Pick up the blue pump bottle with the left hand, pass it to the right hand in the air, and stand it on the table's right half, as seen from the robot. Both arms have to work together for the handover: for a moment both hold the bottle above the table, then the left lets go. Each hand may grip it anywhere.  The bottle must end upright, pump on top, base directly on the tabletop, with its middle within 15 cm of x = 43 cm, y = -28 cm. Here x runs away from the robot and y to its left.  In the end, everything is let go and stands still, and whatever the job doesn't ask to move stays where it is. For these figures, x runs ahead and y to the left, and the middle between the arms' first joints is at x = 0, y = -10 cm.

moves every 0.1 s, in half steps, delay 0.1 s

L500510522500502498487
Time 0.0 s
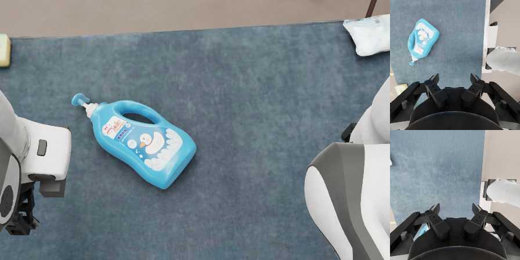C566 R558687305501600496503496400085e562598189 L435687303498600498499498400085e436599186

L498522546498506496487
L499534570498510494490
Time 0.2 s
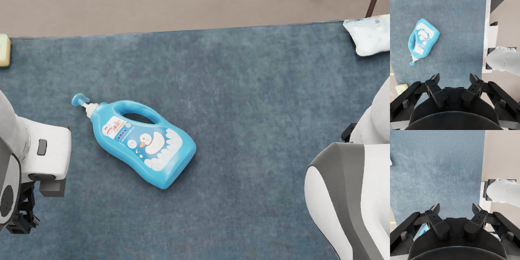C566 R558687305501600496503496400085e562598189 L435687304498600498499498400077e436598187

L499544586496512494500
L501550596495514492500
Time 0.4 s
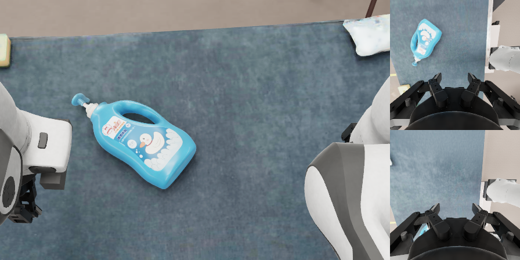C566 R558687305501600496503496400085e562598189 L435689308498600499497499400072e436596191

L502540576494510494500
L504540577493512491500
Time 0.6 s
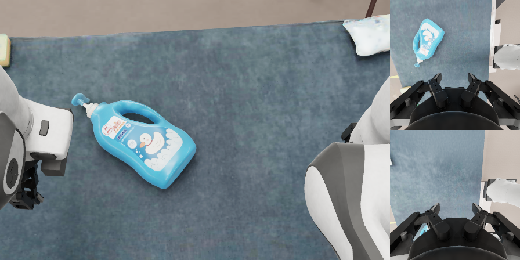C566 R558687305501600496503496400085e562598189 L434692314499600499494499400072e435594199

L506540581495512490500
L507542591495514488500
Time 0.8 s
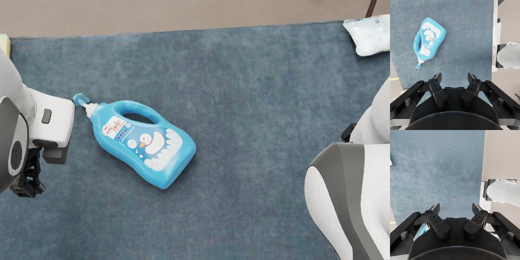C566 R558687305501600496503496400085e562598189 L434695319500600497492497400072e435592207

L506536573497512490500
L506540577497512490500
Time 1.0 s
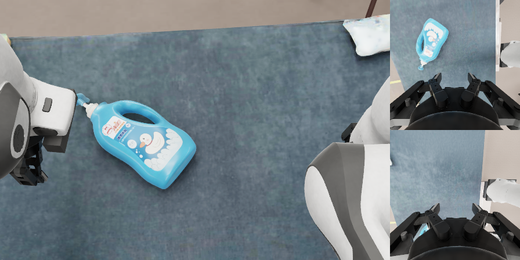C566 R558687305501600496503496400085e562598189 L434697325502600497489497401072e435591214

L508542581497514490500
L509546589497514488500
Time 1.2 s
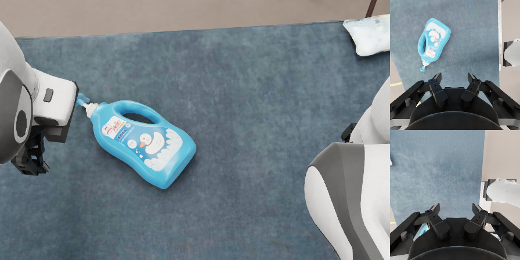C566 R558687305501600496503496400085e562598189 L434700330503600496486497401072e434591220

L506538573497512490500
L506542577497512490500
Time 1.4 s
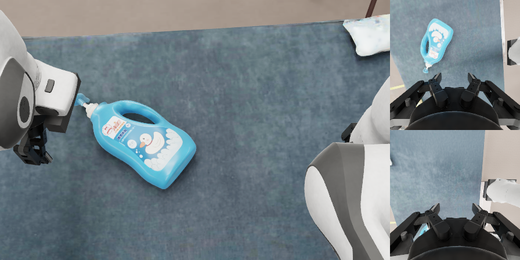C566 R558687305501600496503496400085e562598189 L434702335505600496483497401072e434591227

L506544581497514490500
L507548591497518488500
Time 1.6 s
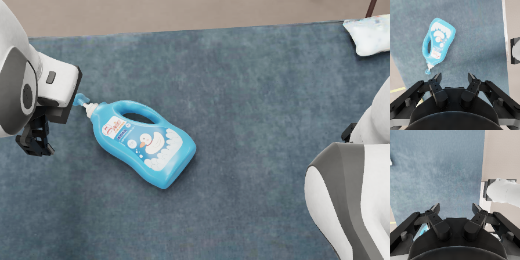C566 R558687305501600496503496400085e562598189 L434705339507600495481496402072e434592233

L506540573497514490500
L504544577497516490500
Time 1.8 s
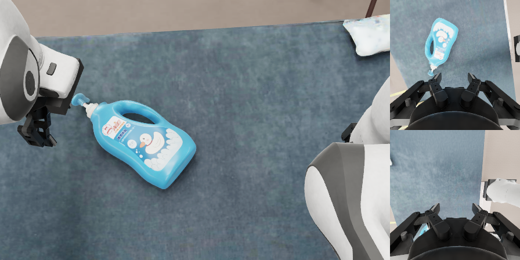C566 R558687305501600496503496400085e562598189 L435708345508599494477496403072e434593240

L504548581497518488500
L505552589497520486500
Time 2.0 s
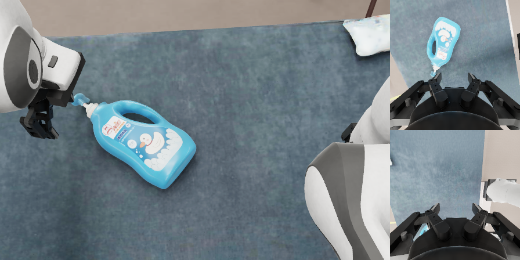C566 R558687305501600496503496400085e562598189 L435711349510599493473496404072e435595246

L502542572497514490500
L502548572495518488500
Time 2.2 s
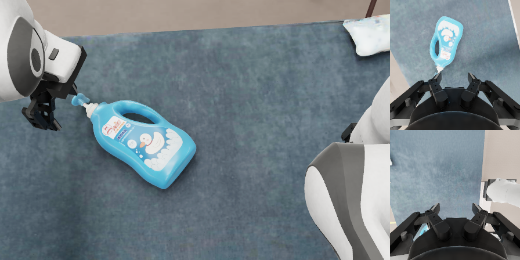C566 R558687305501600496503496400085e562598189 L435714355512599493469497405072e435597252

L502550572493522485500
L502550572493524483500
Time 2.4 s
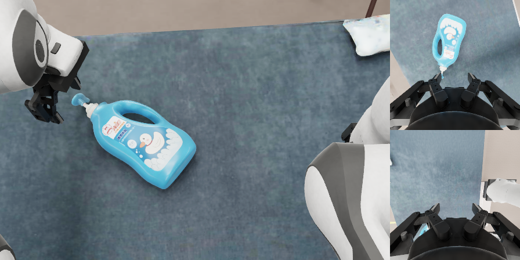C566 R558687305501600496503496400085e562598189 L435717360513599492465497406072e435600258

L501544562491520485500
L504542552491520483500
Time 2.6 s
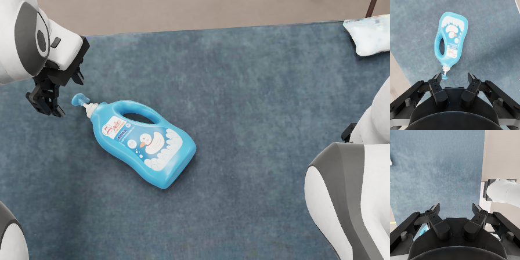C566 R558687305501600496503496400085e562598189 L435720365515598490460497408072e434603264

L507538545491520483500
L509532537493520481500
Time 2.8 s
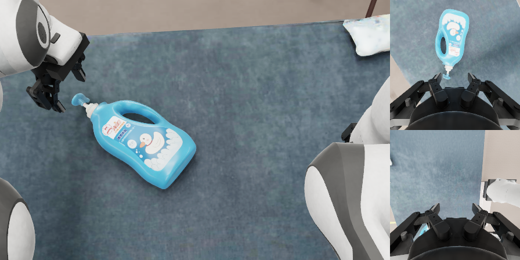C566 R558687305501600496503496400085e562598189 L435723368517598488456497410072e434606269

L508528531493518483500
L508524525495516486500
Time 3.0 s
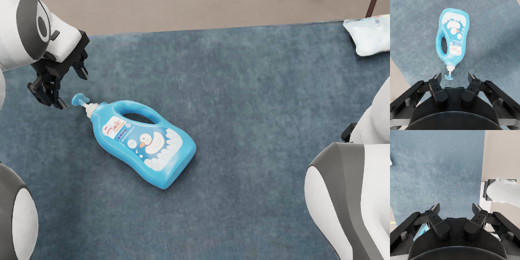C566 R558687305501600496503496400085e562598189 L435726371519597486452497412072e433609272

L508520521495514486500
L509514515495510488500
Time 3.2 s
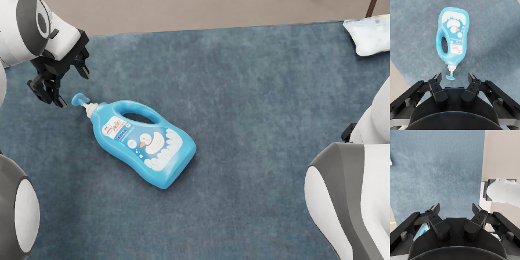C566 R558687305501600496503496400085e562598189 L435727372520597485449498414072e433611275

L509512511495512488500
L510514507495514486500
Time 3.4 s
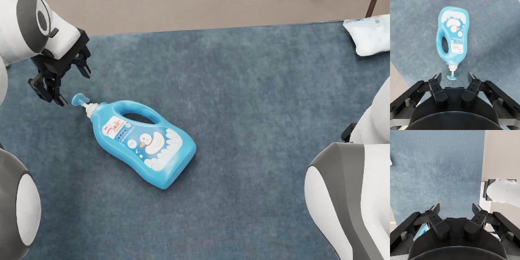C566 R558687305501600496503496400085e562598189 L435729373521596484447498416072e432612277

L510516505495516486500
L508516505495512486500
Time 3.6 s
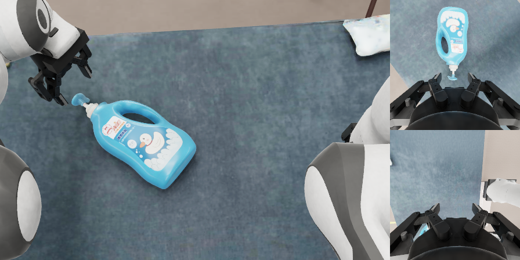C566 R558687305501600496503496400085e562598189 L435729374522596483444498417072e432613278

L508510503495508488500
L508506501495506490500
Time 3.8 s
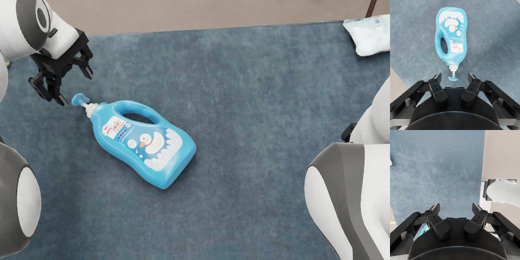C566 R558687305501600496503496400085e562598189 L435731374523596482442499419072e432614279

L508502501497504492500
L508500499497502492500
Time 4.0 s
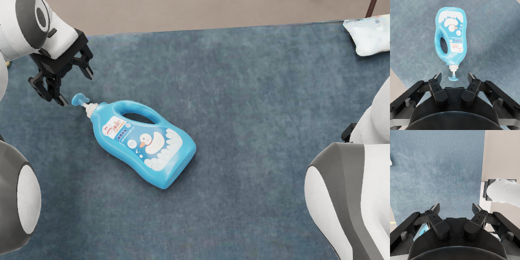C566 R558687305501600496503496400085e562598189 L435731374523595481441499419072e431615279

L508500499497502492500
L508500499497502492500
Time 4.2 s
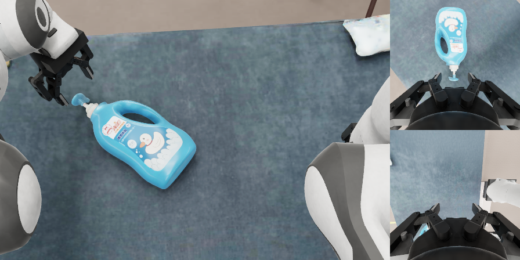C566 R558687305501600496503496400085e562598189 L436731375523595481441499420072e431615280

L508500497497502492500
L508500497497502492500
L506500496497502492500
L506500496497502492500
L506500496497502492500
L508500497497502492500
L508500497497502492500
L506500498496502494500
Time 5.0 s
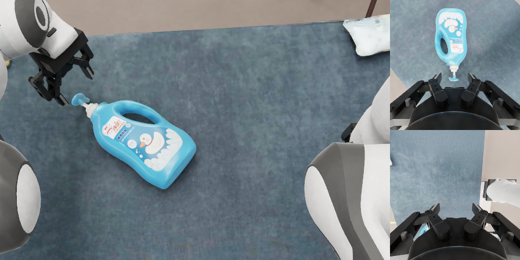C566 R558687305501600496503496400085e562598189 L436731374525595481440499420072e431615280

hold
hold
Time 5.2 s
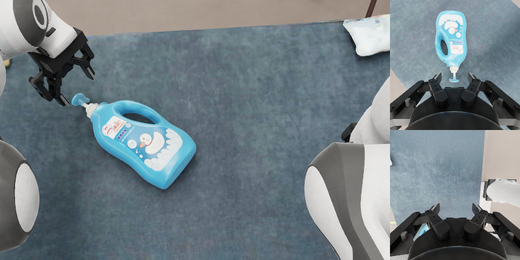C566 R558687305501600496503496400085e562598189 L436731374526594480440500420072e431616280

hold
hold
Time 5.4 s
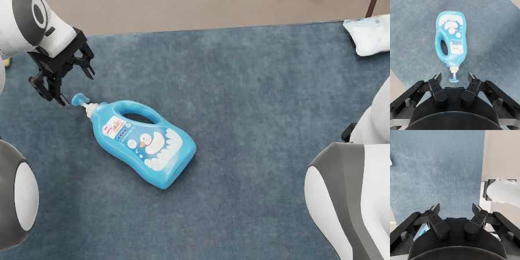C566 R558687305501600496503496400085e562598189 L436731374526594480440500420072e430616280

hold
hold
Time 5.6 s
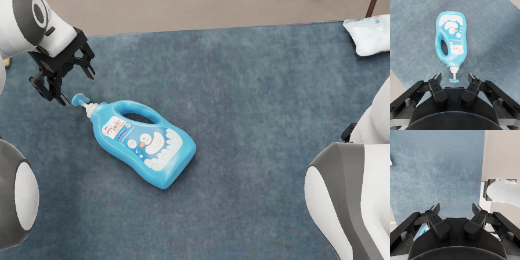C566 R558687305501600496503496400085e562598189 L437731374527594479440500420072e430616280

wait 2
L506530496
L513558493
L513560493
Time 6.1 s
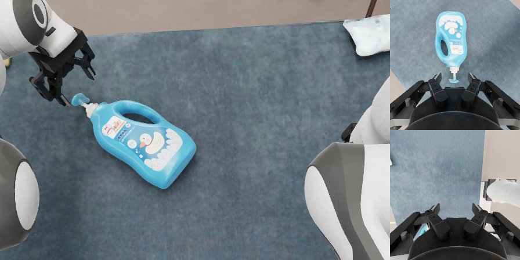C566 R558687305501600496503496400085e562598189 L437732374527594479440499420072e430617281

L512576495
L512586495506500500500
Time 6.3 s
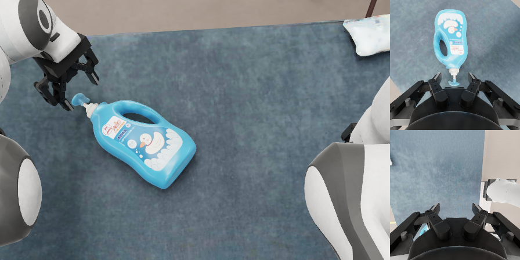C566 R558687305501600496503496400085e562598189 L438737373527593477439499420072e430619282

L508568497506498500500
L506558494506498500500
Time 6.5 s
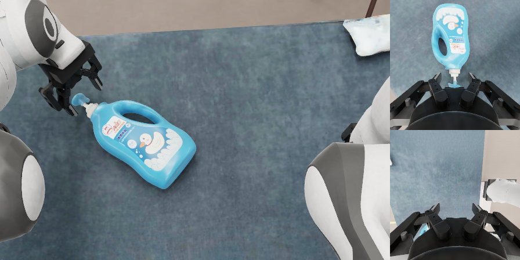C566 R558687305501600496503496400085e562598189 L439742373528593477439499421072e430621284

L504546496506498502500
L502532498506500502500
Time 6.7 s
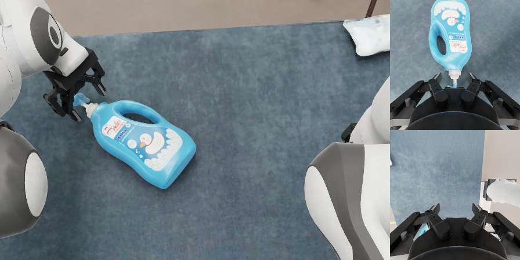C566 R558687305501600496503496400085e562598189 L440747372528593477440499420072e430622286

L502524498506500502500
L500514500506500502500
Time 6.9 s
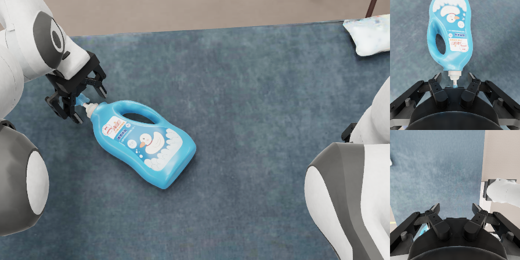C566 R558687305501600496503496400085e562598189 L440749372528593477439499420072e430623286

L498508500506498502500
L498502502506498502460
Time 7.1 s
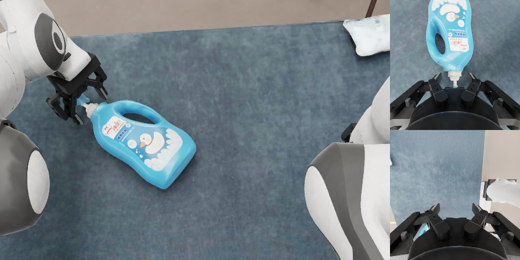C566 R558687305501600496503496400085e562598189 L440750372528593477439499421072e430624287

L498500502506498502460
L498500500506498502460
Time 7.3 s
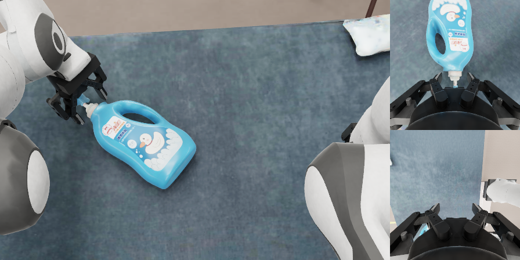C566 R558687305501600496503496400085e562598189 L440750372528593477439499420064e430624287

L498500500506500502460
L498500500506500502460
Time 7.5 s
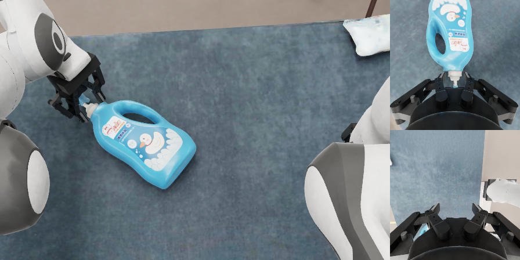C566 R558687305501600496503496400085e562598189 L440750372528593477439499420046e430624287

L498500500506500502460
L498500500506498502467
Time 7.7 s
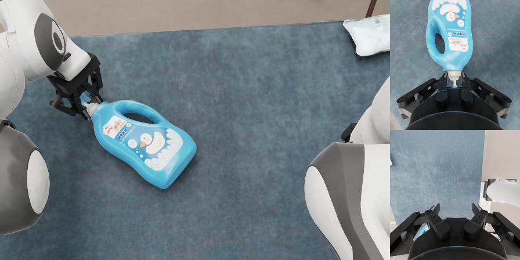C566 R558687305501600496503496400085e562598189 L440750372529593478439499421031e430624287

L498502500506498502471
L498502500506498502471
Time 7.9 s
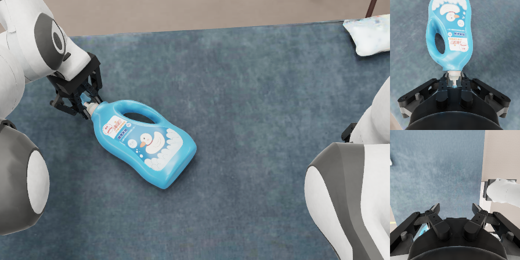C566 R558687305501600496503496400085e562598189 L440750372529593478439500421029e430624287

L498502500506498502471
L500482498504496504490
L500462496502494506490
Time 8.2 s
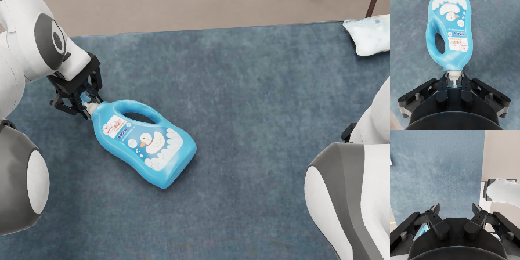C566 R558687305501600496503496400085e562598189 L440750372528593478439500421029e430624287

L513452485495484514490
L526446474486472523490
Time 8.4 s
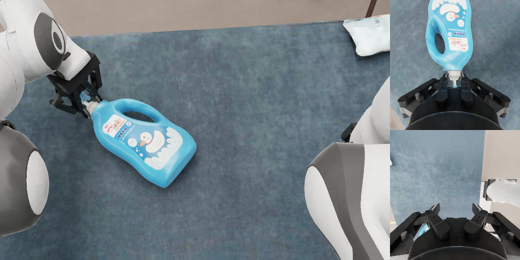C566 R558687305501600496503496400085e562598189 L440749373528594479440500420029e431623286

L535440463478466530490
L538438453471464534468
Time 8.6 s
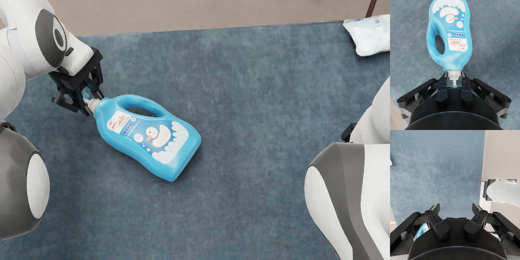C566 R558687305501600496503496400085e562598189 L442746373527594479446497416033e432621285

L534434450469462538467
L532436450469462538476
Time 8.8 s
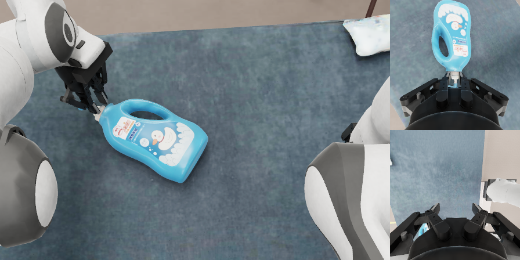C566 R558687305501600496503496400085e562598189 L446741370524594475454488412019e435619283

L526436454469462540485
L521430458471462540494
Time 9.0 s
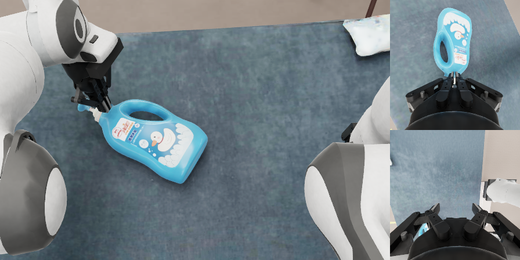C566 R558687305501600496503496400085e562598189 L450737367520593470464479409003e438617282

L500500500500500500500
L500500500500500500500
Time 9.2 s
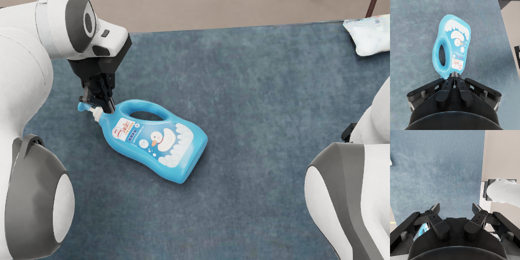C566 R558687305501600496503496400085e562598189 L453734365517593466472472408001e439616281

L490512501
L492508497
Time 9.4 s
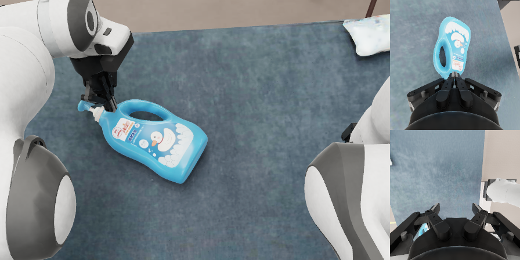C566 R558687305501600496503496400085e562598189 L453733365517593466471472409001e440616280

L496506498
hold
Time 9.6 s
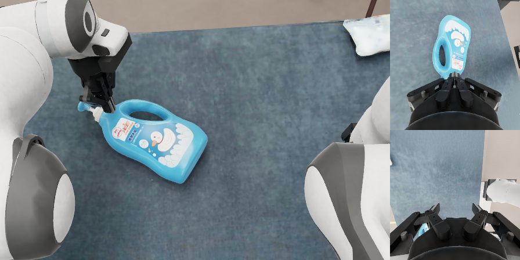C566 R558687305501600496503496400085e562598189 L452734365518592466471472408001e439617281

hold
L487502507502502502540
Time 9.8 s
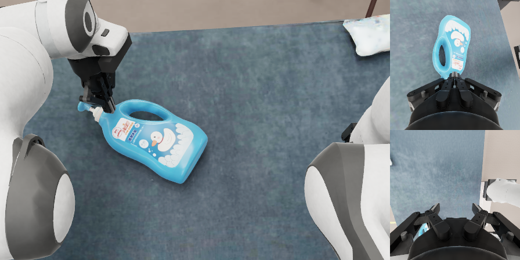C566 R558687305501600496503496400085e562598189 L452734365518592466471472408001e439617281

L477502512506506502540
L458506525512512505540
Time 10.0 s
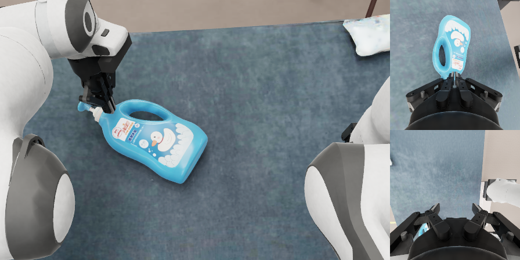C566 R558687305501600496503496400085e562598189 L452734365518592466471472409009e439617281

L443512532515518507540
L442528530519524511540
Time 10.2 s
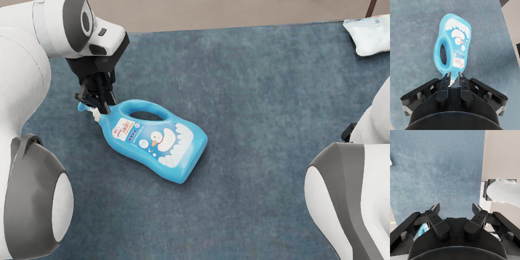C566 R558687305501600496503496400085e562598189 L451734367517593469468475408026e439617281

L448542522521528514540
L463558509519528513533
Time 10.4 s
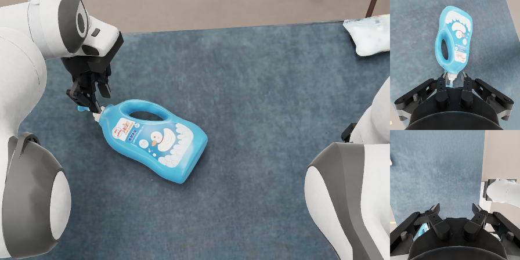C566 R558687305501600496503496400085e562598189 L447736370515595473464480409043e438617281

L476562500517524513524
L484554495513520513516
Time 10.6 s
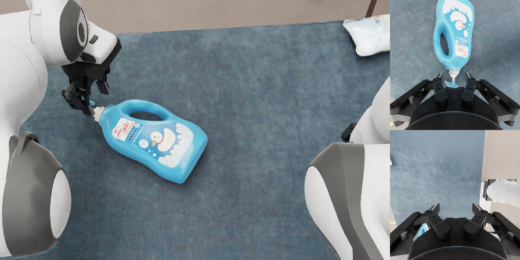C566 R558687305501600496503496400085e562598189 L444740371512597477459484410060e438617281

L492546493509518511507
L494536496507516511500
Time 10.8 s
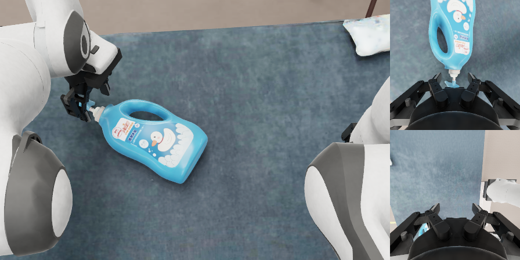C566 R558687305501600496503496400085e562598189 L444744371510597480456486411072e438618282

L496526498507512509500
L494522500505510508500
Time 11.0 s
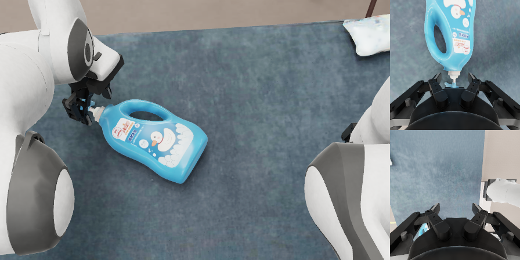C566 R558687305501600496503496400085e562598189 L444747370508598481453487413072e439618282

L494520498503506508500
L494520498501506508500
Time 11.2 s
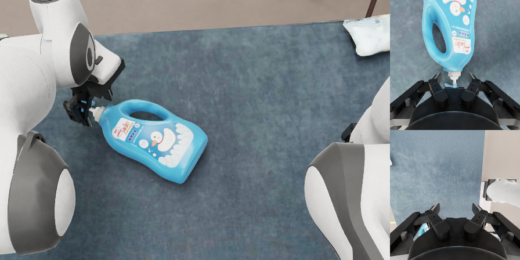C566 R558687305501600496503496400085e562598189 L444749370508598482452488413072e439618282

L494520500501506508500
L494520500501506508500
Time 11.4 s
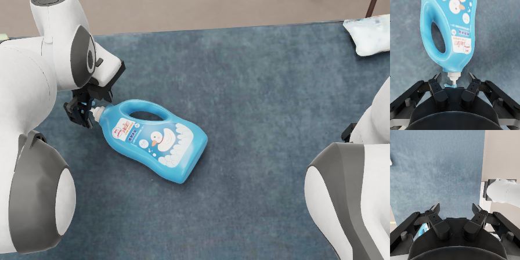C566 R558687305501600496503496400085e562598189 L444750370508598482452488413072e439619283

L494516502501504508500
L496510502502504506500
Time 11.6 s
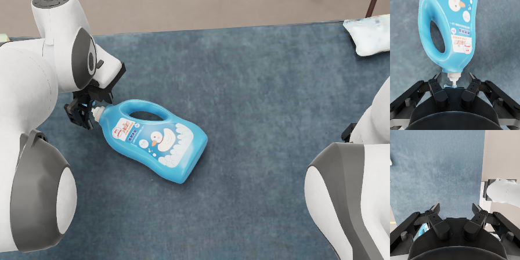C566 R558687305501600496503496400085e562598189 L444751370508598482452488413072e439619283

L496506502502504506500
L496502502502504506500
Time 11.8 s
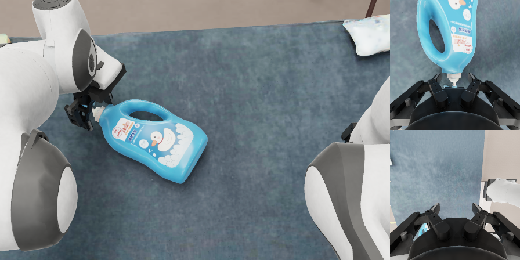C566 R558687305501600496503496400085e562598189 L444752369508598482452488413072e439620284

L496502502502504506500
L496502502502504506500
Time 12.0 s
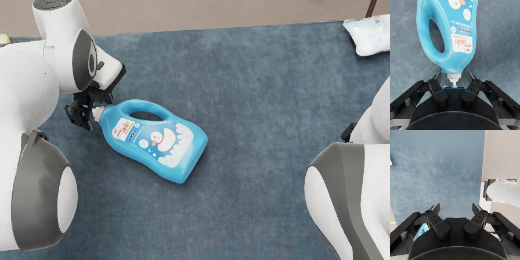C566 R558687305501600496503496400085e562598189 L444752370507598482452488413072e439620284

L496502502502504506500
hold
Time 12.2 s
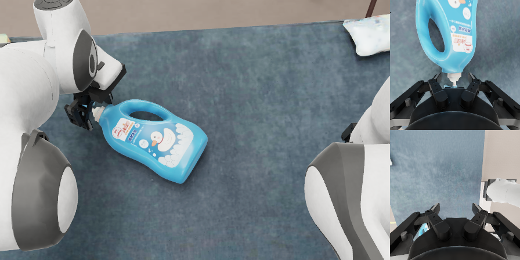C566 R558687305501600496503496400085e562598189 L443752370506598482451488414072e439620284

hold
hold
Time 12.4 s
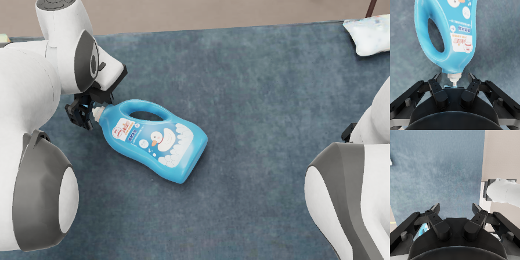C566 R558687305501600496503496400085e562598189 L444752370505598483450488414072e439620284

L496500500
hold
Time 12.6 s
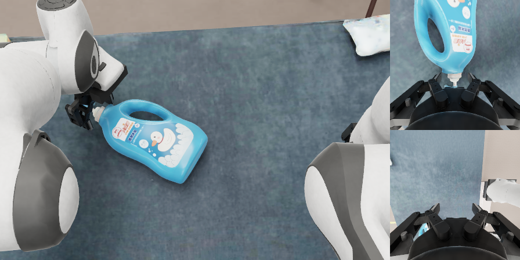C566 R558687305501600496503496400085e562598189 L443752370505598483450487414072e439620284

hold
hold
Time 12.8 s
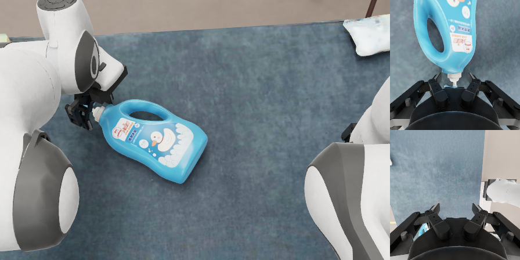C566 R558687305501600496503496400085e562598189 L443752370505598483450487415072e439620284

hold
hold
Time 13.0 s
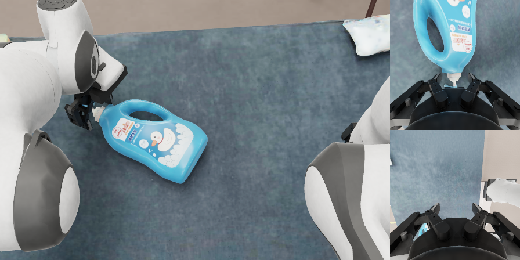C566 R558687305501600496503496400085e562598189 L443752370505598483450487414072e440620284

hold
hold
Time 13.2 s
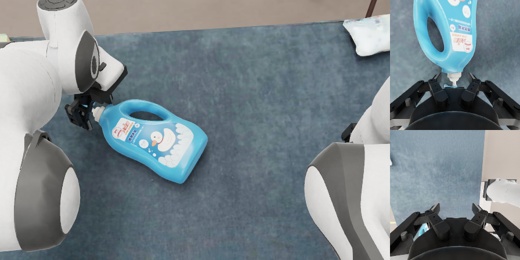C566 R558687305501600496503496400085e562598189 L443752370504598483450487414072e440620284

L500500500500500500460
L500500500500500500460
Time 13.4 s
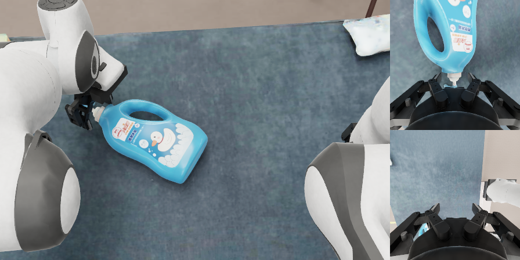C566 R558687305501600496503496400085e562598189 L443752370504598483451487414070e440620284

L500500500500500500460
L500500500500500500460
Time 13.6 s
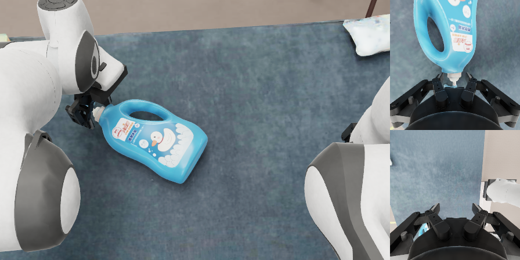C566 R558687305501600496503496400085e562598189 L443752370504598483451487414055e440620284

L500500500500500500460
L500500500500500500460
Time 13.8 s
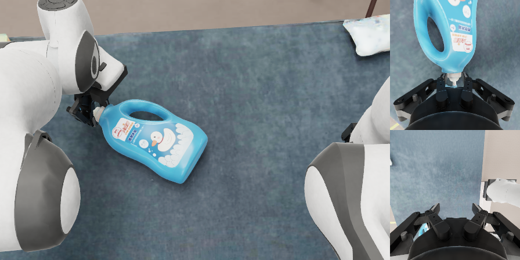C566 R558687305501600496503496400085e562598189 L443752370504598483451487414037e440620284

L500500500500500500467
L500502498500500500470
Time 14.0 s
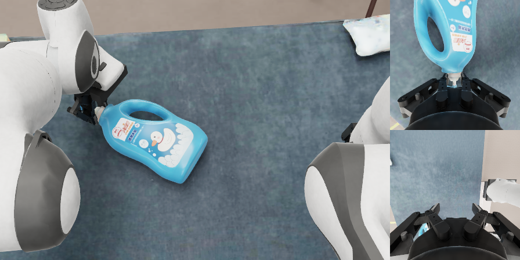C566 R558687305501600496503496400085e562598189 L443752370504598483451487414029e440620283

L500502498500500500471
L500502498500500500471
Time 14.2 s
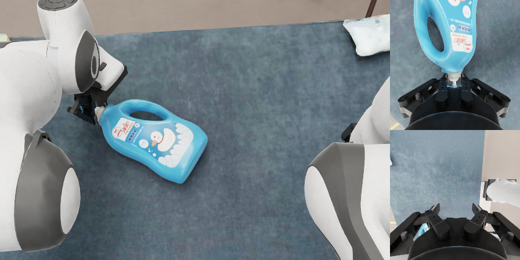C566 R558687305501600496503496400085e562598189 L443752370504598483451487414029e440620283

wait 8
L499482490504496506490
L499462482509492515490
L499438466512486523490
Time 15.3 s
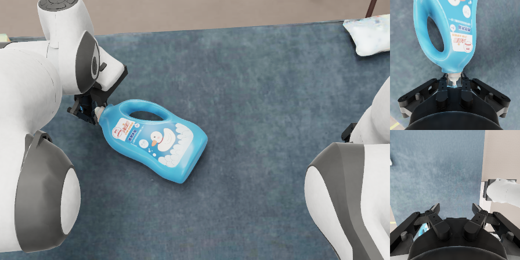C566 R558687305501600496503496400085e562598189 L443752370503599483451487414029e440619283

L504416454516482529490
L506410452516482527490
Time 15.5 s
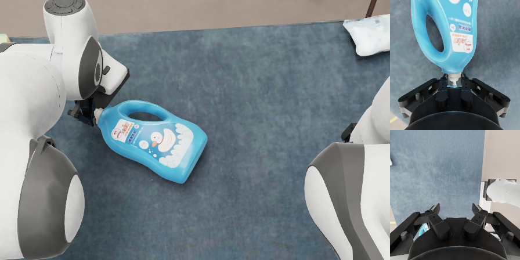C566 R558687305501600496503496400085e562598189 L442750368497599486455486412029e442616280

L508406442516478525490
L509408434514476525490
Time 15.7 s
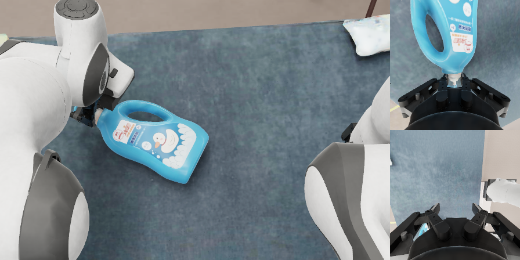C566 R558687305501600496503496400085e562598189 L443744365489599489460486409029e445612275

L505416438512478523490
L509416434512476525490
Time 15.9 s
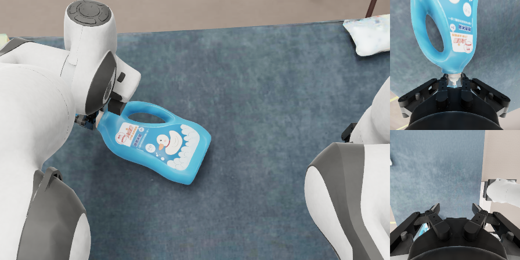C566 R558687305501600496503496400085e562598189 L443739361483598492467487407029e446607269

L513416429510472527490
L511424435508474523490
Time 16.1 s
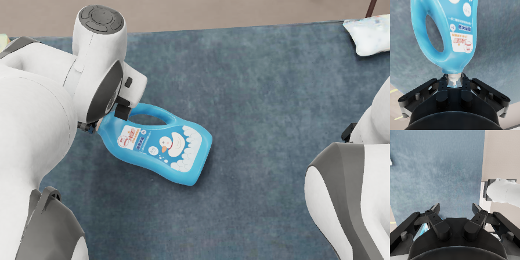C566 R558687305501600496503496400085e562598189 L444735357477597494473488404029e447604264

L517424429506472525490
L518422427506470527490
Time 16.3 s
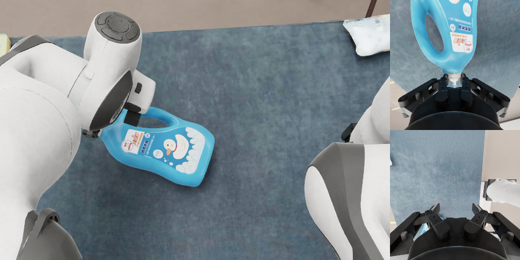C566 R558687305501600496503496400085e562598189 L446731352471596495480489403029e447601260

L513430437504474524490
L521428435502470526490
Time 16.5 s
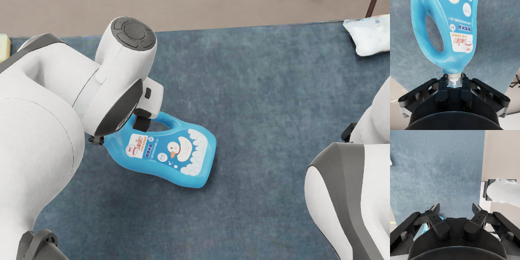C566 R558687305501600496503496400085e562598189 L448727348465594495487490401029e447599256

L525426434502468528490
L522436446502472524490
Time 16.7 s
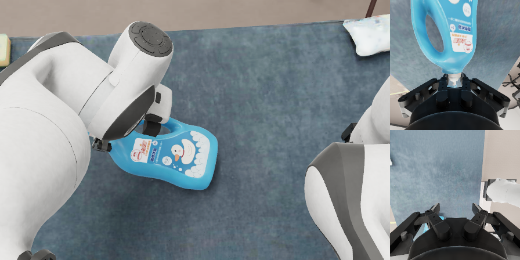C566 R558687305501600496503496400085e562598189 L450724343460591493495490401029e447598252

L532434446500470526490
L538432443500466528490
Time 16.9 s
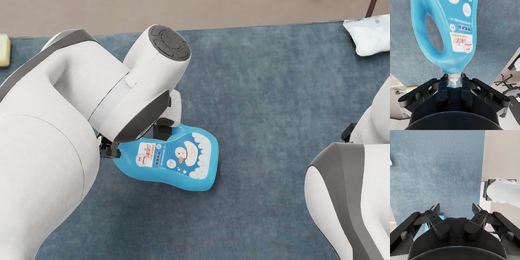C566 R558687305501600496503496400085e562598189 L452721338455589490503490401029e448597250

L529438456498472524490
L541434459498470526490
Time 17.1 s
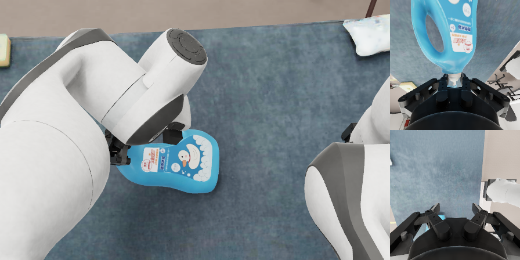C566 R558687305501600496503496400085e562598189 L455719333451586486511491401029e449597249

L549432460498464528490
L542440469496470522490
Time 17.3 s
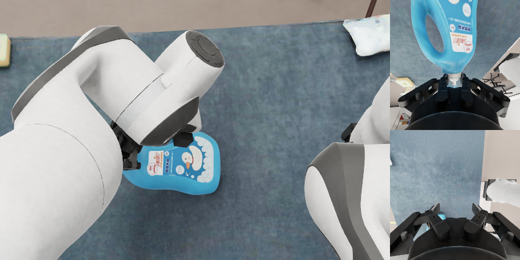C566 R558687305501600496503496400085e562598189 L457715330446583483519492402029e450597248

L557442468494466522490
L567444465490460521490
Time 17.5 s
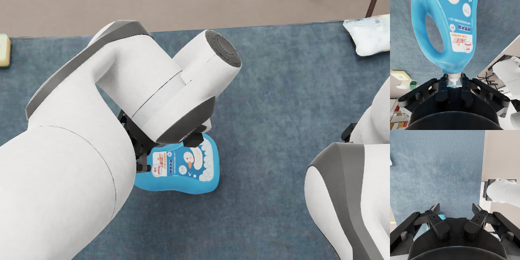C566 R558687305501600496503496400085e562598189 L460712327442579480526494404029e451597248

L556454472491466517490
L568452477489464519490
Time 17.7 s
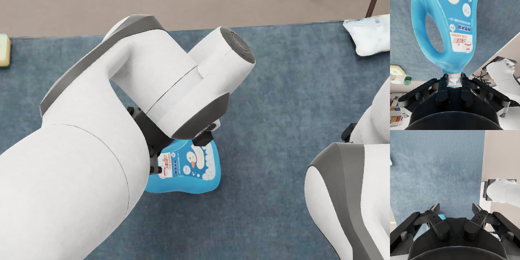C566 R558687305501600496503496400085e562598189 L463709324440576475534495406029e453598249

L576448474486458521490
L586442474482452523490
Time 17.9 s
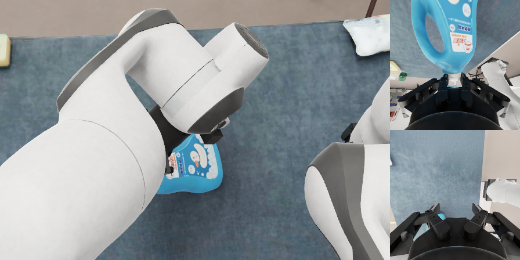C566 R558687305501600496503496400085e562598189 L466706322439573469542496409029e456599251

L596440477482448525490
L599442486480448523490
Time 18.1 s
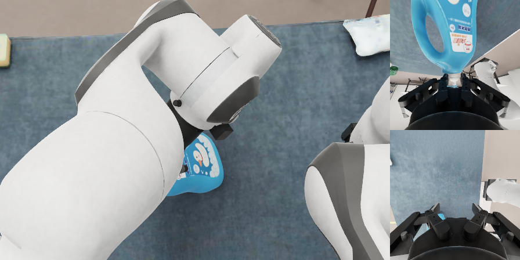C566 R558687305501600496503496400085e562598189 L471703319439568460552497415029e459602254

L599444492478448522490
L596446499476446520490
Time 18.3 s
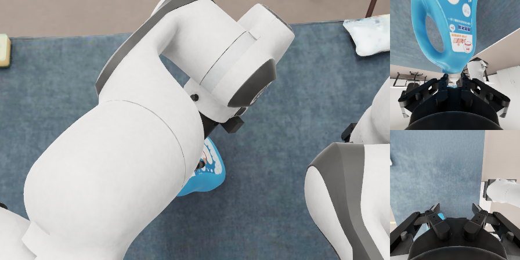C566 R558687305501600496503496400085e562598189 L477700317440563451563499422029e463605258

L594448505475446518490
R489502507497496508500 L587448513475446514490
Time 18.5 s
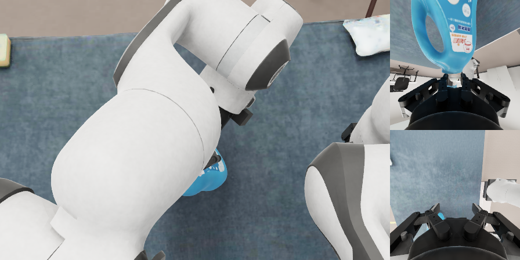C566 R558687305501600496503496400085e562598189 L483697315443558441572500431029e467610263

R481504515497494516500 L581450518473446512490
R464510529492488529500 L574450524473444510490
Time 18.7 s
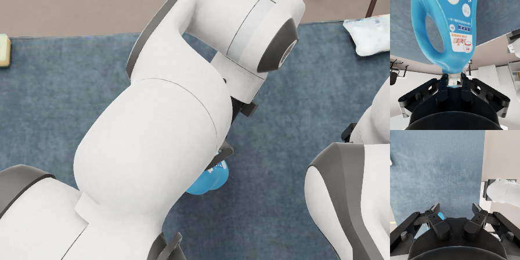C566 R558687305500600496504496400085e562598189 L488695315449552432581501441029e470615268

R449514542489484539500 L570450529473444508490
R442518554487480545500 L562450533473446506490
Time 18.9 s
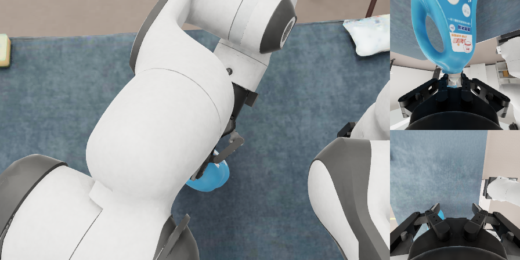C566 R556687306494600495507496400085e563597191 L493693315458547423588502453029e472621273

R439520562486480547500 L556450534474446502490
R439520564484478547500 L548450534474448500490
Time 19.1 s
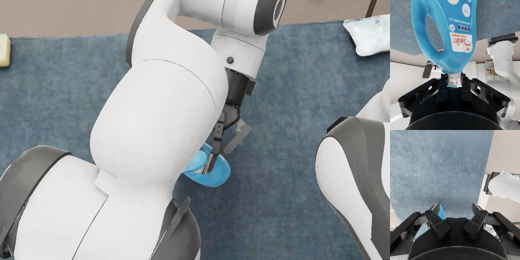C566 R551688308483598492512494401085e565596196 L497691317468543415594503466029e472626278

R441520566484478547500 L540450533474448498490
R441520564484478547500 L530450532474450498490
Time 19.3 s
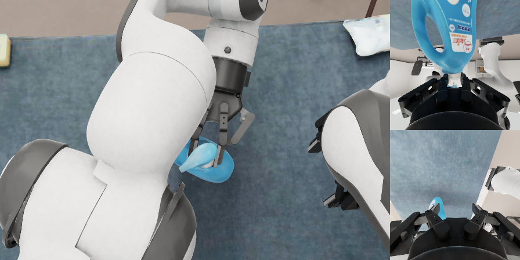C566 R547689312472595489517494402085e567593203 L501690318481538410598503480029e470631282

R441518562484478549500 L524448530476450496490
R441518560484478549500 L516448527476450494490
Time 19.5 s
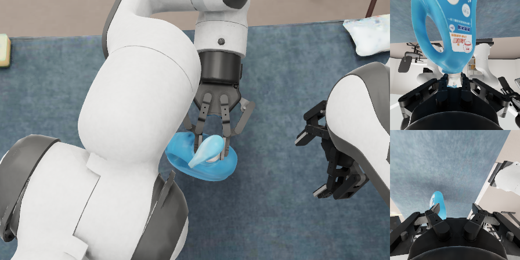C566 R542690316462591485523493403085e567592212 L503688321493534406600504494029e468633285

R441518560484478547500 L510448523477450490490
R441518562484476547500 L505448514479448488490
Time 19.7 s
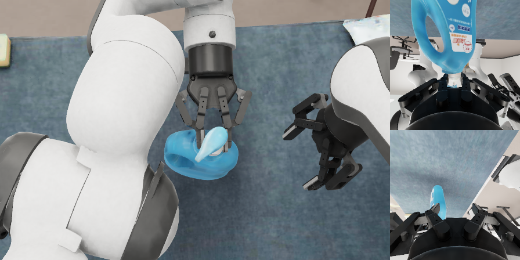C566 R538691319452585480528493404085e567591220 L504687323506530405600505507029e465634287

R441518564484476547500 L501452510481446489490
R441518564484476547500 L500452502485444487490
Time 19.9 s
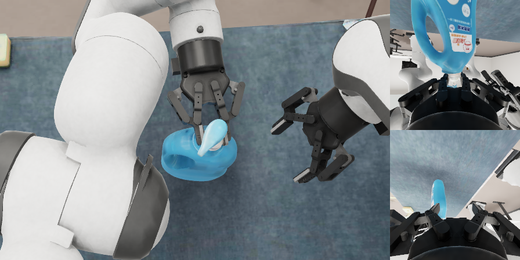C566 R533692322444578474534494406085e565591229 L504687325517526405598505520029e462633287

R447520564487478545500 L498448494487446485490
R462518553489482535500 L501446488489458485490
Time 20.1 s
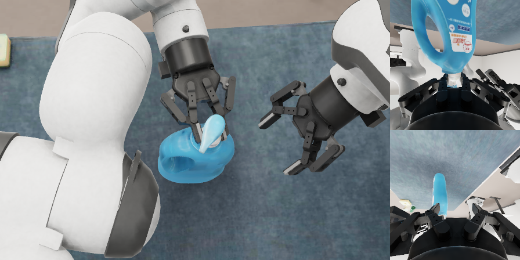C566 R529692325436571469540495408085e563592238 L504687326530523408595506532029e460630286

R468516548492484531500 L501446482491462485490
R471512542492486527500 L505450482493466485490
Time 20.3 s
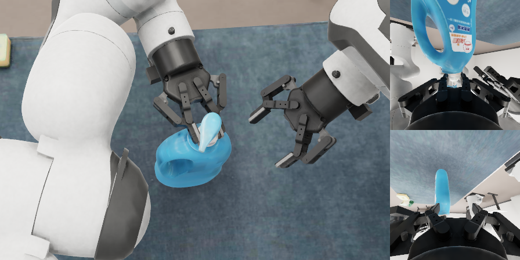C566 R526694328432564464544496410085e561594246 L503686326539521411591506542029e457625284

R473508538494488526500 L507454485495468486490
R479506535494490524500 L505456486497472486490
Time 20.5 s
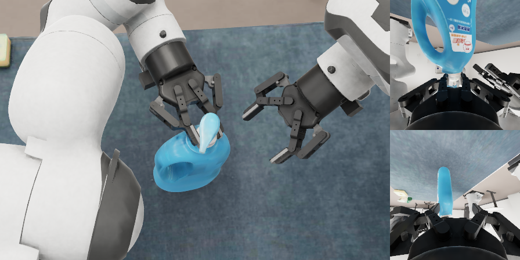C566 R523695330430559461547497412085e560596252 L503685325546520414587506548029e456622282

R486506529494492520500 L505456488497478486490
R488506527497494518500 L507456488499480486490
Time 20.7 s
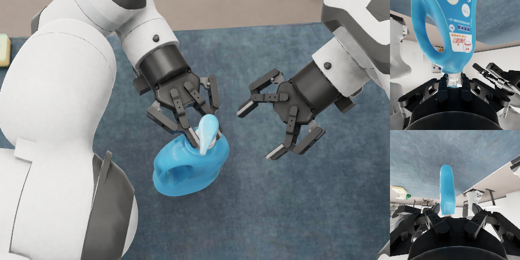C566 R522695331428556459549498413085e559597256 L502685325551519416585506553029e455619280

R488504525497494518500 L509456491499480486490
R486504525497494518500 L509458493499480488490
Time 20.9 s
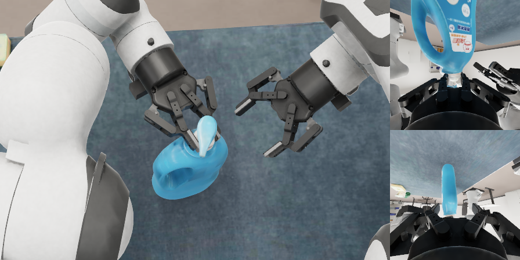C566 R521695333427553457550499413085e558599259 L502685324554519418582506556029e454617279

R484504525495492518500 L507458492499480488490
R486504521497494516500 L508458495501484488490
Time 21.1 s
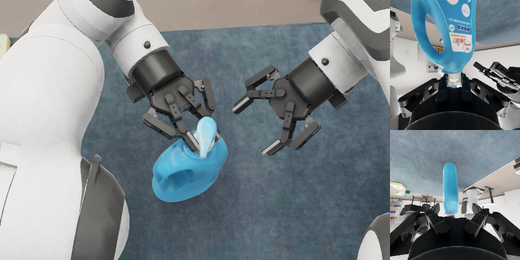C566 R520695333426551456551500414085e558600261 L502685323558518420580506559029e453616277

R491506517497496512500 L508456497501488488490
R495504514499498508500 L512456499501492488490
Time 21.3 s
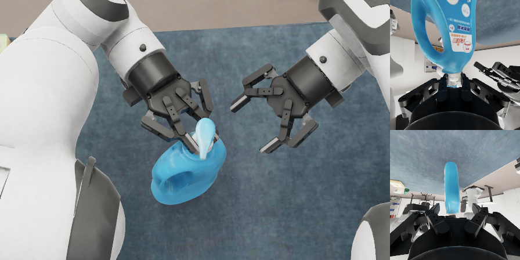C566 R519696334425548455552501415085e558601263 L501685323560518422578507562029e453614276

R497500512499498508500 L512458501501494488490
R497498510499498508500 L514460503503494488490
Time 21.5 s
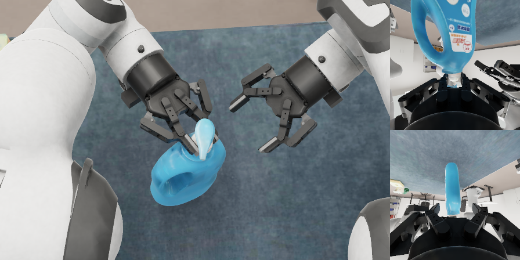C566 R519696335425548454552501415085e557601264 L501685322561518423578507563029e452613275

R497498510499498508500 L514460503503496488490
R497500510500500506500 L514460503503496488490
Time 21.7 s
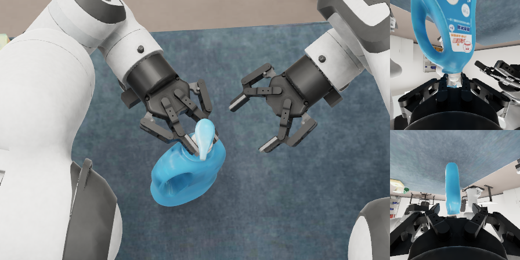C566 R519696335425548454553501415085e558601264 L501685322561518423577507563029e452613275

R497502510498500506500 L514460503501496488490
R497502510498500506500 L514460503501496488490
R497502510498500506500 L514460503501496488490
R497500510498500506500 L512460503503496488490
R497500510498500506500 L512460503503496488490
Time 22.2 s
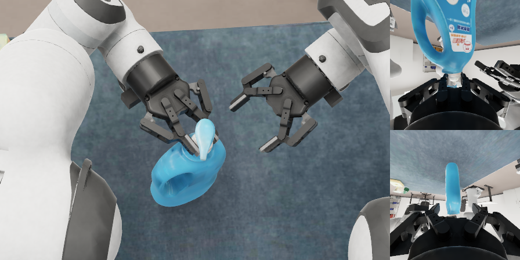C566 R519696335425548454553501415085e558601264 L501684322562518423577506563029e452613275

R497502508 L510466501503498490490
R498502506 L508470501501498490490
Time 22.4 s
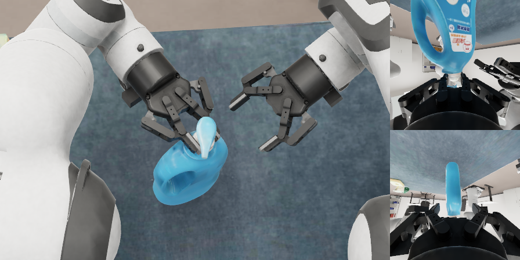C566 R519696335425547454552501415085e558602264 L502683323562518424577505564029e452613274

R498500506 L508474501501498490490
R498500506 L508476501501498492490
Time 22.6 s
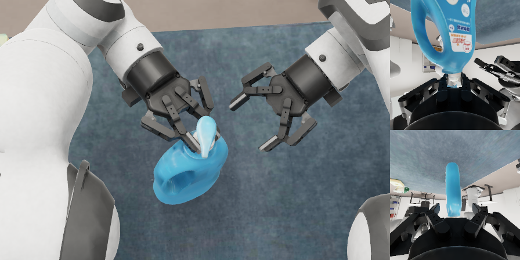C566 R519696335424547454552501415085e558602265 L502683323562518424577505564029e452612274

R498500506 L506476500501498492490
R498500506 L506476500501500492490
R498500506 L506476502501500492490
R500500504 L506476502501500492490
L506476502501500492490
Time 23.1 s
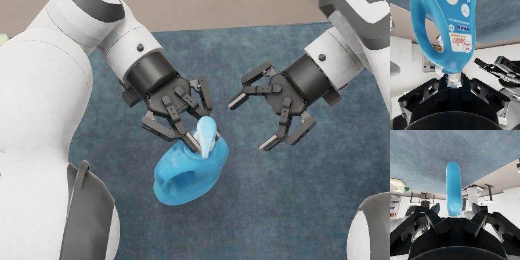C566 R518696336424546454552501415085e558602265 L502683323562517424577505564029e452612274

L506476502501500492490
L506476502501500492490
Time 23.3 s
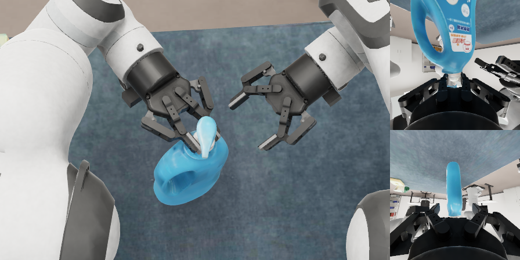C566 R519696336424546454552501415085e558602266 L502683323562517424577505564029e452612274

L506476500501500492490
L502480498500500494490
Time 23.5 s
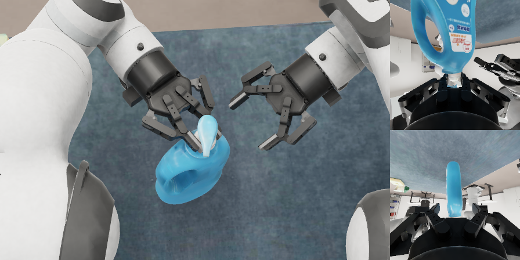C566 R519696336424545454552501415085e558602266 L503682323563517424576504565029e452612274

L500486498
L498490498
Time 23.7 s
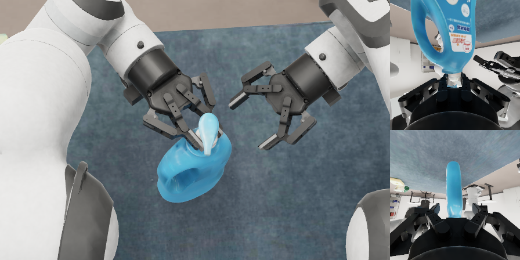C566 R519696336424545454553501415085e558602266 L503681323563517425576503565029e451612274

L498494498
L498494496
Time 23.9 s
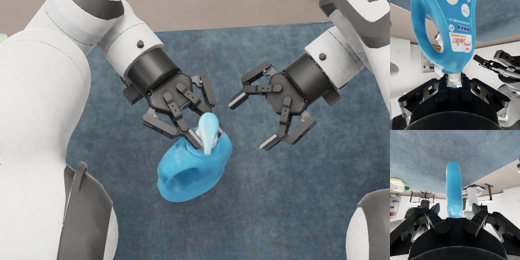C566 R519696336424545454553502415085e558602266 L503680323564517425576503565029e451612274

L498494496
L498494498
L498494498
L498494498
L498496498
L498496498
L498496498
L498496498
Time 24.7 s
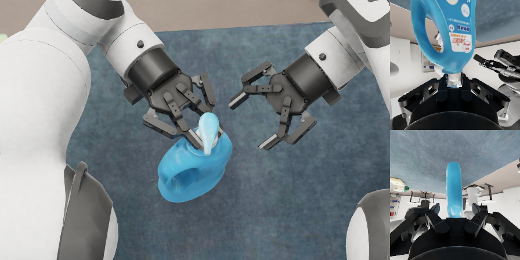C566 R519696336424545454553502415085e558602266 L503680323563516424576502565029e451612274

L498496498
hold
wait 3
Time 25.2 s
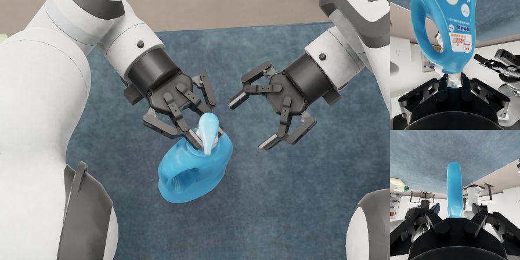C566 R519696336424545454553502415085e558602266 L503680323563516424576502564029e451612274

hold
hold
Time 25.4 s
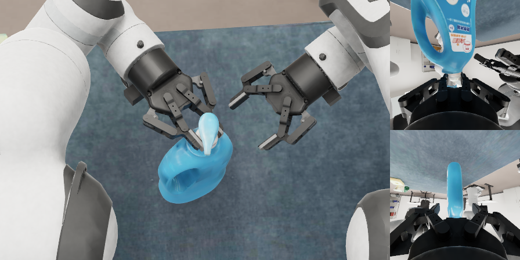C566 R519696336424545454553502415085e558602266 L503680323563516424576502564029e451612274

hold
hold
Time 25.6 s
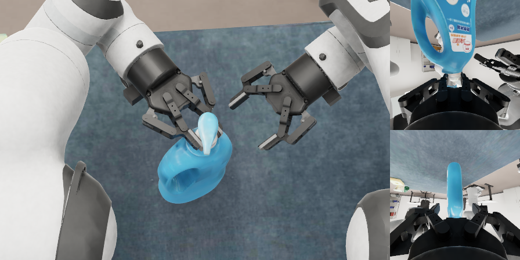C566 R519696336424545454553502415085e558602266 L503680323563516424576502564029e451612274

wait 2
R481516490502504504500
R463532479504508506500
R448544470505512508500
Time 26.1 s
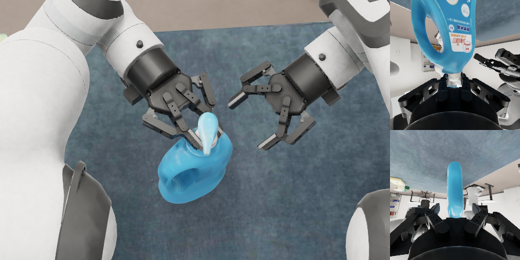C566 R518696336423544454552502415085e558602266 L503680323563515424576502564029e451612274

R442550466506514506500
R454540468506512502500
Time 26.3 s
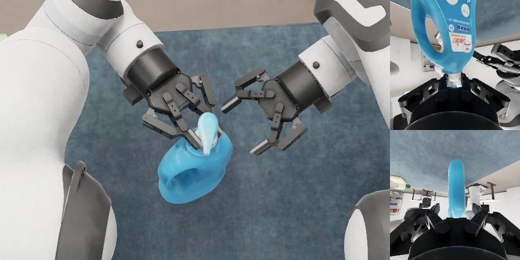C566 R514699334420542456550504413085e557602266 L503680323563515424576502564029e451612274

R460530471506508498500
R466520475506506496500
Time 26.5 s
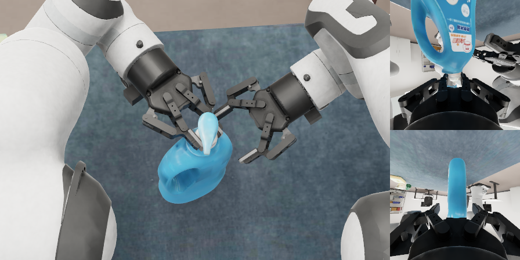C566 R510702332419540458548505412085e556602266 L503679323563515424576502564029e451612274

R467514479506506496500
R471512482506504496500
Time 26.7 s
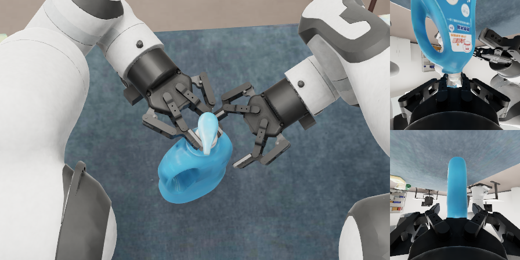C566 R508704331418540458548505412085e556602265 L503679323563515424576502564029e451612274

R475510482504504496500
R481510485504504494500
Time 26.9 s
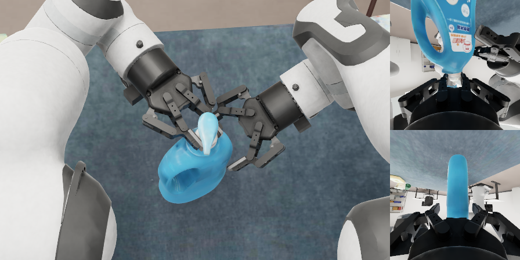C566 R506705330418540459547506412085e555602265 L503679323563515424576502564029e451612274

R489508489504504494500
R496504494504504494500
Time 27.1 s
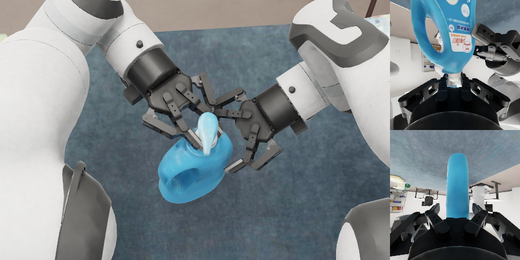C566 R504705329418540458547506412085e555602265 L503679323563515424576502564029e451612274

R504500496504504494460
R508496501504504496460
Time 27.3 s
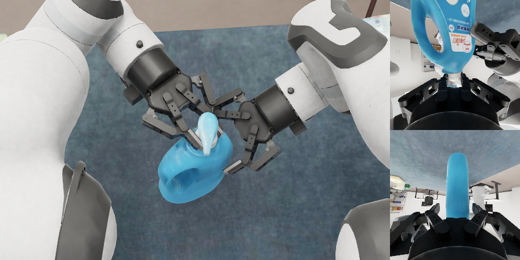C566 R504705329418540458547506412083e555602265 L503679323563515424576502564029e451612274

R512494501504504496460
R512496501504504496460
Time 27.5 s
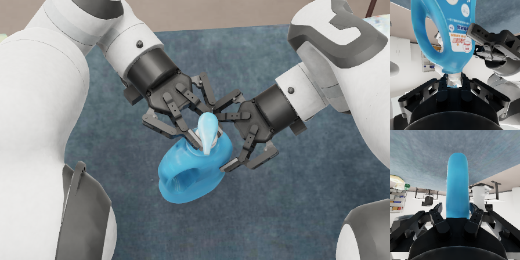C566 R504705329418540459547506412066e555602265 L503679323564516424576502565029e451612274

R508496501504502494460
R508498499504502494460
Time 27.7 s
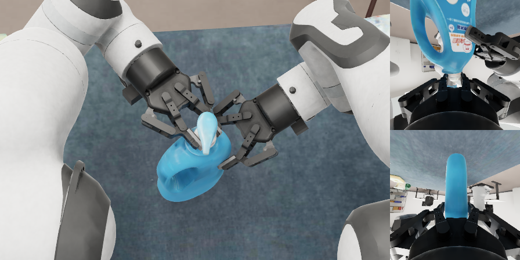C566 R505705329418540459547506412058e555602264 L502679323564516425576502565029e451612274

R508498499504502494460
R508498499504502494460
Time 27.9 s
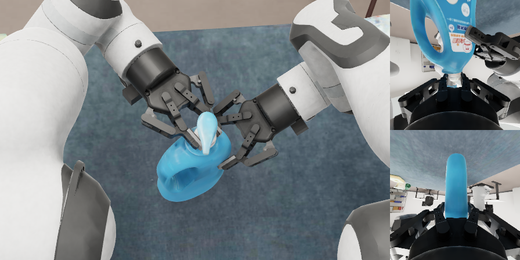C566 R505705329418540459547506412058e555602264 L503679323564516425576502565029e451612274

R508498499504502494490
R508498499504502494490
R508498499504502494490
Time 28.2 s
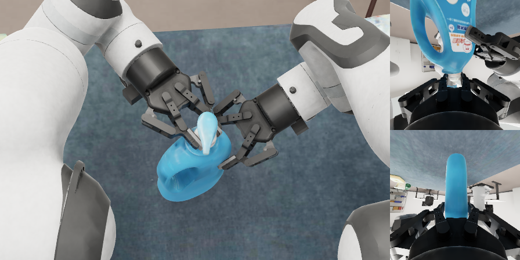C566 R505705329418540459547506412058e555601264 L503679323564516424576502565029e451612274

R506500498502502496490
L500504500
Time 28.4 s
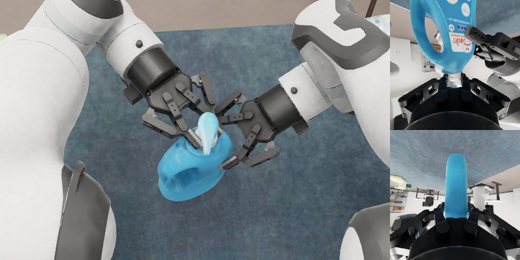C566 R505704329418541460546507412058e556601263 L503679323563516424577501564029e451612273

L498504502
L496506502
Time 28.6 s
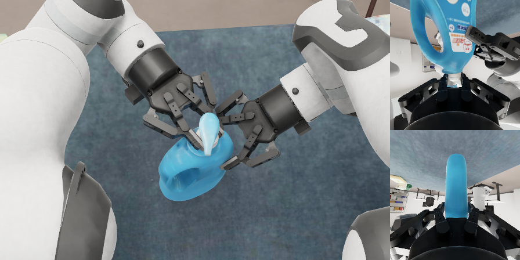C566 R506704329418541461546507411058e556601263 L503679322563516424577501564029e451612273

L496506502
L496506502
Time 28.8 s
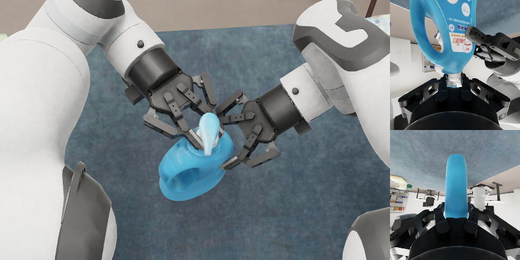C566 R506704329418541461546507411058e556601263 L503679322563516424577501564029e451612273

L496504502498500502540
L496504504498500502540
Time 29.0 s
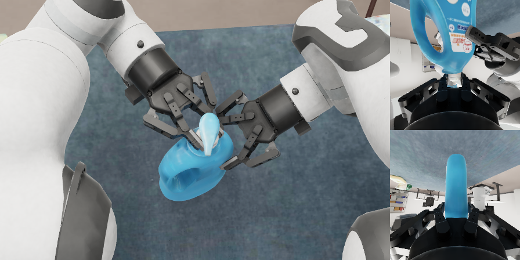C566 R506704329418542461546507411058e556601262 L503679322563515424577501564029e451612273

L496504504498500502540
L496502506500500502540
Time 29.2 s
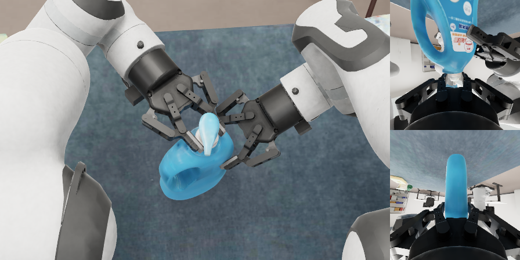C566 R506705330418542461545507411058e556601262 L503679322563515424577501564041e451612273

R498498496 L476498530500500502539
R496498496 L458492553500500502531
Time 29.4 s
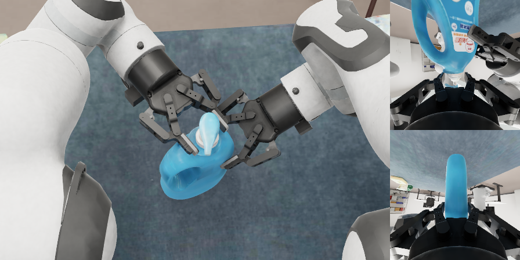C566 R506705330418543462545507411058e556601262 L503679322563515424577501564058e451612274

R498498496 L447490564500500502522
R514500501 L438482579500500502513
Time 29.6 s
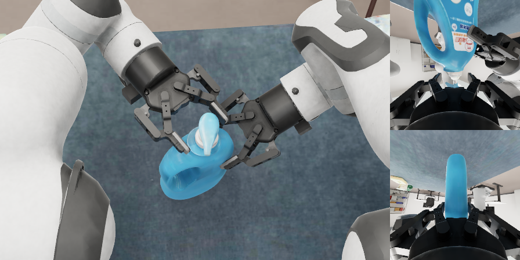C566 R506705330418543461546507411058e556601262 L501678324564515424576501565076e450612274

R530500506 L435478585500502502505
R541502511498498500490 L437476585
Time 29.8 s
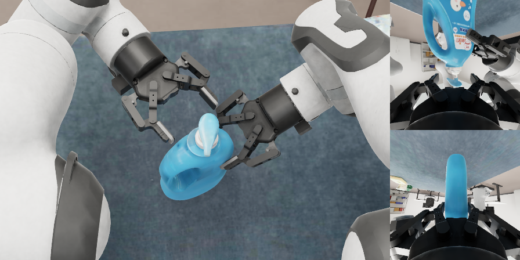C566 R506705329418543461546507411058e556601262 L497676328564515425576501565085e449614277

R563502519 L450472576
R580504526498496502490 L463470563
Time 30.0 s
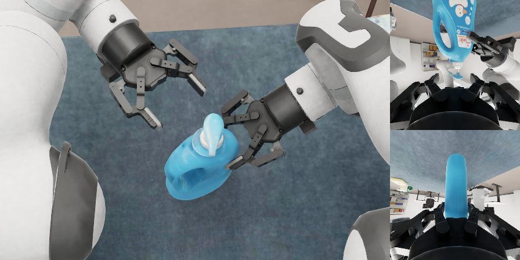C566 R509705330419544461546506411058e556601263 L492674333565515425576501565084e447616280

R586508531496494502490 L474470552
R592518535496494504490 L483482539
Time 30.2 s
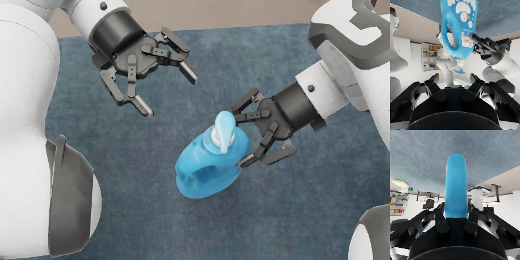C566 R515705331419545461546505411058e557601263 L489671337565515425576501565084e445618282

R591528537496492504490 L490492527
R585532537498490504490 L494500522
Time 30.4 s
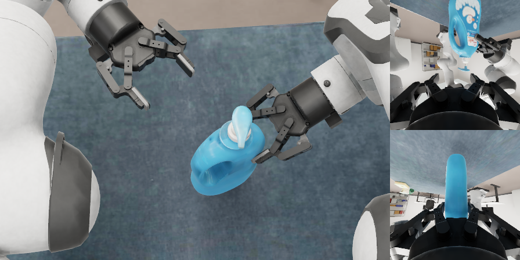C566 R522705333420545461546504411058e559602265 L488669338564515425576501565084e445619283

R583542536496490504490 L497504518
R576546534496488504490 L497504516
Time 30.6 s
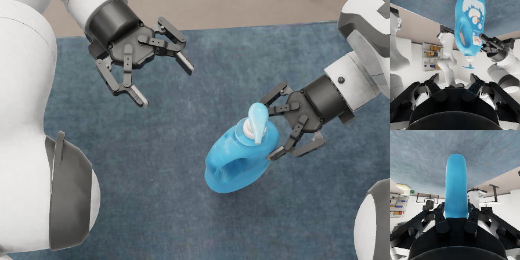C566 R528707335420545460546503411058e560604269 L488669339564516424576501565084e445620283

R568548529496488504490 L495502516
R552540524498490504490 L495500514
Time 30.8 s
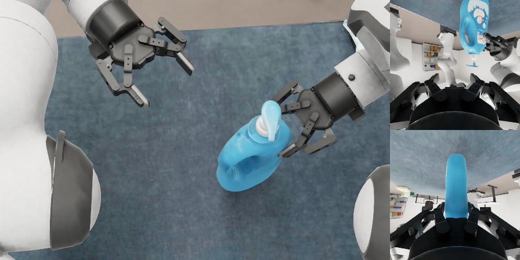C566 R534710336421546459548502412058e561607272 L488670339564515424576501565084e445620283

R539542519498490506490 L495500514
R527540516498490506490 L495500514
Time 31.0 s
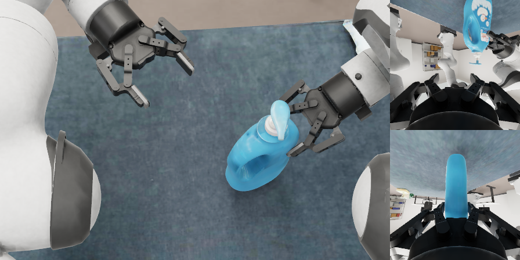C566 R538712338422546458548501413058e562609275 L488670339564515424576502564084e445620283

R519538511498490506490 L495500514
R515536511498490506490 L495500514
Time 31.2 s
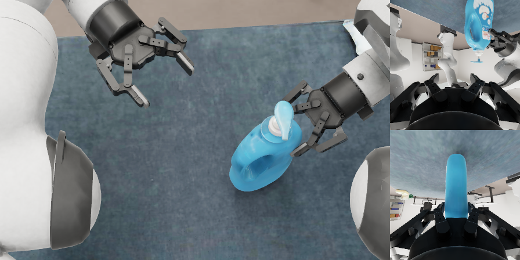C566 R539715339423546456549501413058e563611277 L488670339563515424576502564084e445620284

R513528509498492506490 L497500514
R512526507500494506490 L497502512
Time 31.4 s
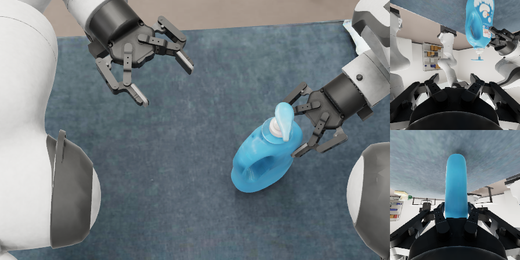C566 R540717339423546455550500414058e562612279 L488669340563515424577502564084e445621284

R510524505500494506490 L500502506
R508524505499494508490
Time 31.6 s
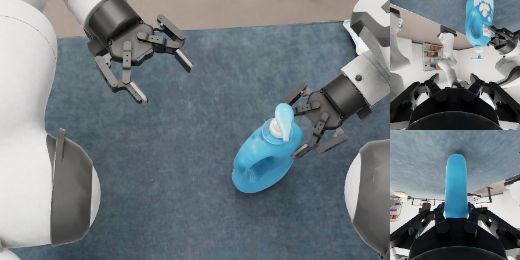C566 R540719339424546455551500414058e562613280 L488670340563515424577502564084e444622285

R506526504499496508490
R506522506499496508490
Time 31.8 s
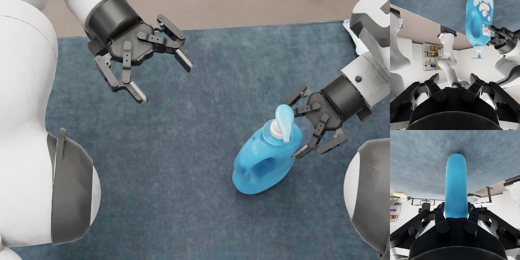C566 R541720339424546454551500414058e562614281 L488670341563515424577502564084e444622285

R504518506500496506490
R504512506502496506490
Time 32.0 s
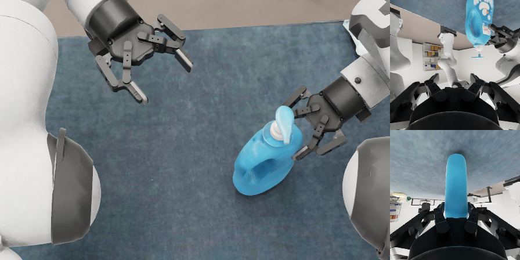C566 R541721339424546454551499414058e562615282 L488670341563515424577502564084e444622285

R504510506502496506490
R504508506502496506490
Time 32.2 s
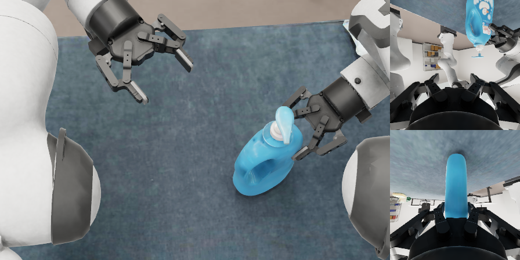C566 R541721339424546454551499414058e562615282 L488670341563515424577502564084e444622285

R504508506502496506490
R504508506501496508490
R504510506501496508490
R502508504500496506490
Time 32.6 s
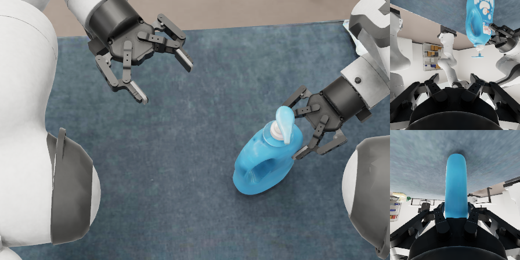C566 R541721339424546454552500414058e563615282 L488670341563515424577502564084e444622285

R502506502500498506490
R500504502500498506490
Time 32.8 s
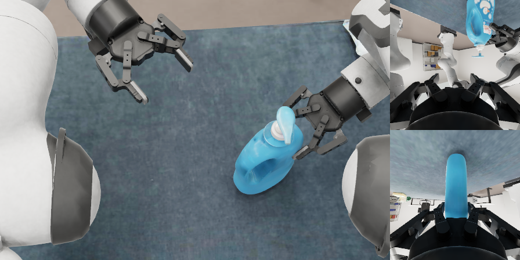C566 R541722340424546454552500414058e563616282 L488670341563515424577502564084e444622285

R500502502500498506490
R500502502500498506490
R500502502500498506490
R500504502
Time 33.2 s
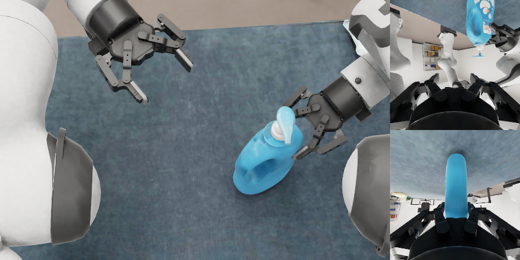C566 R541722339424545454552500415058e563616283 L488670341563515424577502564084e444622285

R500504502
hold
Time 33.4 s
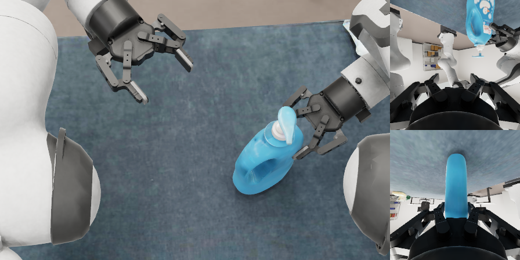C566 R541722340423544454552501415058e563616283 L488670341563515424577502564084e444622285

hold
hold
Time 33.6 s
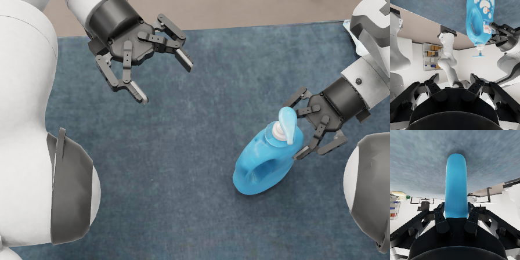C566 R541722340423544453552501415058e563617283 L488670341563515424577502564084e444622285

hold
hold
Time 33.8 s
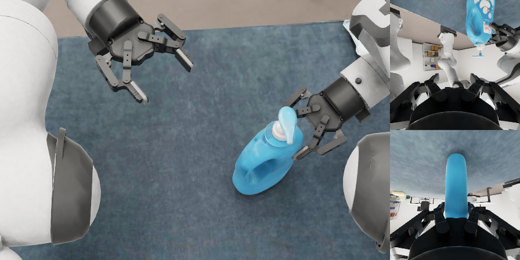C566 R541722340423544453553501415058e563617284 L488670341563515424577502564084e444622285

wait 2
R500500500500500500527
R500500500500500500527
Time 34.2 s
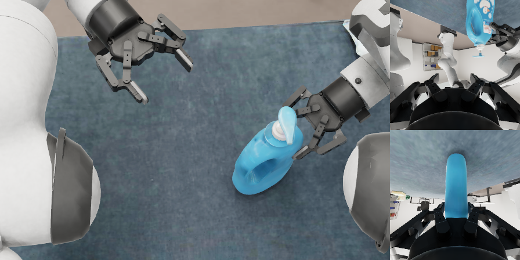C566 R541722340423544453553501415058e563617284 L488670341563515424577502564084e444622285

R502500502500500500527
R502498502500500500527
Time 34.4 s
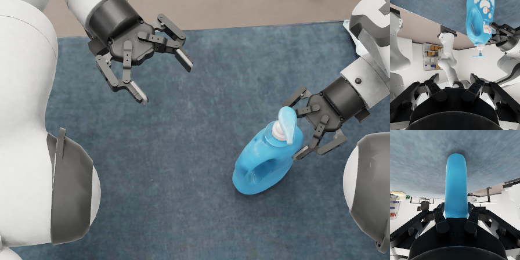C566 R541722340423544453553501415063e563617284 L488670341563515424577502564084e444622285

R525488516500500500517
R548476530500500500508
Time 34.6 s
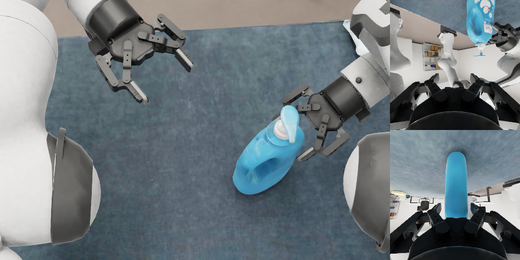C566 R541721340423543453553501415081e564617284 L488670341563515424577502564084e444622285

R560474535
R581456546
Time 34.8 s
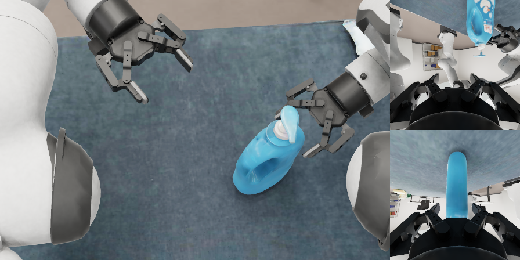C566 R544719342422543453553503415085e565617284 L488670341563515424577502564084e444622285

R592442553
R581436548496500494500
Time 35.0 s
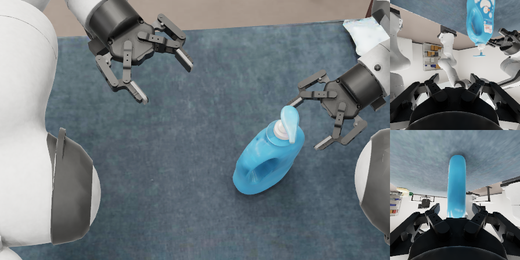C566 R549715345422542454552504415085e568619285 L488670341563515424577502564084e444622285

R567436541497500492500
R540460527495498492500
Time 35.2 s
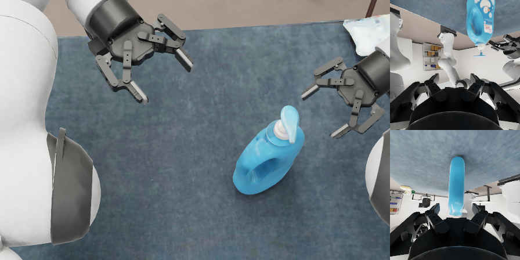C566 R556709348421542455552505415085e571620285 L488670341563515424577502564084e444622285

R519484515495498492500
R506502506493498491500
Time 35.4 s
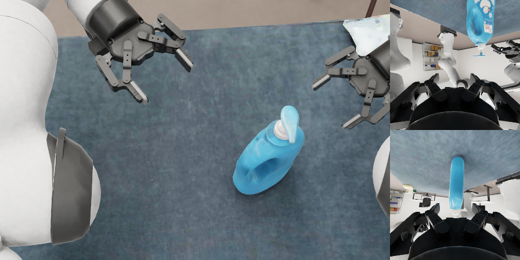C566 R559705350421542455552506415085e572620285 L488670341563515424577502564084e444622285

R500512502493500491500
R500514500493500491500
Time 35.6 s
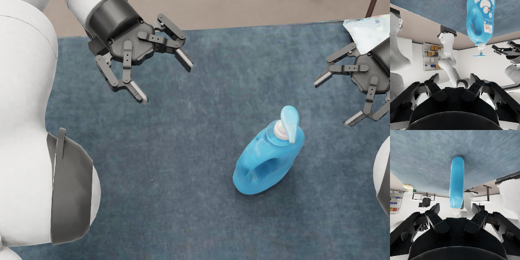C566 R559704351422542454552506415085e573620285 L488670341563515424577502564084e444622285

R500510500495500492500
R500508502495500492500
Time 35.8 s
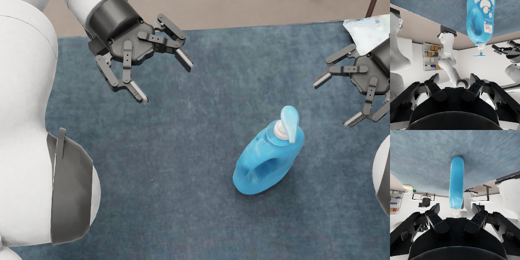C566 R559705351422542454552505415085e573621286 L488670341563515424577502564084e444622285

R500506502495500492500
R500506502495500492500
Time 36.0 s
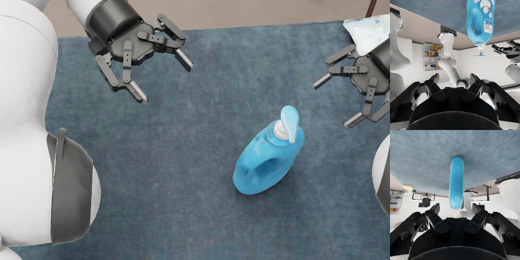C566 R559705351422542454552505415085e573621286 L488670341563515424577502564084e444622285

R500506502495500492500
R500506502495500492500
R500506500495500492500
R500504500497500492500
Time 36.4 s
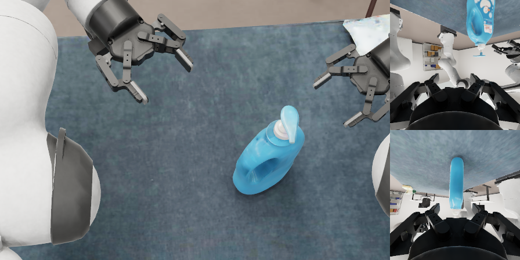C566 R559705351422542454553504415085e573621286 L488670341563515424577502564084e444622285

R500504502
hold
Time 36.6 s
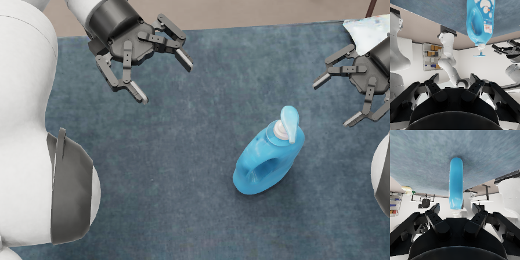C566 R559705351423542453553502415085e572621286 L488670341563515424577502564084e444622285

R502504502
R502504500
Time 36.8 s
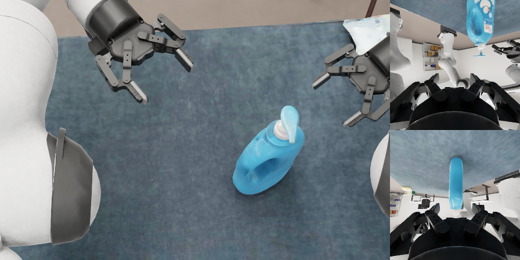C566 R559705351423543453553502415085e572621286 L488670341563515424577502564084e444622285

R502504500
R502504500
R502504502
R502504502
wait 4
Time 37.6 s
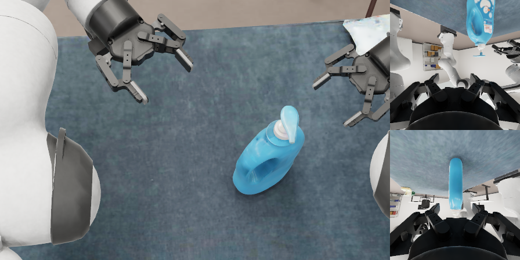C566 R559705351423543453553501415085e572621286 L488670341563515424577502564084e444622285

hold
hold
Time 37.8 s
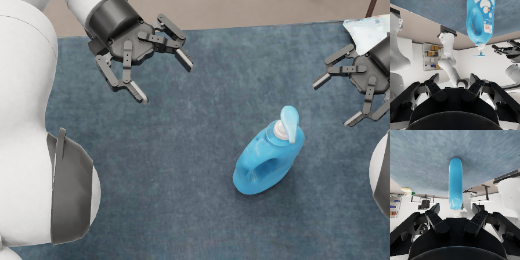C566 R559705351423543453553501415085e572621286 L488670341563515424577502564084e444622285

hold
hold
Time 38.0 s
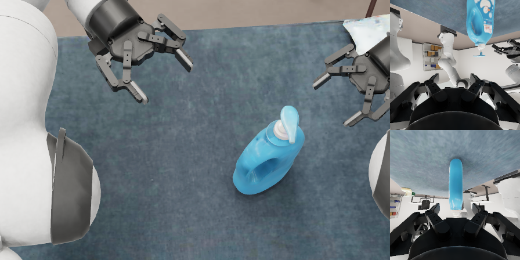C566 R560705351423544453553501415085e572621286 L488670341563515424577502564084e444622285

done
